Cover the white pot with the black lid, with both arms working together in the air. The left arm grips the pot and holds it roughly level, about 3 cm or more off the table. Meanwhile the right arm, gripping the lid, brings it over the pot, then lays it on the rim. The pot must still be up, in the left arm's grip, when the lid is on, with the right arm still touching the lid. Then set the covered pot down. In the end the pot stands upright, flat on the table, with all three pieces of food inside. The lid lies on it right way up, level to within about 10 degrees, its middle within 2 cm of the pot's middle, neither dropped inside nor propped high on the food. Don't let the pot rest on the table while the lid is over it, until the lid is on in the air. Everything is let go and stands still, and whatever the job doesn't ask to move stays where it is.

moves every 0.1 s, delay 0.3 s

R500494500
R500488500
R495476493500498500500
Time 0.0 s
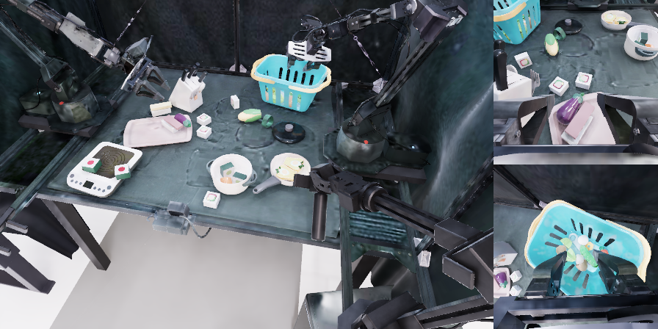C546 R544633498474579556596523512053 L437632453581558489515498599052

R490465488500496500500
R483467478500493499494
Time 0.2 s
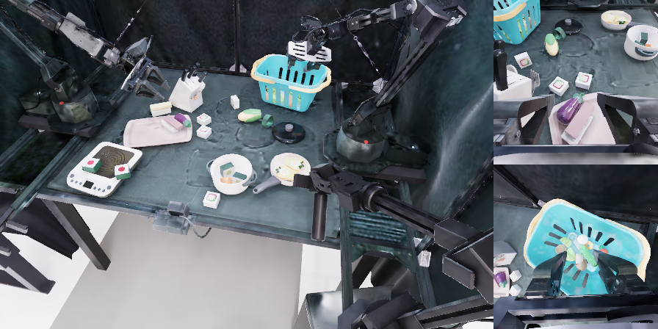C546 R545634497475580554597522511053 L437632453581558489515498599052

R480473470499492498494
R481479470499492498500
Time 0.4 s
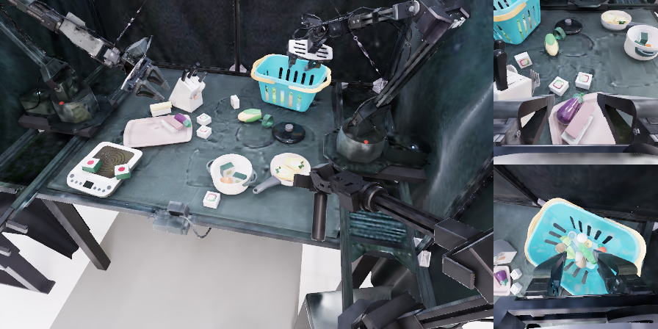C546 R544629495475581553597522512053 L437632453581558489515498599052

R484485468500491498500
R485490466500490497500
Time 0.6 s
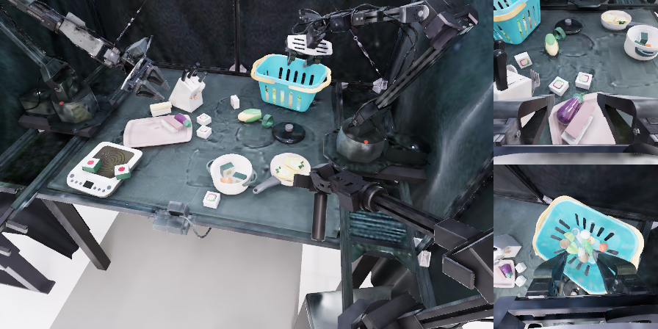C546 R541626489474582550597520516048 L437632453581558489515498599052

R486495462499489496500
R490499471499492497500
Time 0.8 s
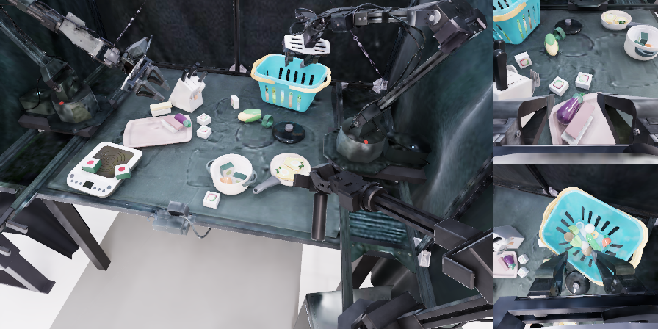C546 R539624484473583548596519521047 L437632453581558489515498599052

R494503471500492497500
R496505467500491496500
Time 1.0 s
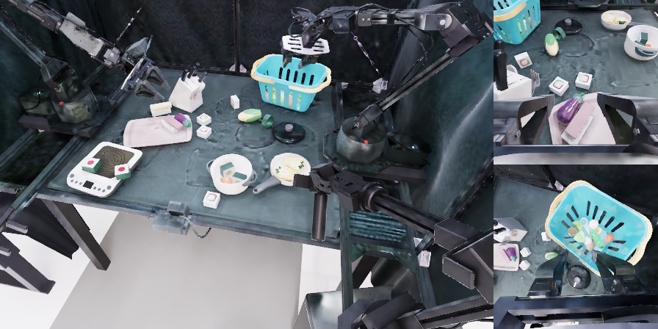C546 R536623477472584546595517526047 L437632453581558489515498599052

R496507461500489495500
R497506471500492496500
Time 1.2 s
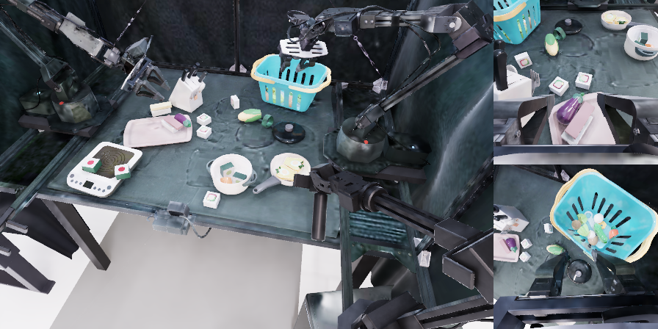C546 R535623472472585544594516530047 L437632453581558489515498599052

R501509473502492496500
R503515470503491496500
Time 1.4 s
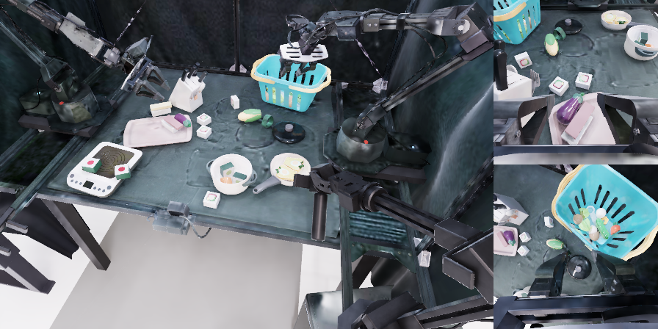C546 R534625465472586542593513536047 L437632453581558489515498599052

R503518464503488496500
R502512474502490497500
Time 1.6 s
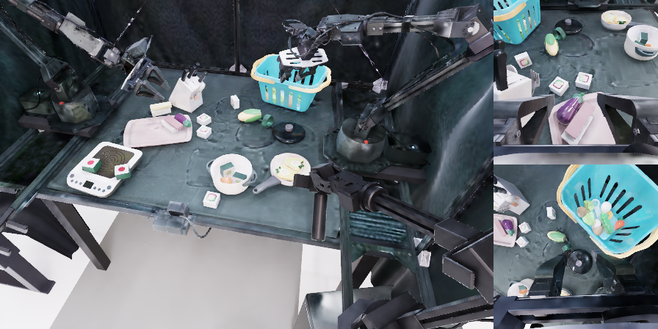C546 R534626461472587542591511539047 L437632453581558489515498599052

R504517479503491497500
R506524481504492497500
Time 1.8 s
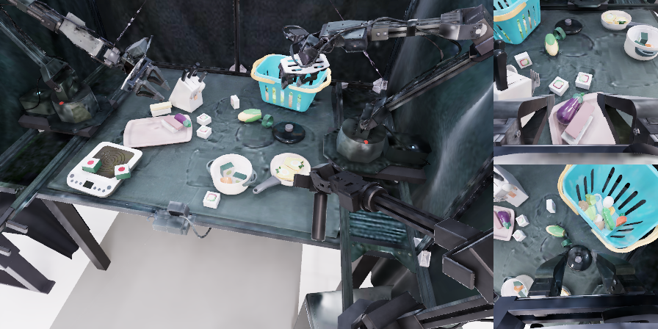C546 R535629455471587541589508545047 L437632453581558489515498599052

R505527479504490497500
R503519484503492497500
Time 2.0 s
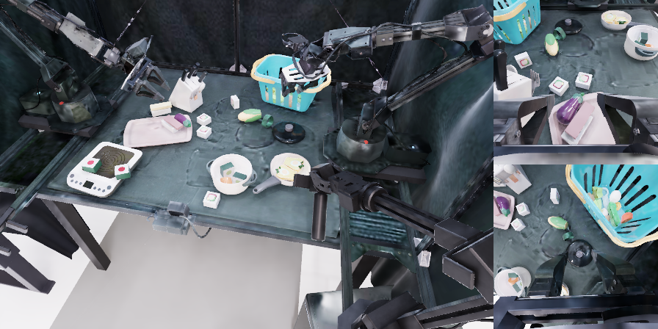C546 R536632451471587541587506549047 L437632453581558489515498599052

R502517492503495498500
R501518497503497499500
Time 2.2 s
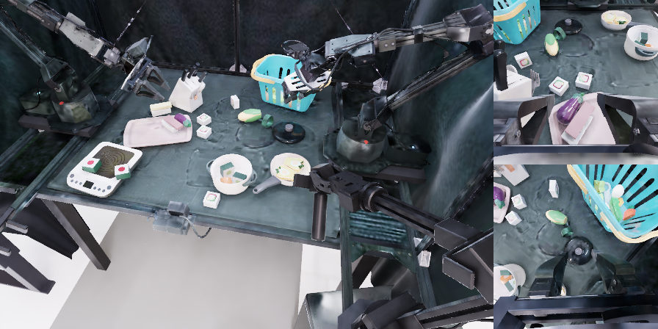C546 R537637447470586541584504554047 L437632453581558489515498599052

R500518498502497499500
R500515498501497499500
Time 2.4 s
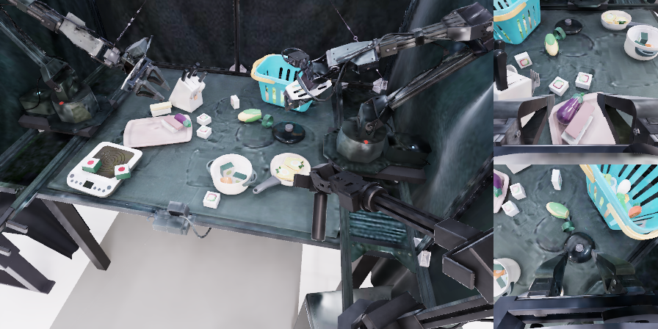C546 R537640445469586541583502556047 L437632453581558489515498599052

R500513499501497499500
R500511499501497499500
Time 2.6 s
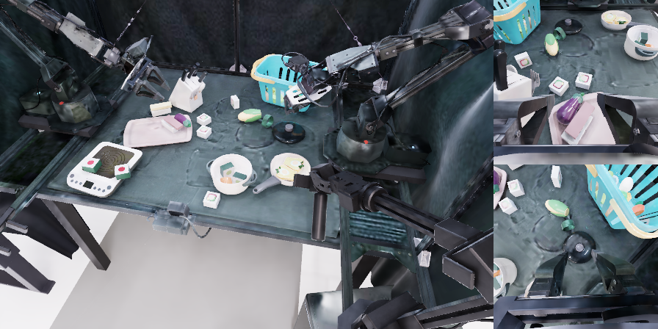C546 R537643445469585542582502557047 L437632453581558489515498599052

R500510498
R500510498
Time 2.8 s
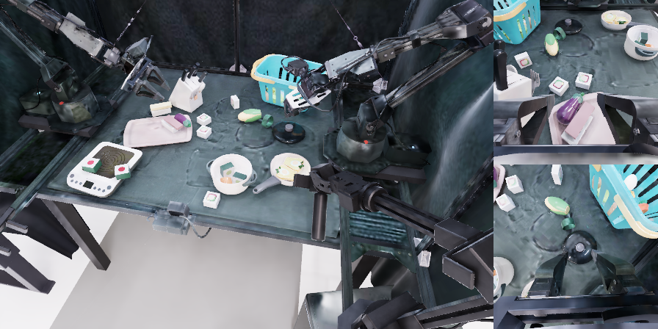C546 R537645445468585542581501558047 L437632453581558489515498599052

R501510498501498498500
R500509499
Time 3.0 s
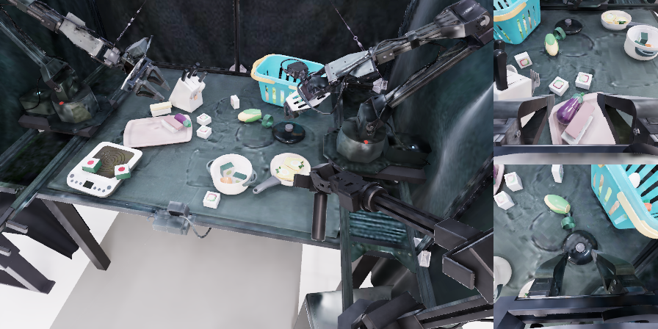C546 R537646444468585542581501559047 L437632453581558489515498599052

R501506499
R500503500
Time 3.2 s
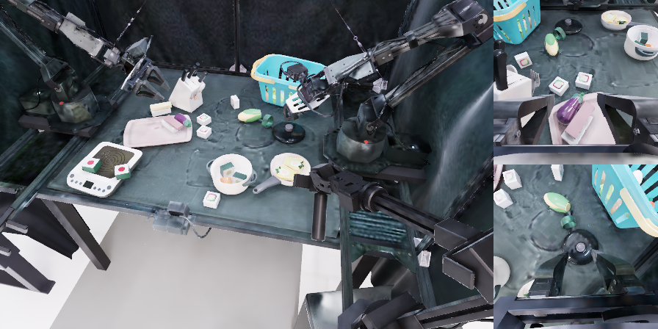C546 R537648444468585542580501559047 L437632453581558489515498599052

R501502500
hold
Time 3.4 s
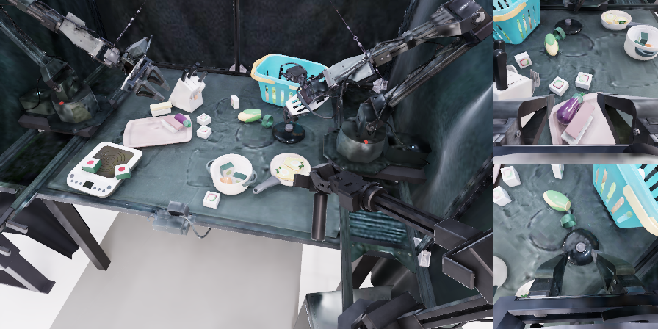C546 R537649444468585542580500560047 L437632453581558489515498599052

hold
hold
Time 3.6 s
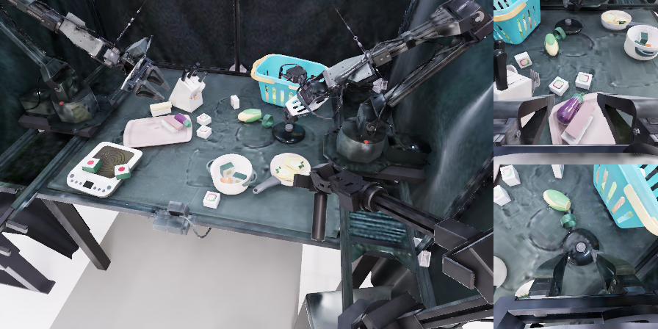C546 R537649444468585542580500560047 L437632453581558489515498599052

R501507502
R501513504
R501517506501500500492
R501517506501500500492
R501516505500500500495
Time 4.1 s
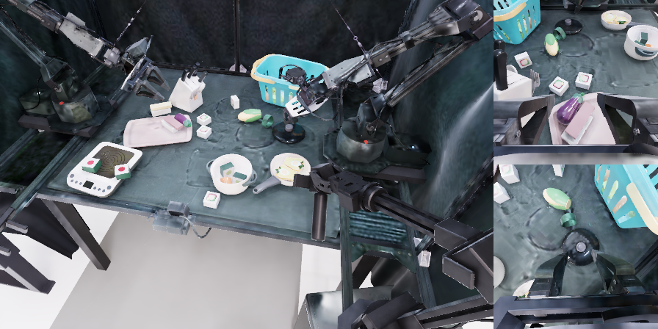C546 R537651444468585542579499561047 L437632453581558489515498599052

R501513505
R501511504500501500495
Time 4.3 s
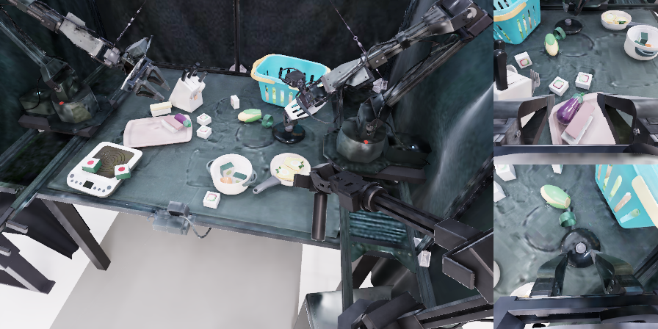C546 R537654445468585542579499561040 L437632453581558489515498599052

R501509503
R501508503
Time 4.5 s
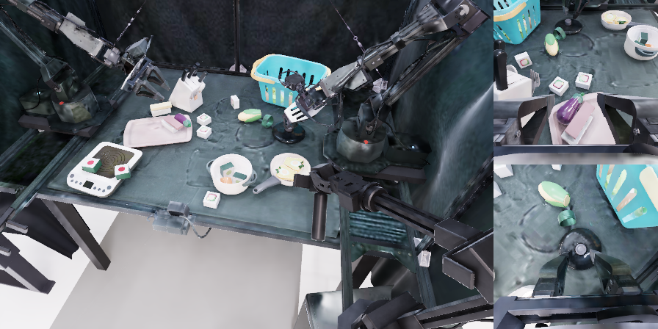C546 R536657446468585542579500562039 L437632453581558489515498599052

R501509503
R501509503
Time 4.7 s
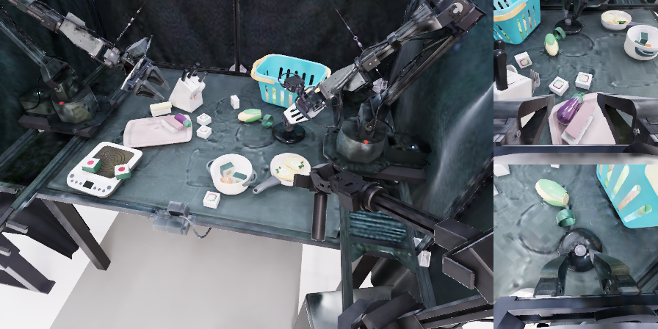C546 R536658446467585542579500561035 L437632453581558489515498599052

R501506502
R502503502
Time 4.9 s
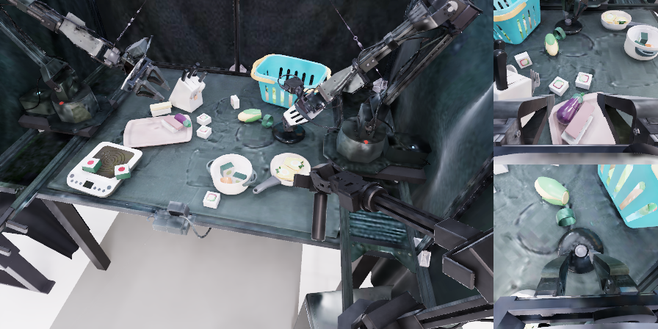C546 R536660446467585542579500561035 L437632453581558489515498599052

R502501502
R502500502
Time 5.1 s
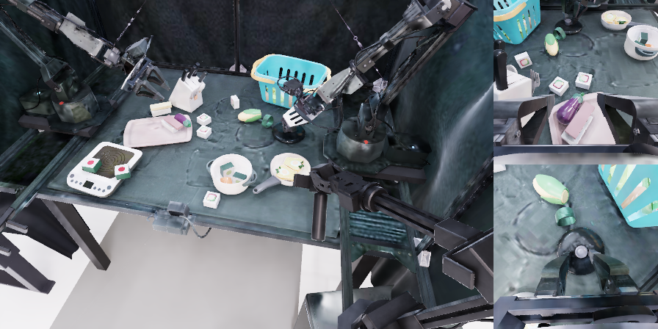C546 R536661446467585542579500562035 L437632453581558489515498599052

R502500502
R503500502
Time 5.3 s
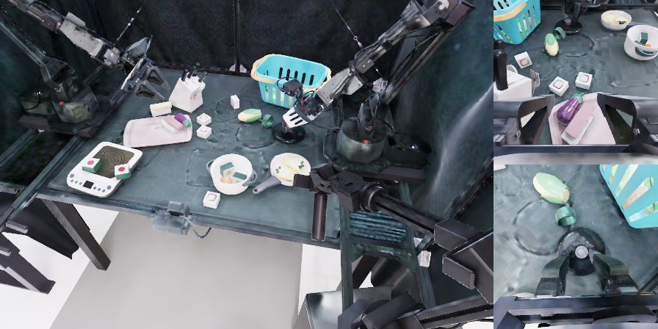C546 R536661447467585542578500562035 L437632453581558489515498599052

R502500502
hold
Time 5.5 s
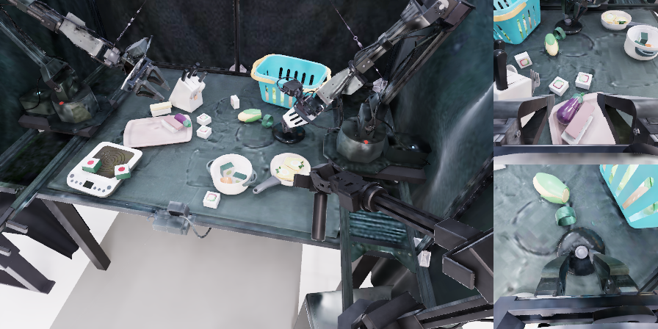C546 R536661447467585542578500562035 L437632453581558489515498599052

hold
hold
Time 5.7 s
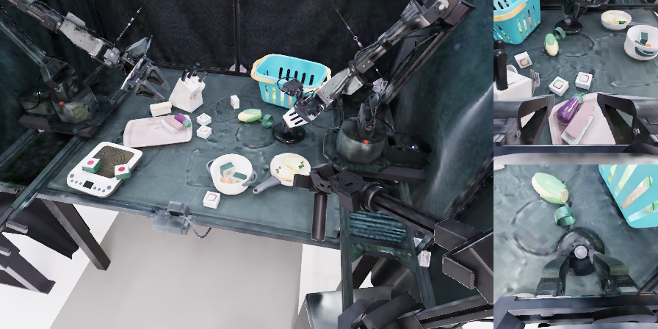C546 R536661447468585542579500561035 L437632453581558489515498599052

hold
R500500500500500500465
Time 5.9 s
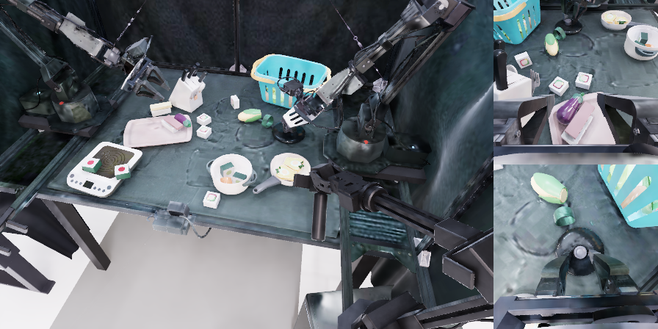C546 R536661447468585542579500561035 L437632453581558489515498599052

R500500500500500500465
R500500500500500500476
R500500500500500500477
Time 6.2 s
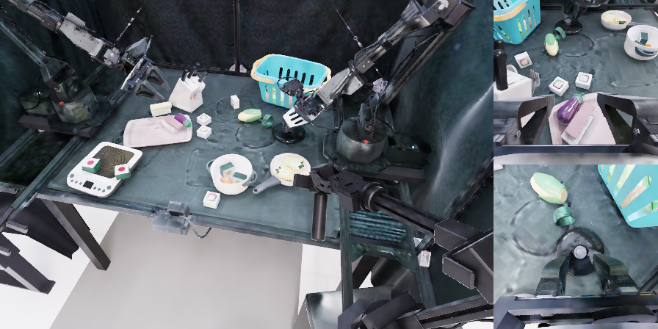C546 R536661447468585542579500561024 L437632453581558489515498599052

R500500500500500500477
R500495500 L502500497498499500492
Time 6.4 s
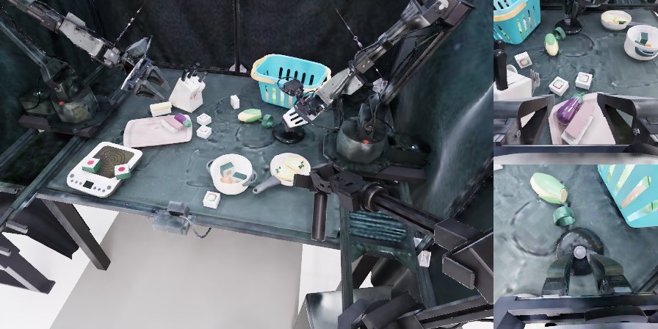C546 R536661447468585542579500561024 L437632453581558489515498599052

R500491499 L504500495496499501492
R498481499500499500490 L508498488492498501484
R495473499500498500490 L513496482487497501488
R491468496499495499490 L518493475483496501488
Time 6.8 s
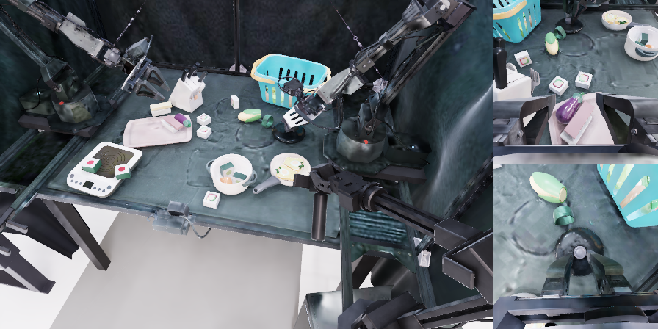C546 R537661447469585542579499561024 L437633453580559489513500599045

R489467492499492498490 L521492472480495501493
R488470488498487497490 L522492470479494501500
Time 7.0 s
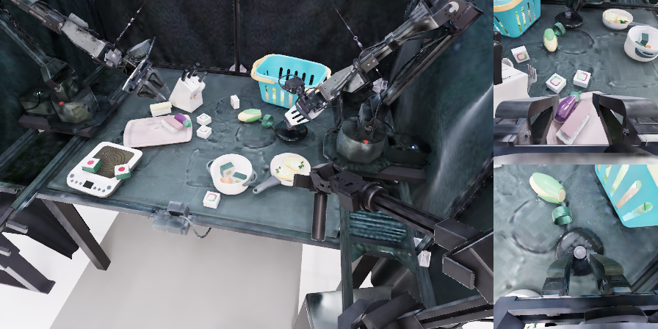C546 R538657447470585542578497563024 L438634450579559487510507599035

R485473484498482496490 L522492469479494501500
R483476481497480496490 L522493468479493502500
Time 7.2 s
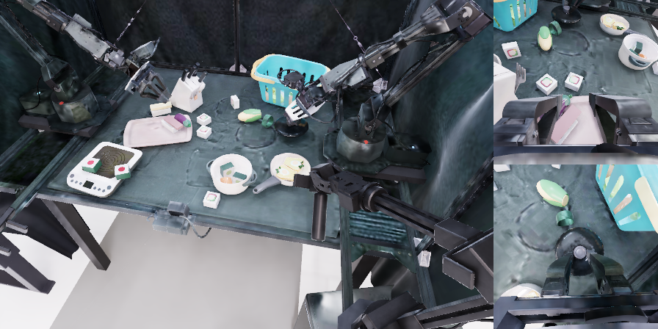C546 R537652446471587541575494566024 L441634446579559483506519598029

R483477479497479497490 L522493468479493502500
R482477478496479498490 L522493468480493502500
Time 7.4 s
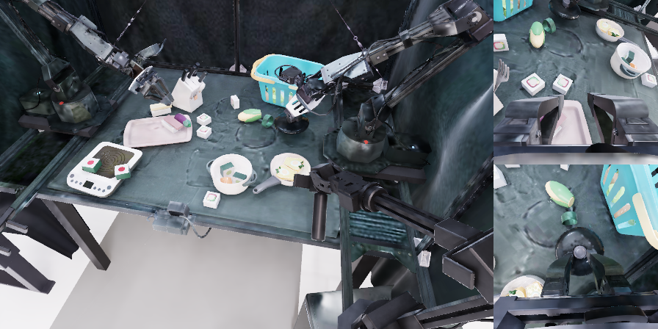C546 R536648444470588536567492574024 L444634441578558479501532595028

R482478477496478499490 L522494469480492502500
R482478476496478501490 L521495468480492503500
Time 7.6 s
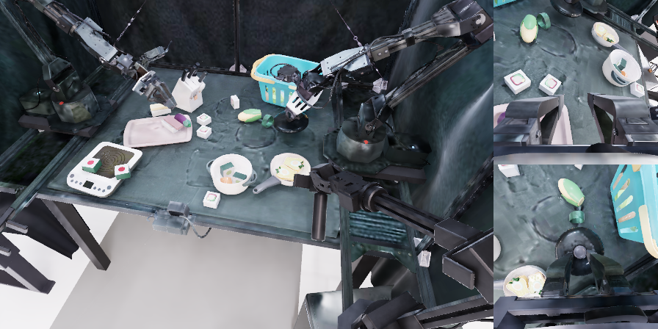C546 R535645441470590531556491582024 L448635436578558476495543590028

R483477475496478502490 L520495468480492503500
R483477475496478503490 L520496468480492503500
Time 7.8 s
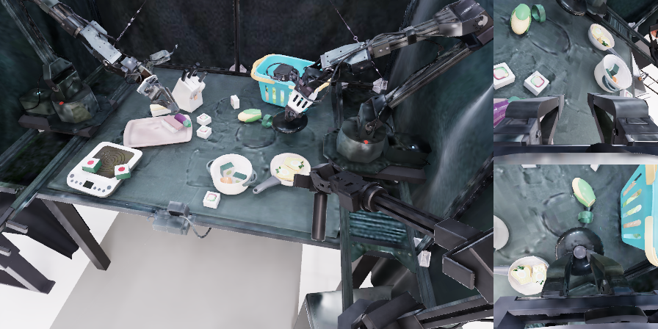C546 R533642437469592524544491589024 L451635432578557474489554584028

R483477475496478503490 L519497468480491503500
R483476474497477505490 L518498467481491503500
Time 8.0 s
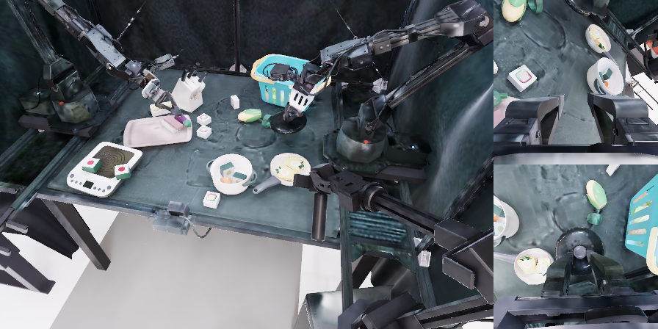C546 R531640433467593518532493595024 L454636427577556471482563575028

R483475473497477506490 L518499467481491504500
R484475473497477507490 L517500467481490504500
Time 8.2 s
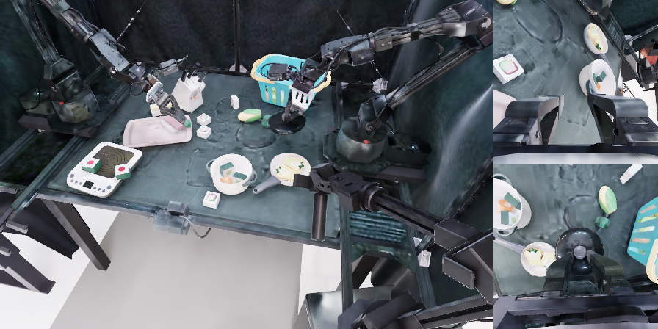C546 R530637429465593511518496598024 L457637422577556470475571566028

R485475473496478507490 L517501468482490504500
R486475475497480508490 L514502470484491503500
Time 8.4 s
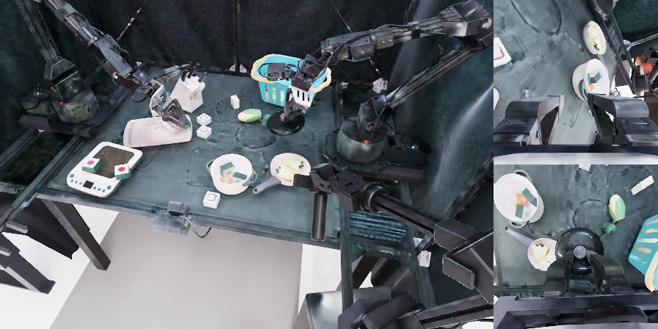C546 R528634425462593504504498600024 L459639417577555468468577555028

R487477478497483508490 L512501474486492502500
R489480481498485507490 L510500478488493501500
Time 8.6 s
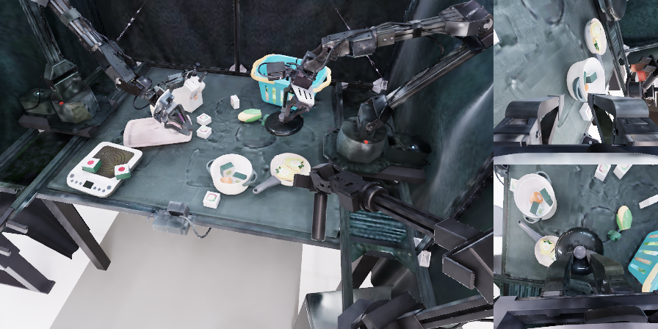C546 R526631420460592496490500599024 L462641412577555468461581544028

R490482484498488506490 L509499483491496500500
R491484486498491506490 L506499486494498500500
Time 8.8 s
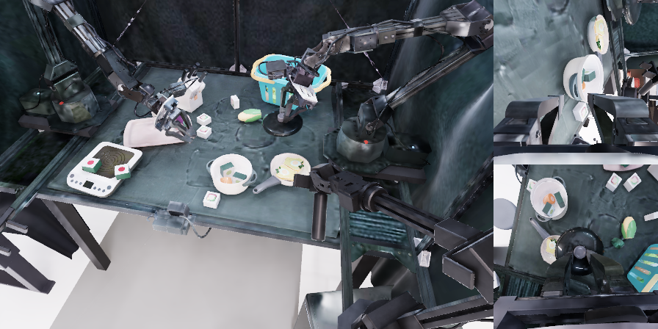C546 R525629417458590490479501598024 L463644408577555468456583534028

R492485488499492505490 L505498489496498499500
R492486489499493505490 L504497490496499498500
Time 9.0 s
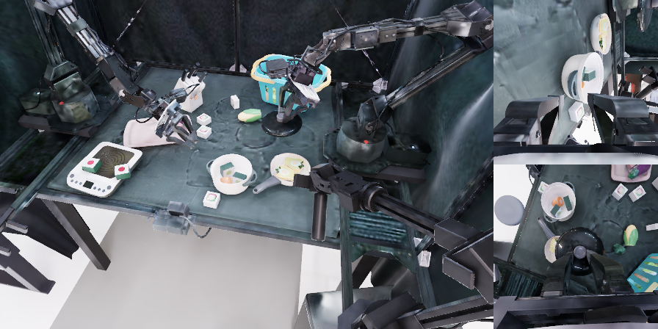C546 R524627415457589486472501596024 L464646405577555468452584527028

R492487490499493505490 L504496490496499498500
R493487491499493505490 L505496490497499498500
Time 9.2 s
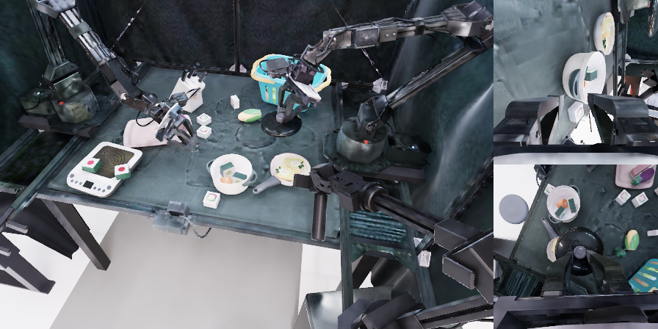C546 R524626413456588484468501595024 L465647405577555469451583525028

R493487491499494505490 L505496489497500498500
R493489493499496504490 L504494491497500498500
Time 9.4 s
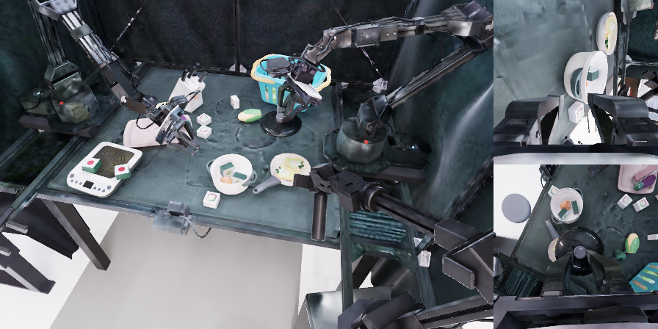C546 R523625412456588482465501593024 L465649404578555469450584522028

R493490495499497504490 L504491493498501497500
R494491496499498503490 L503490494499502497500
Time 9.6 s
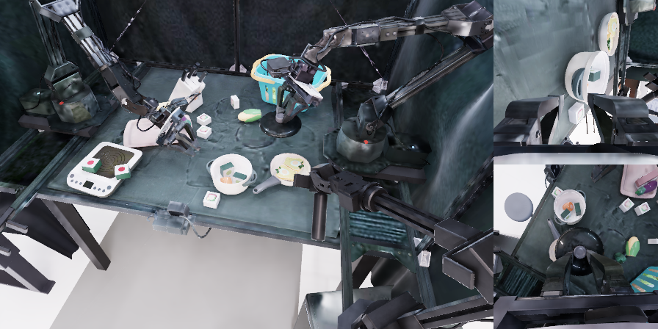C546 R523624411455587480461501592024 L465650403577555469449583520028

R494491497499499503490 L503489494499502497500
R494491497 L503489495499501497500
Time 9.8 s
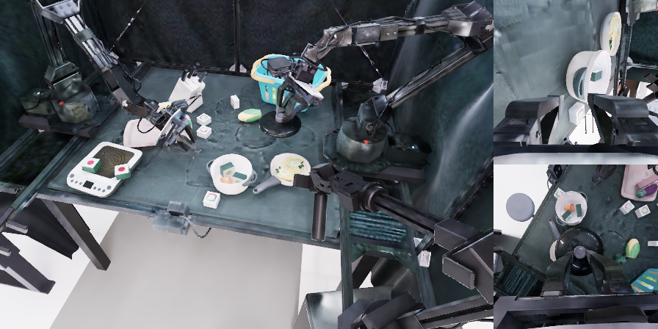C546 R523624410455587479460501592024 L466651403577555469448583519028

R494491498500499503490 L503489495500501497500
R496494498 L503490495500501497500
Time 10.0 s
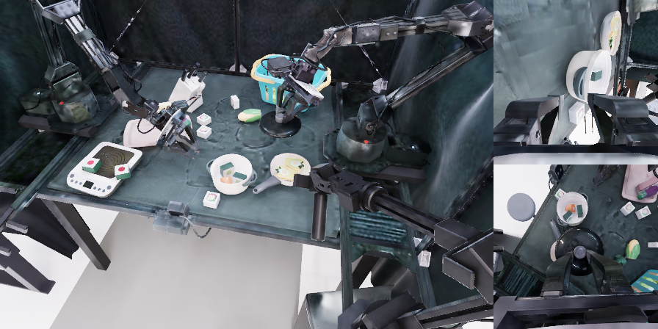C546 R523624410455587479460501591024 L465651402577555468449584519028

R498496498 L502491496
R498498498 L501493498
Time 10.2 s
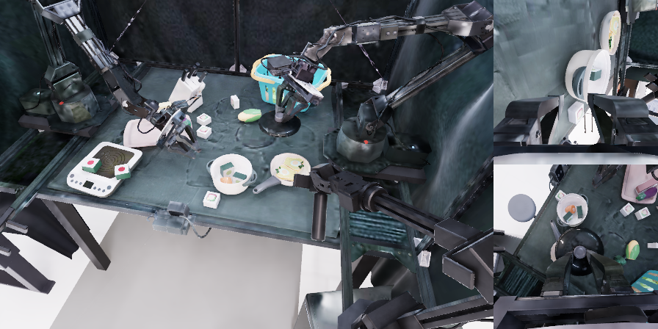C546 R522623410454586479460501592024 L466650402578554468449584519028

R499498499 L501495499
L500497499
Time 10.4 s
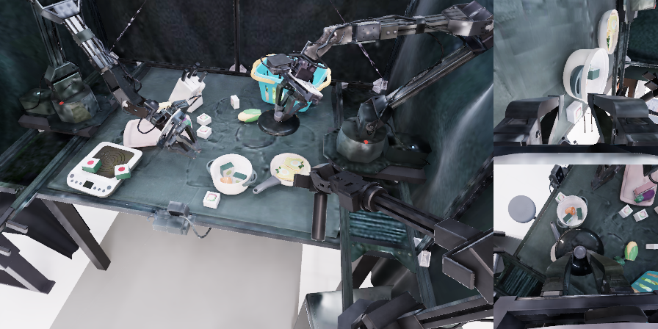C546 R522622410454586479459501591024 L466649401578554468450584519028

hold
hold
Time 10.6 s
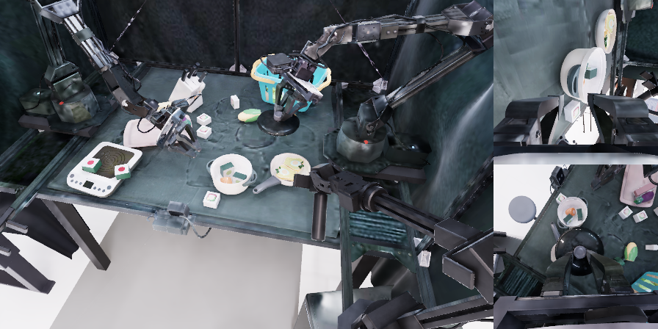C546 R522622409453586478459501591024 L466648401578553468451585519028

hold
hold
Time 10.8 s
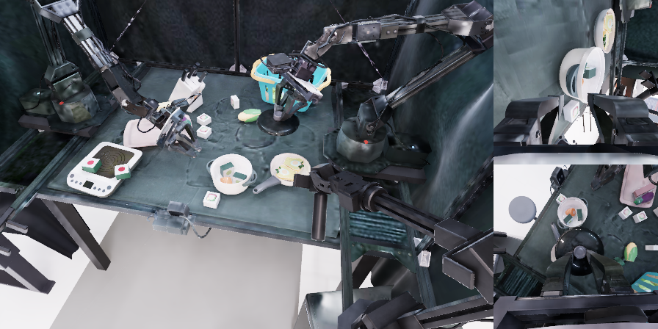C546 R522622409453586478459500591024 L466648401578553468451585520028

hold
hold
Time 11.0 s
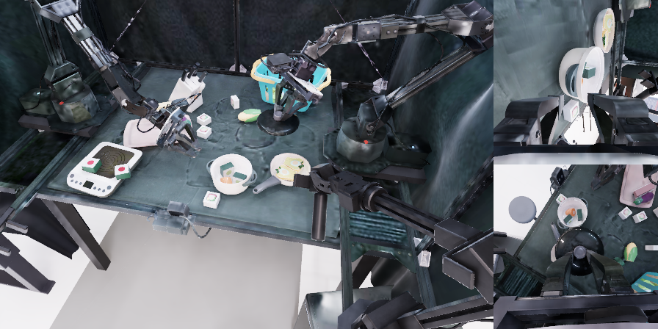C546 R522622409453586478459500591024 L466648401579553468451585519028

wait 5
L503505498
L505510495
L509516492
L509519491500499501500
L509518492
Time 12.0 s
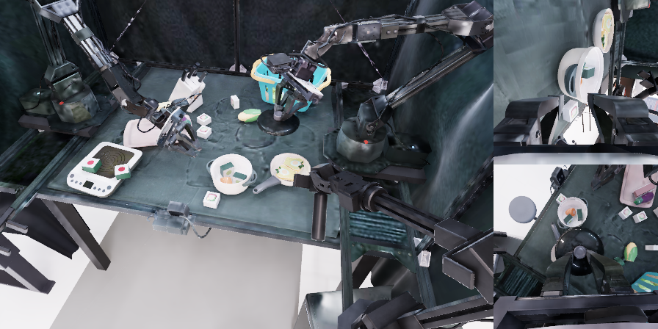C546 R522622409453586478459500591024 L467648400579552468452585519028

L506514494
L506511496
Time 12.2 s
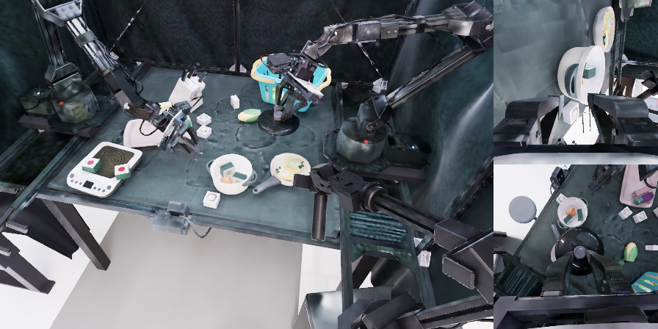C546 R522622409453586478459500591024 L469651399579552468452585519028

L506511497
L507511497
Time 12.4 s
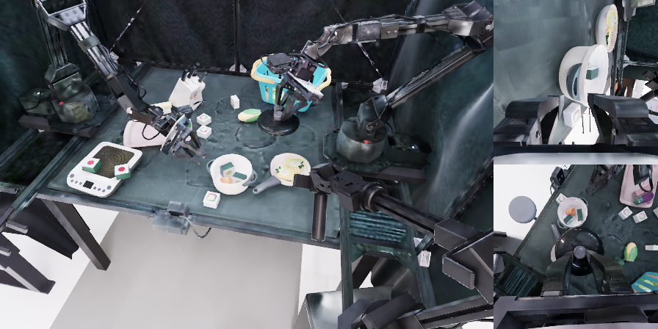C546 R522622409453586478459500591024 L470652398579552468451585519028

L507510497
L507509498
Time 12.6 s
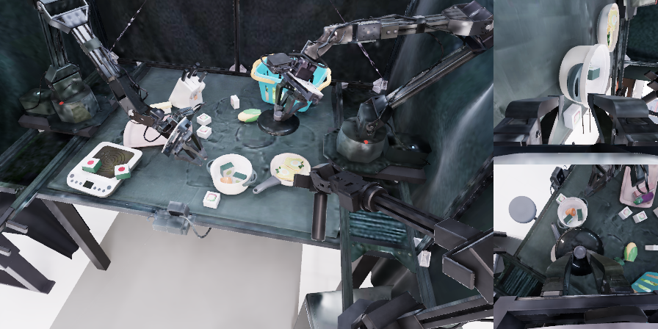C546 R522622409453586478459500591024 L471653397579552468451585519028

L507510499
L506508500
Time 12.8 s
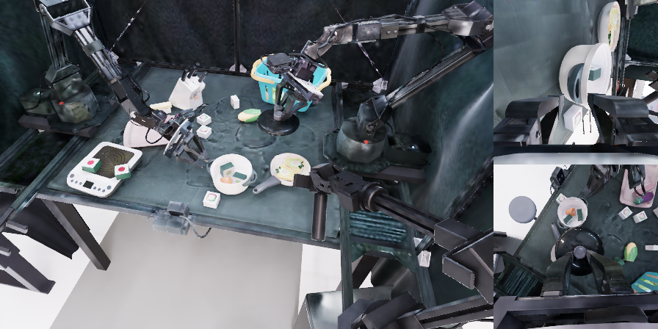C546 R522622409453586478459500591024 L472654396579552468452585519028

L503507501
L501507502
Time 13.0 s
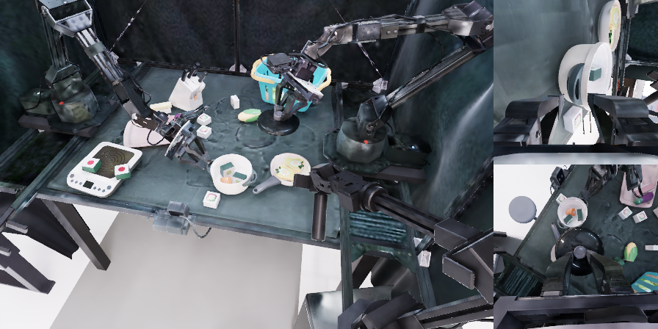C546 R522622409453586478459500591024 L474655395579552468452585519028

L501506503
L500506503
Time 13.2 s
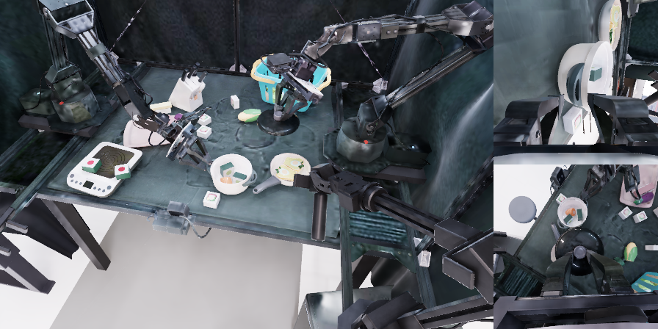C546 R522622409453586478459500591024 L474655395579552468452585520028

L501505503
L501503503
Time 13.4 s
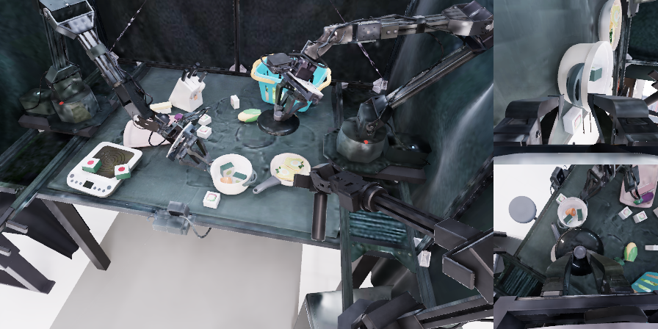C546 R522622409453586478459500591024 L474656395579552468452585519028

L501500502
hold
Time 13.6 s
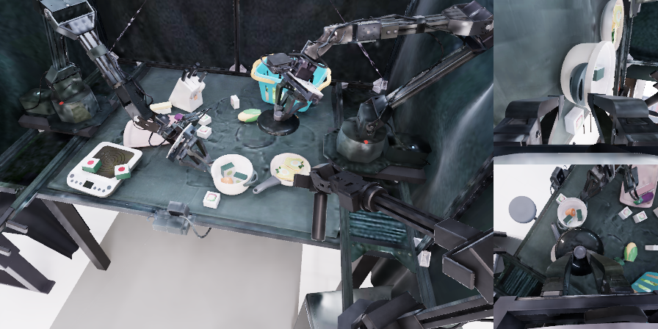C546 R522622409453586478459500591024 L474657395579553468451585519028

hold
hold
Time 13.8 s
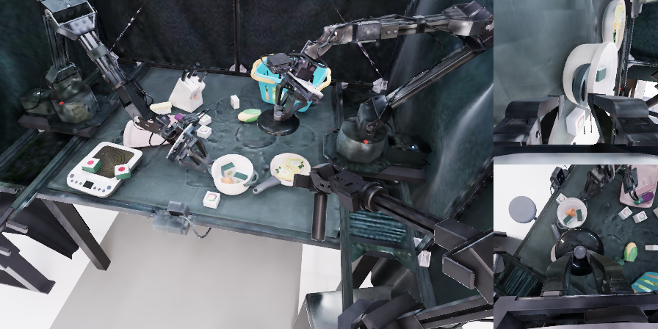C546 R522622409453586478459500591024 L474657395579553468451585519028

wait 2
L500500500500500499472
L500500500500500499472
L500500499500500500485
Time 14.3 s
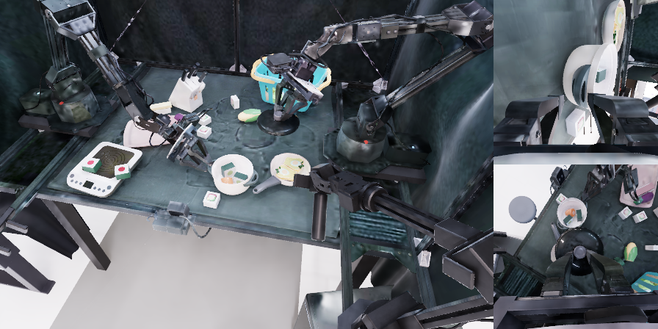C546 R522622409453586478459500591024 L474657396579553468451585519028

L499502500500500501490
L499501500500500500490
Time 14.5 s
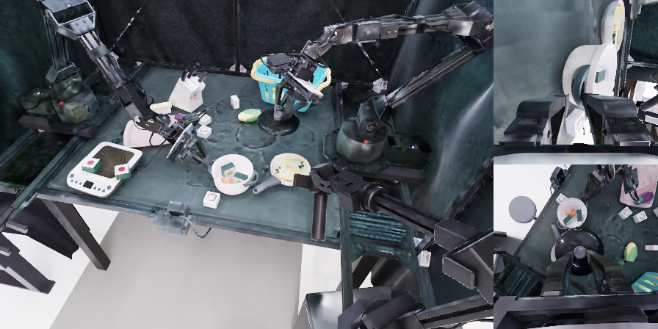C546 R522622409453586478459500591024 L474657396579552468451585519011

L500501500500500500490
L499500500
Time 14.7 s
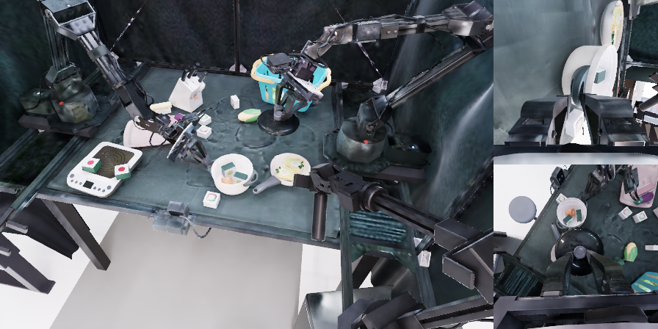C546 R522622409453586478459500591024 L474657396579552468451585518010

L499498500
L499489500
L499480500
L500468500
L501458499
L502455498
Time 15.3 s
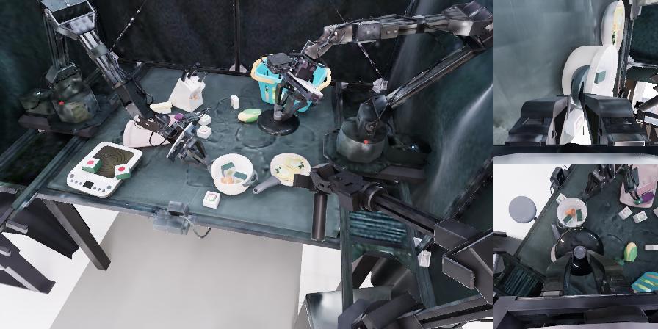C546 R522622409453586478459500591024 L474656396578554468450584519010

L502455498
L503462497
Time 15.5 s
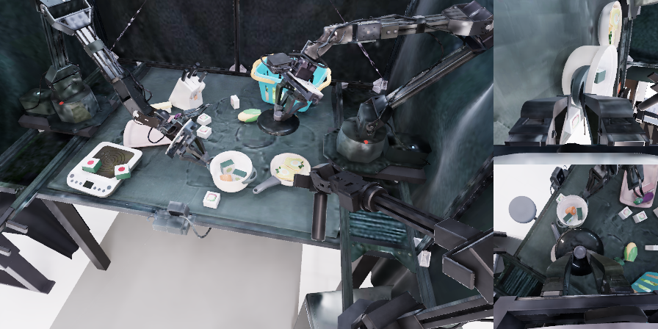C546 R522622409453586478459500591024 L474651396578554469449584520010

L503468498
L503479498
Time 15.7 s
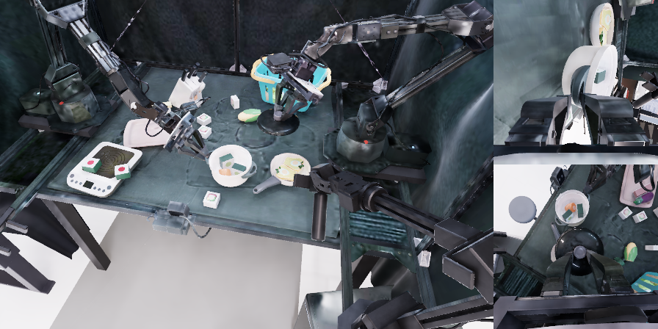C546 R522622409453586478459500591024 L473645396578555469449584520010

L502483497
L503486497
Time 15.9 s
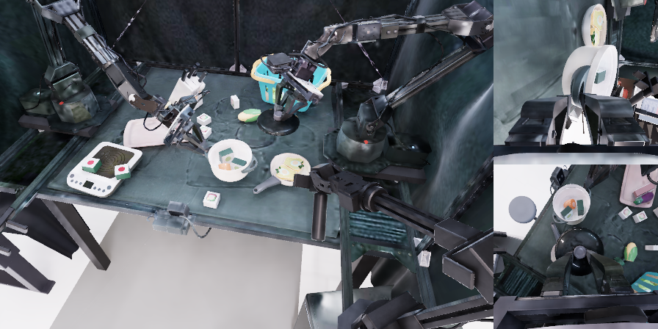C546 R522622409453586478459500591024 L474641396578554469449584520010

L503487498
L502487497
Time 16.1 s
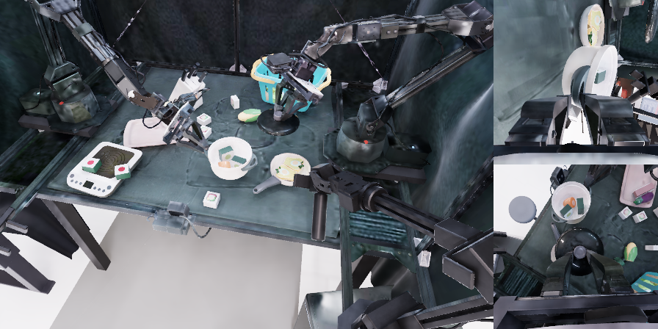C546 R522622409453586478459500591024 L473640396578554469449584519010

L502487497
L502490497
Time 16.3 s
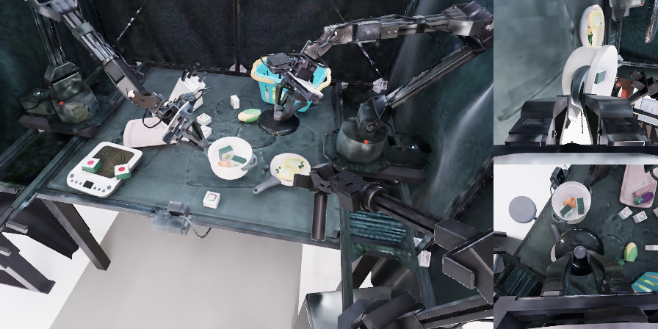C546 R522622409453586478459500591024 L473640396578555469449584519010

L502494499
L501497500
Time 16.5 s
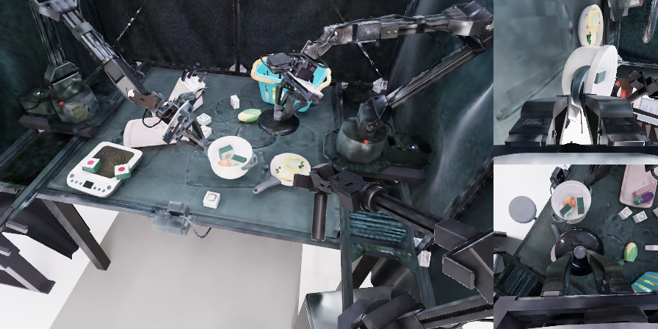C546 R522622409453586478459500591024 L474639396578553468450585519010

hold
hold
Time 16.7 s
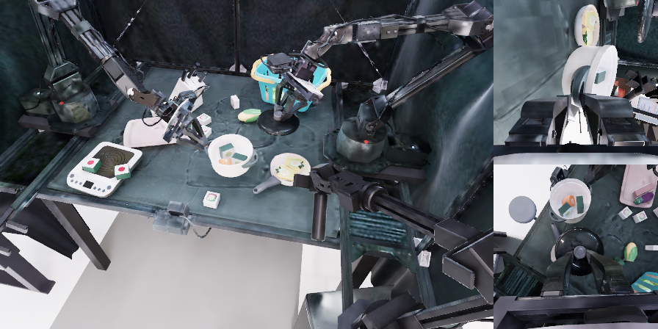C546 R522622409453586478459500591024 L474637396579553468451585518010

hold
hold
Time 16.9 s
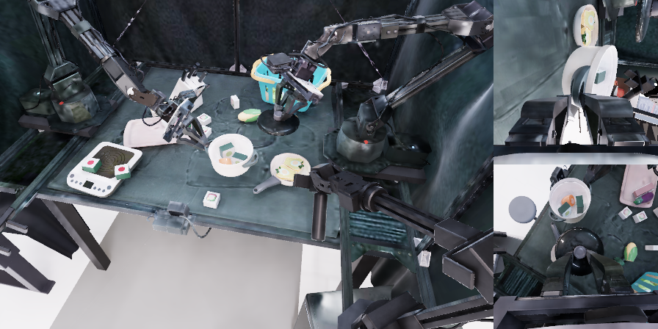C546 R522622409453586478459500591024 L474637396579552468451585518010

R495500497
R491500494
R479499486501499500490
R470499481502499499490
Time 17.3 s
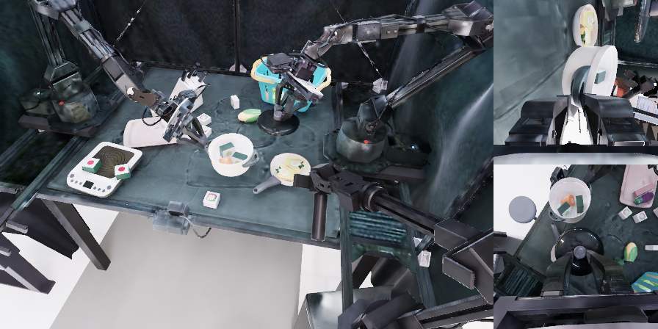C546 R521622409453586479459500591024 L474637396579552468451585519010

R465498477503499499490
R464498477503499500490
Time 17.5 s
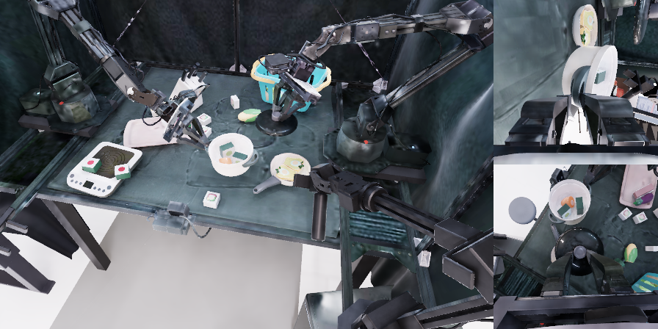C546 R519622408453586479460500592024 L474637396579552468451585519010

R467497480503499500490
R468499480503499500490
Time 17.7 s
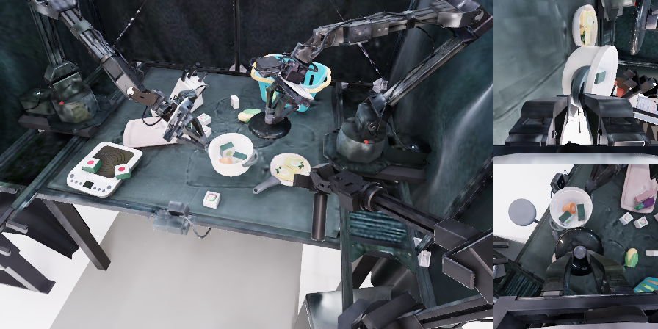C546 R513622404454587480460500592024 L474637396579552468451585519010

R467500480
R472500483
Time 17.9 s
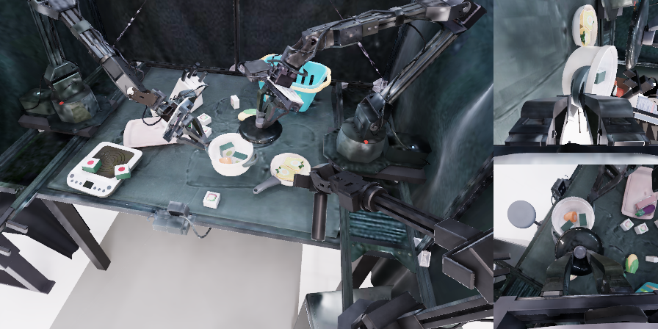C546 R507622400454587481459499591024 L474637396579552468451585519010

R476501486502499501490
R480502488
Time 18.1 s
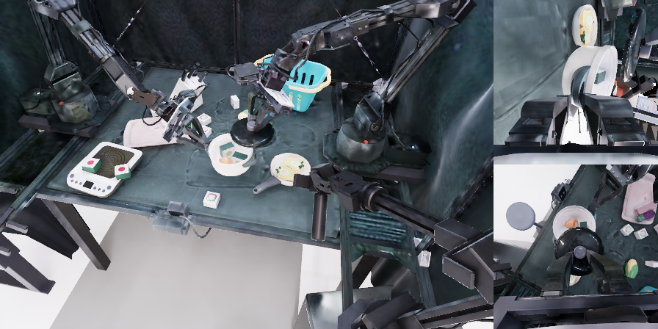C546 R501622396455587482459498591024 L474637396579552468451585519010

R483503488
R488501491
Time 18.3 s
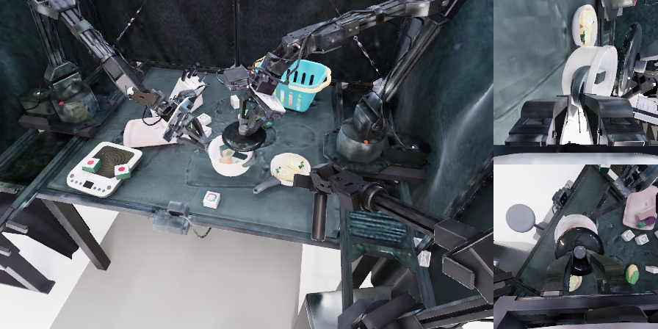C546 R497622394455588483459497591024 L474637396579552468451585518010

R491502494
R492503495
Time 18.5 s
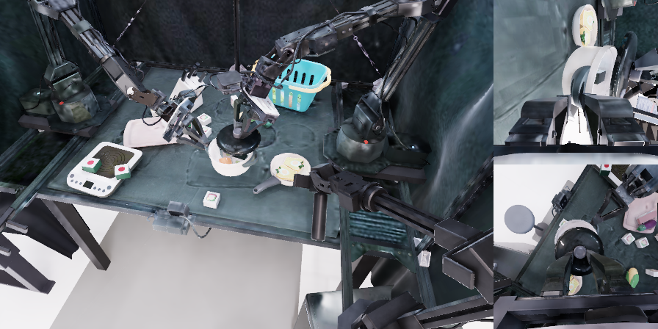C546 R494624392455588483459496591024 L474637396579552468451585518010

R493504496
R495502496
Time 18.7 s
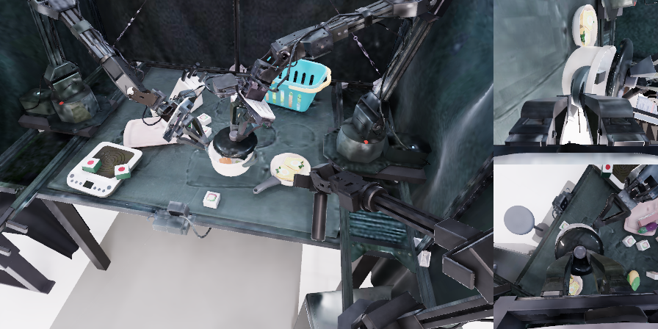C546 R492624391455588483459496591024 L474637396579552468451585518010

R496503497
R498504498
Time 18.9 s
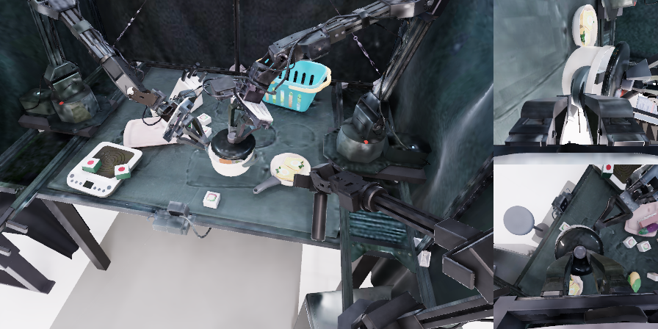C546 R491626391455588483459496591024 L474637396579552468451585518010

R499506498
R501505498
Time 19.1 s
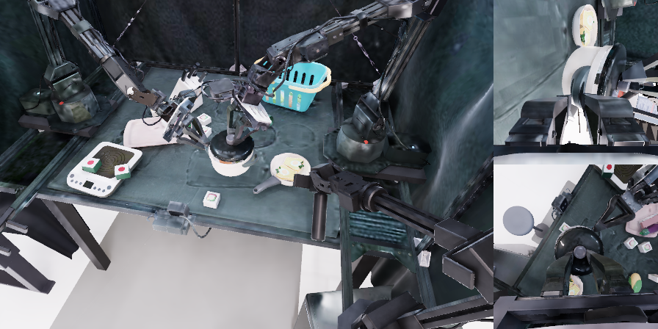C546 R491627390455588483459496591024 L474637396579552468451585518010

R502504499
R503503499
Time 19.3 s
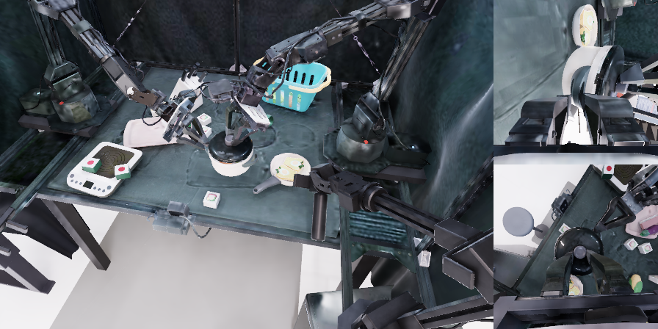C546 R490627390454587483459496591024 L474637396579552468451585518010

R503503499
R504503499
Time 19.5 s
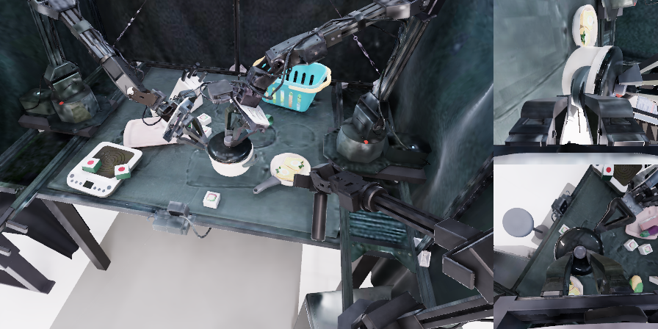C546 R489627390454587483459496591024 L474637396579552468451585518010

R504503499
R503502500
R503501500
R502501501
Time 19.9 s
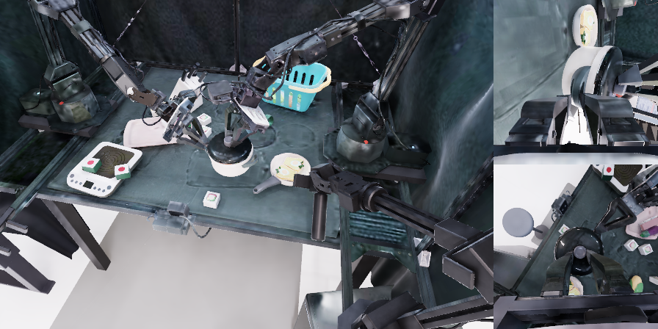C546 R490627390454587483459496591024 L474637396579552468451585518010

hold
hold
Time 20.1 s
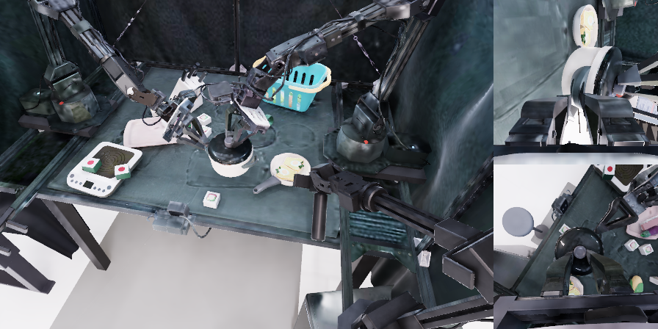C546 R490628390454587483458496591024 L474637396579552468451585518010

hold
R501501500500500500514
hold
R500499500500500500510
R498497499
R499493500500500501505
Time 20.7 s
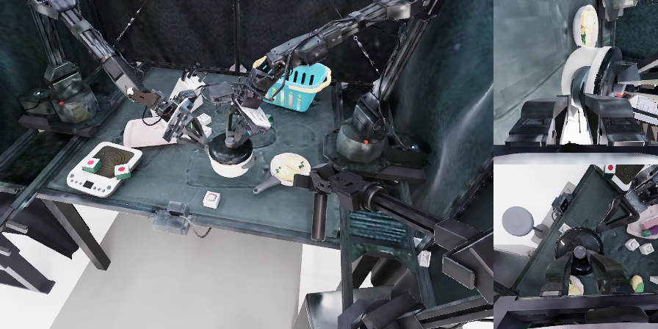C546 R491628390455588483459496591035 L474637396579552468451585518010

R499490500500500501505
R502484502500500501505 L500503499
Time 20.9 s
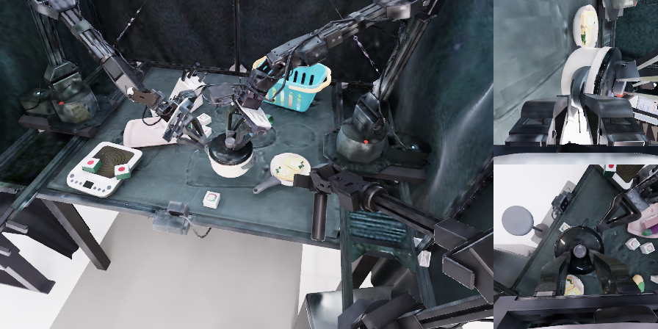C546 R491629390455588483459496591036 L474637396579552468451585518010

R504477502 L500507499
R508471505499500503505 L500515500
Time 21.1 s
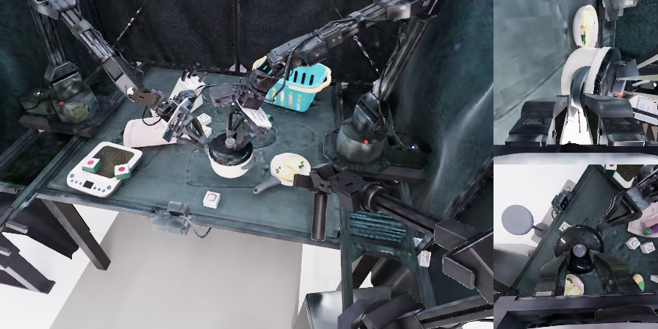C546 R492629390456588484459496591040 L474637396579552468451585518010

R513470508499500503500 L499525500
R515473509500500503505 L498534500
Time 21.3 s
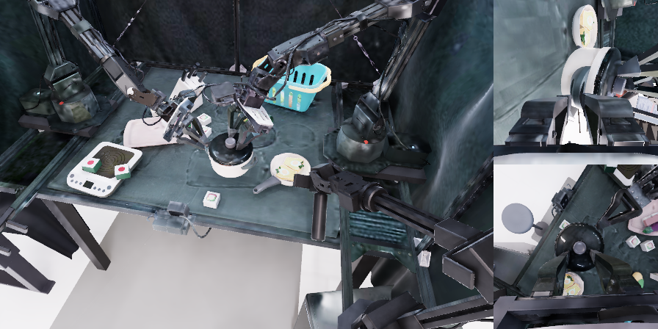C546 R493627390457589484458496591042 L475636396580551468452586518010

R515479510 L497536501
R511487509 L496531501
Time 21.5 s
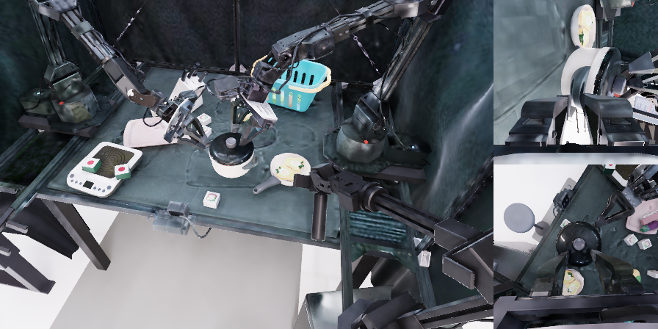C546 R496622391456588483458496591046 L475639395580551468452586517010

R507491507 L496526501
R504494506 L496524501
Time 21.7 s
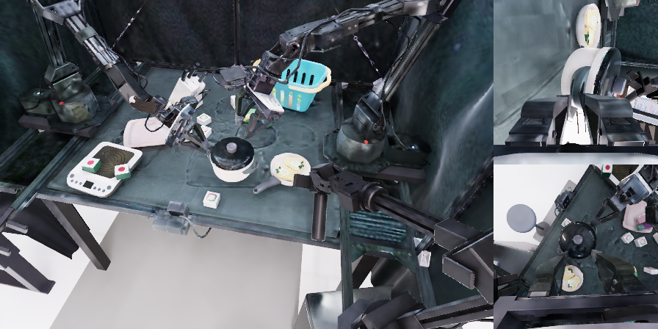C546 R499618392455588483458496591048 L475644395580551468452586517010

R502495504 L496523502
R501496504 L496520501
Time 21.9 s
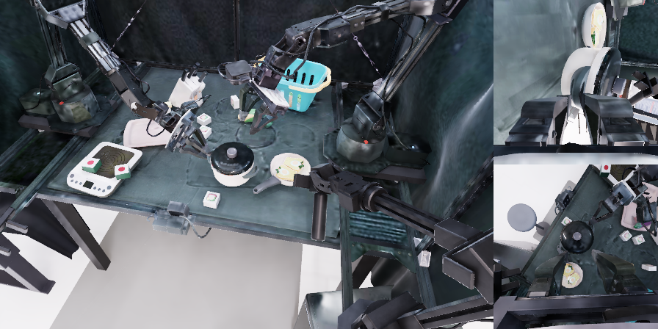C546 R501617393455588483459496591048 L475647395580551468453586518010

R500497503 L496519501
R499498503 L496517502
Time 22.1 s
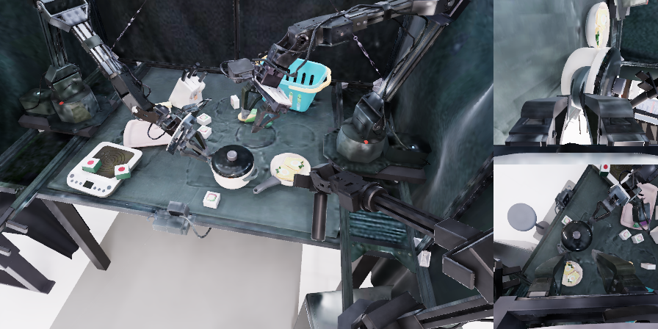C546 R502616394455588484459496591048 L475649395580551468453586518010

R498498502 L496517501
R498498503 L496518502
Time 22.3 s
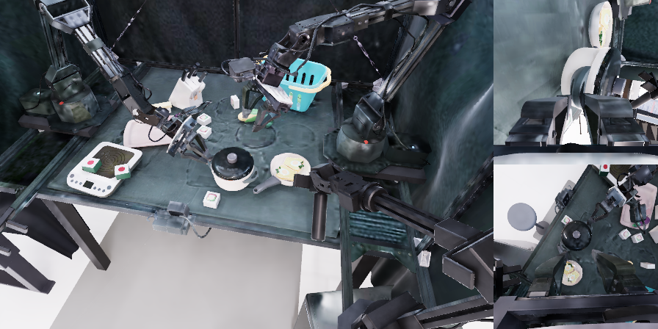C546 R502616394455588484458496591048 L475651395580551468453586518010

R498498502 L496516501
R498498502 L496513502
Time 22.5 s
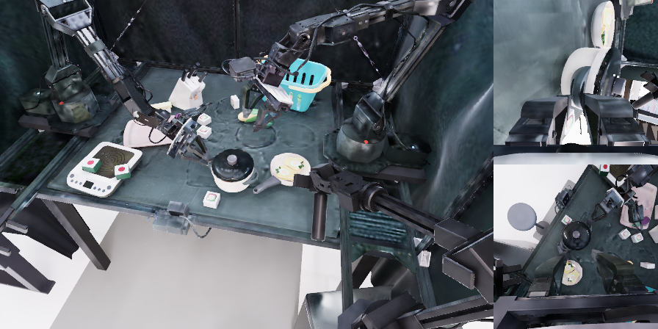C546 R502616394455588484458496591048 L475653395580551468453586518010

R498498500 L496510502
R498499501 L496509502
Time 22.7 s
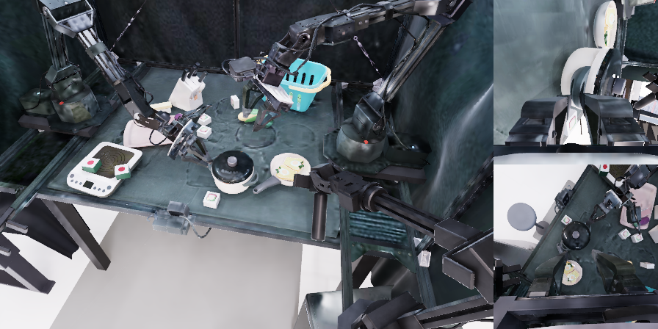C546 R502616394455588484459496591048 L475654395580551468453586518010

R499498500 L496510502
L496509501
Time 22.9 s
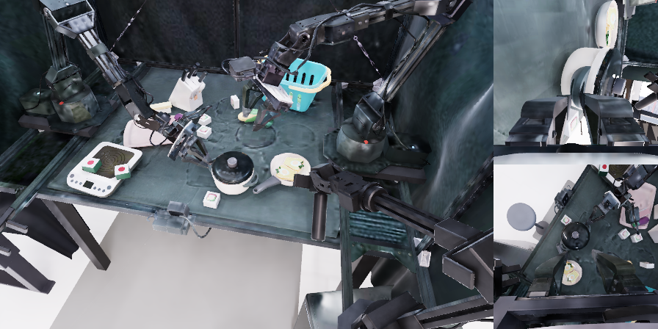C546 R502616394455588484459495591048 L475654395580551468453586518010

L496507502
L498504502
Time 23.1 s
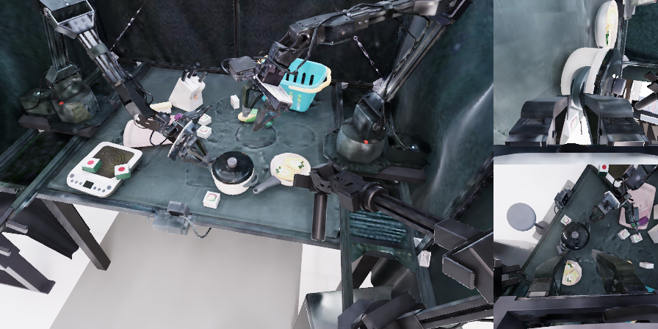C546 R502616395455588484459495591048 L475655395580551468453586518010

L498504501
L498504501
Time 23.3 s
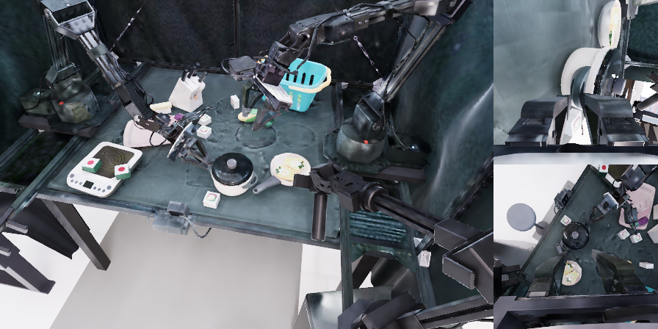C546 R502616395455588484459495591048 L475656396580551468452586518010

L498504501
L499503501
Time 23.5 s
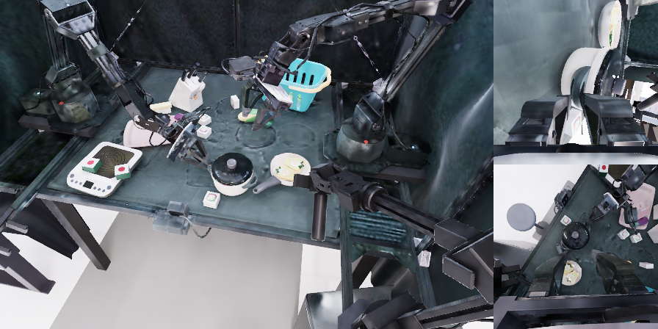C546 R502616395455588484459495591048 L474656396580552468452586518010

L499502500
L499502500
L500502501
L499502500
hold
L500500500500500500514
L500499500500500500506
L500496500500500499512
L501494500499500499506
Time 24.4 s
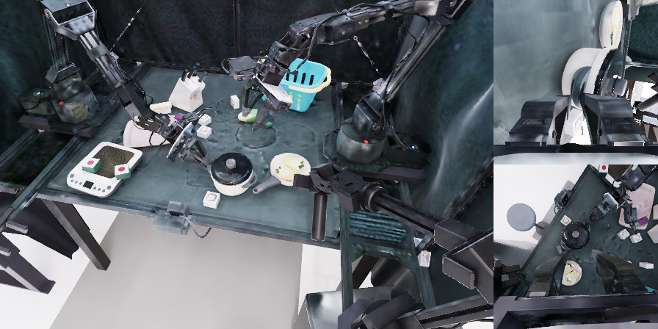C546 R502616395455588484459495591048 L474657396579552468451585518012

L497491501499500499507
L493488503
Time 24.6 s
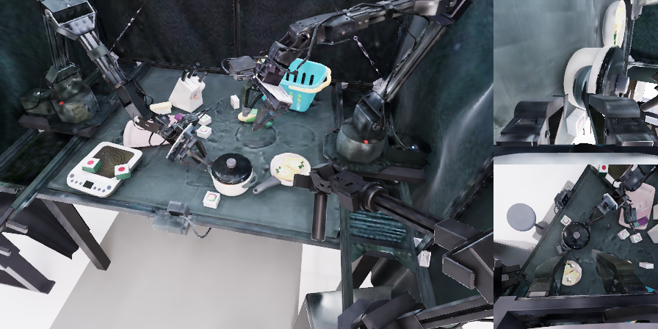C546 R502616395455588484459495591048 L474657396579553468450585519019

L486478506499500498505
L483467507498500497500
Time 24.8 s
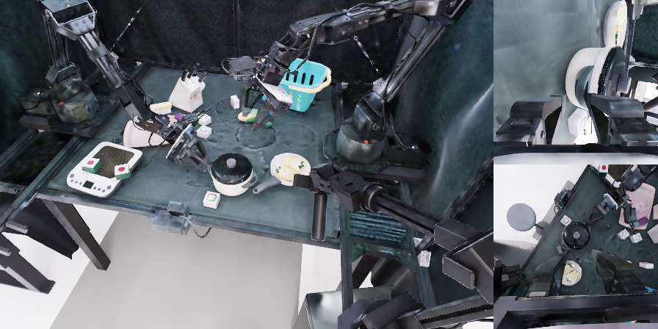C546 R502616395455588484459495591048 L473658396578554469450584519025

L485464505498500497505
L488467504
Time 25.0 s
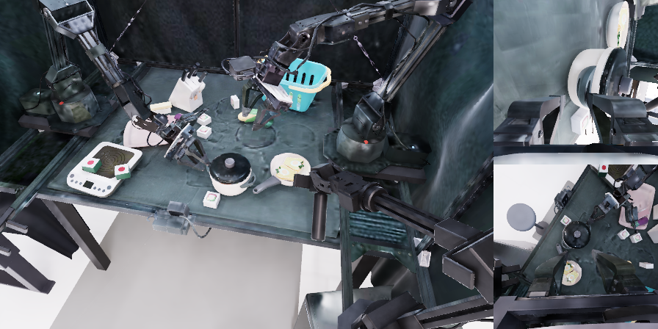C546 R502616395455588484459495591048 L470657398578554469449584519027

L495476502
L499484500
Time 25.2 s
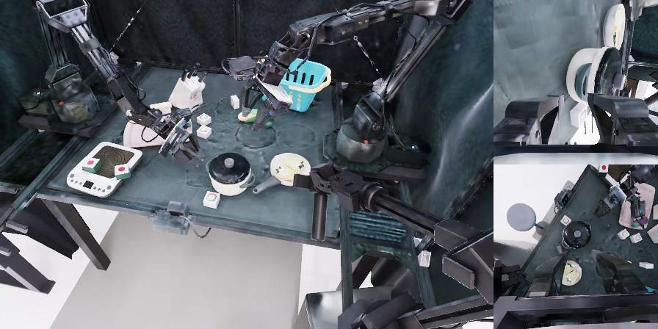C546 R502616395455588484459495591048 L467652399578554468450584519030

L502489499
L502490498
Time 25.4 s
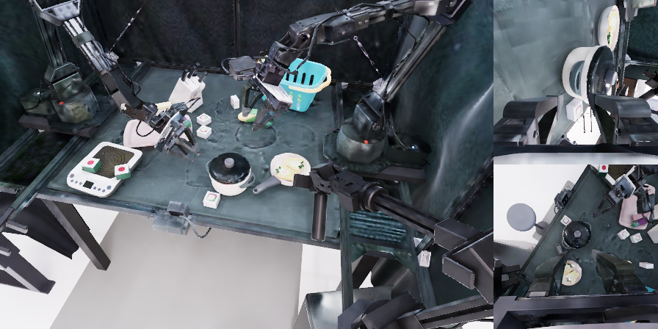C546 R502616395455588484459495591048 L465649399578554468450584519031

L502490498
L503489498
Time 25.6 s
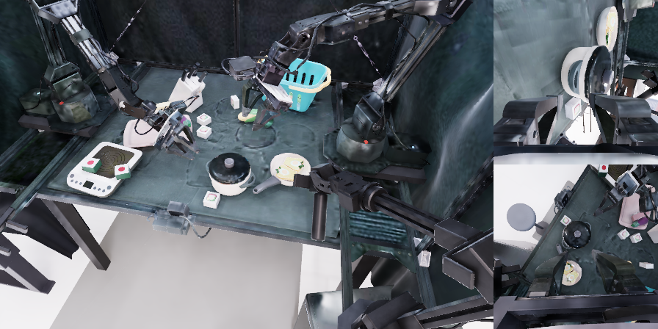C546 R502616395455588484459495591048 L465649400578554468450584519031

L502492499
L502495499
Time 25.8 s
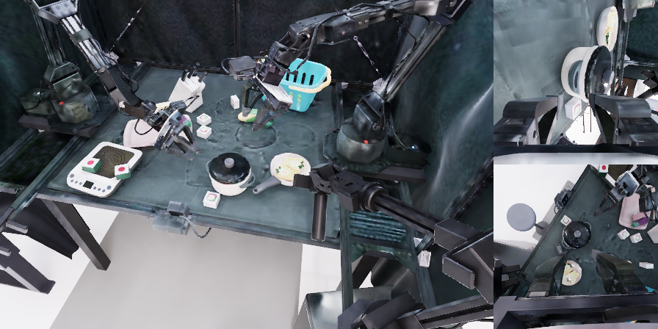C546 R502616395455588484459495591048 L465648399578553468450585519031

L502496499
L501497499
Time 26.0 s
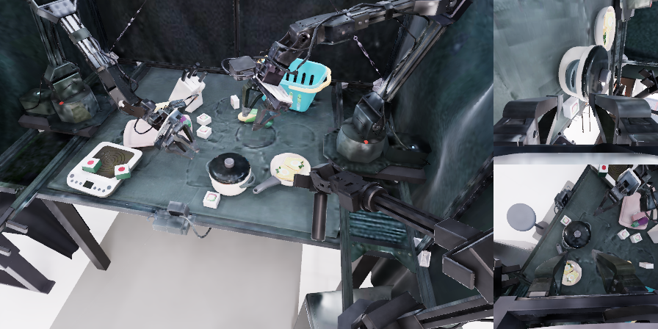C546 R502616395455588484459495591048 L465647399579553468451585518031

L501498499
L501498499
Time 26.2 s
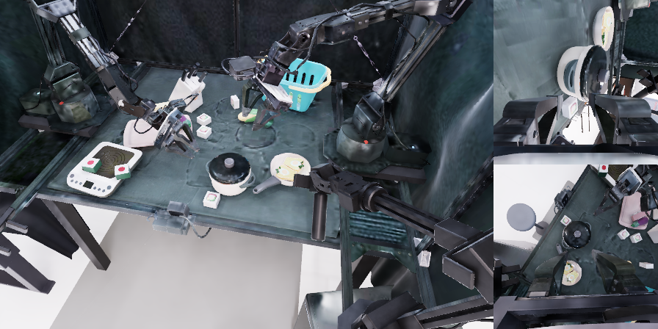C546 R502616395455588484459495591048 L465647399579552468451585518031

hold
hold
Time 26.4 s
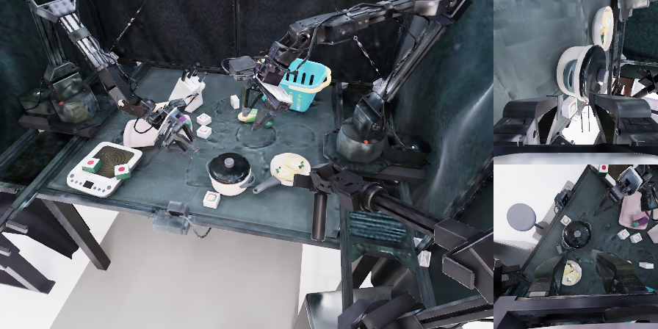C546 R502616395455588484459495591048 L465647399579552468451585518031

hold
hold
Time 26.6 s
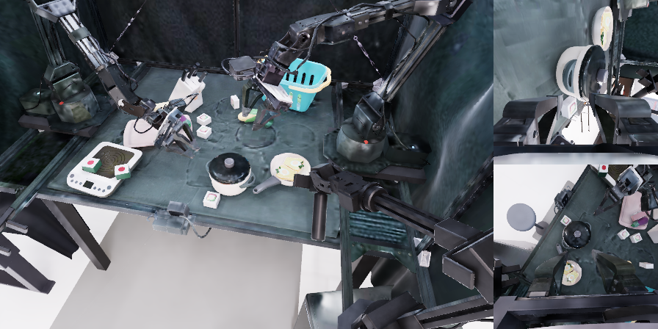C546 R502616395455588484459495591048 L465647399579552468451585518031

hold
hold
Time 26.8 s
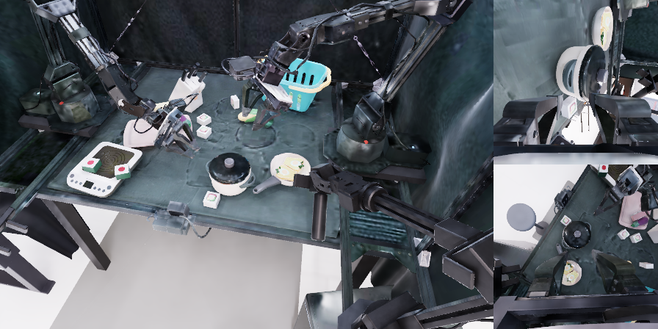C546 R502616395455588484459495591048 L465647399579552468451585518031

hold
hold
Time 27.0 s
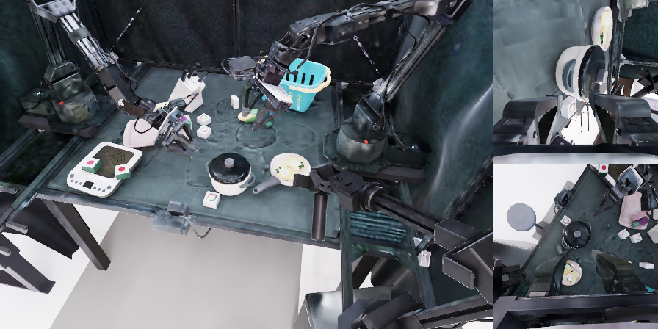C546 R502616395455588484459495591048 L465646399579552468451585518031

hold
hold
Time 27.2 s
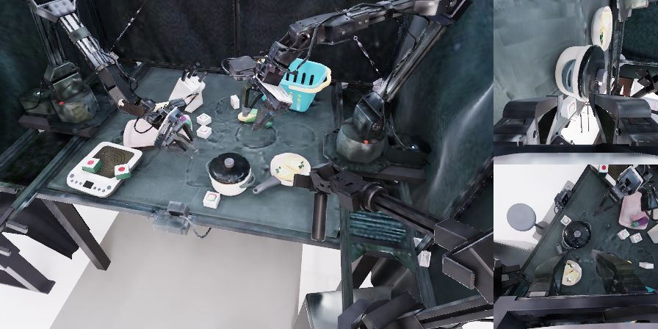C546 R502616395455588484459495591048 L465646399579552468451586518031

hold
hold
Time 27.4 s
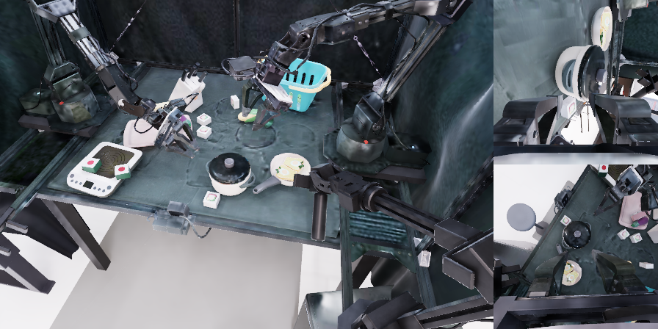C546 R502616395455588484459495591048 L465646399579552468451586518031

hold
hold
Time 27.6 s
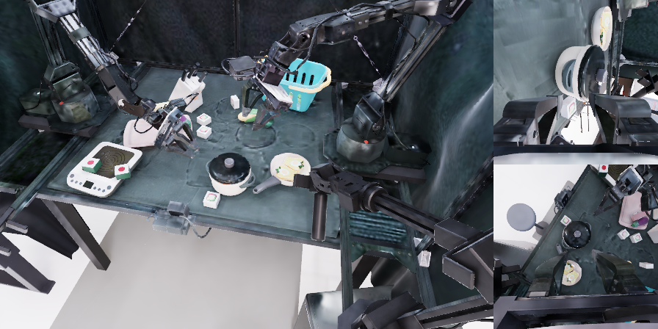C546 R502616395455588484459495591048 L465646399579552468451586518031

done
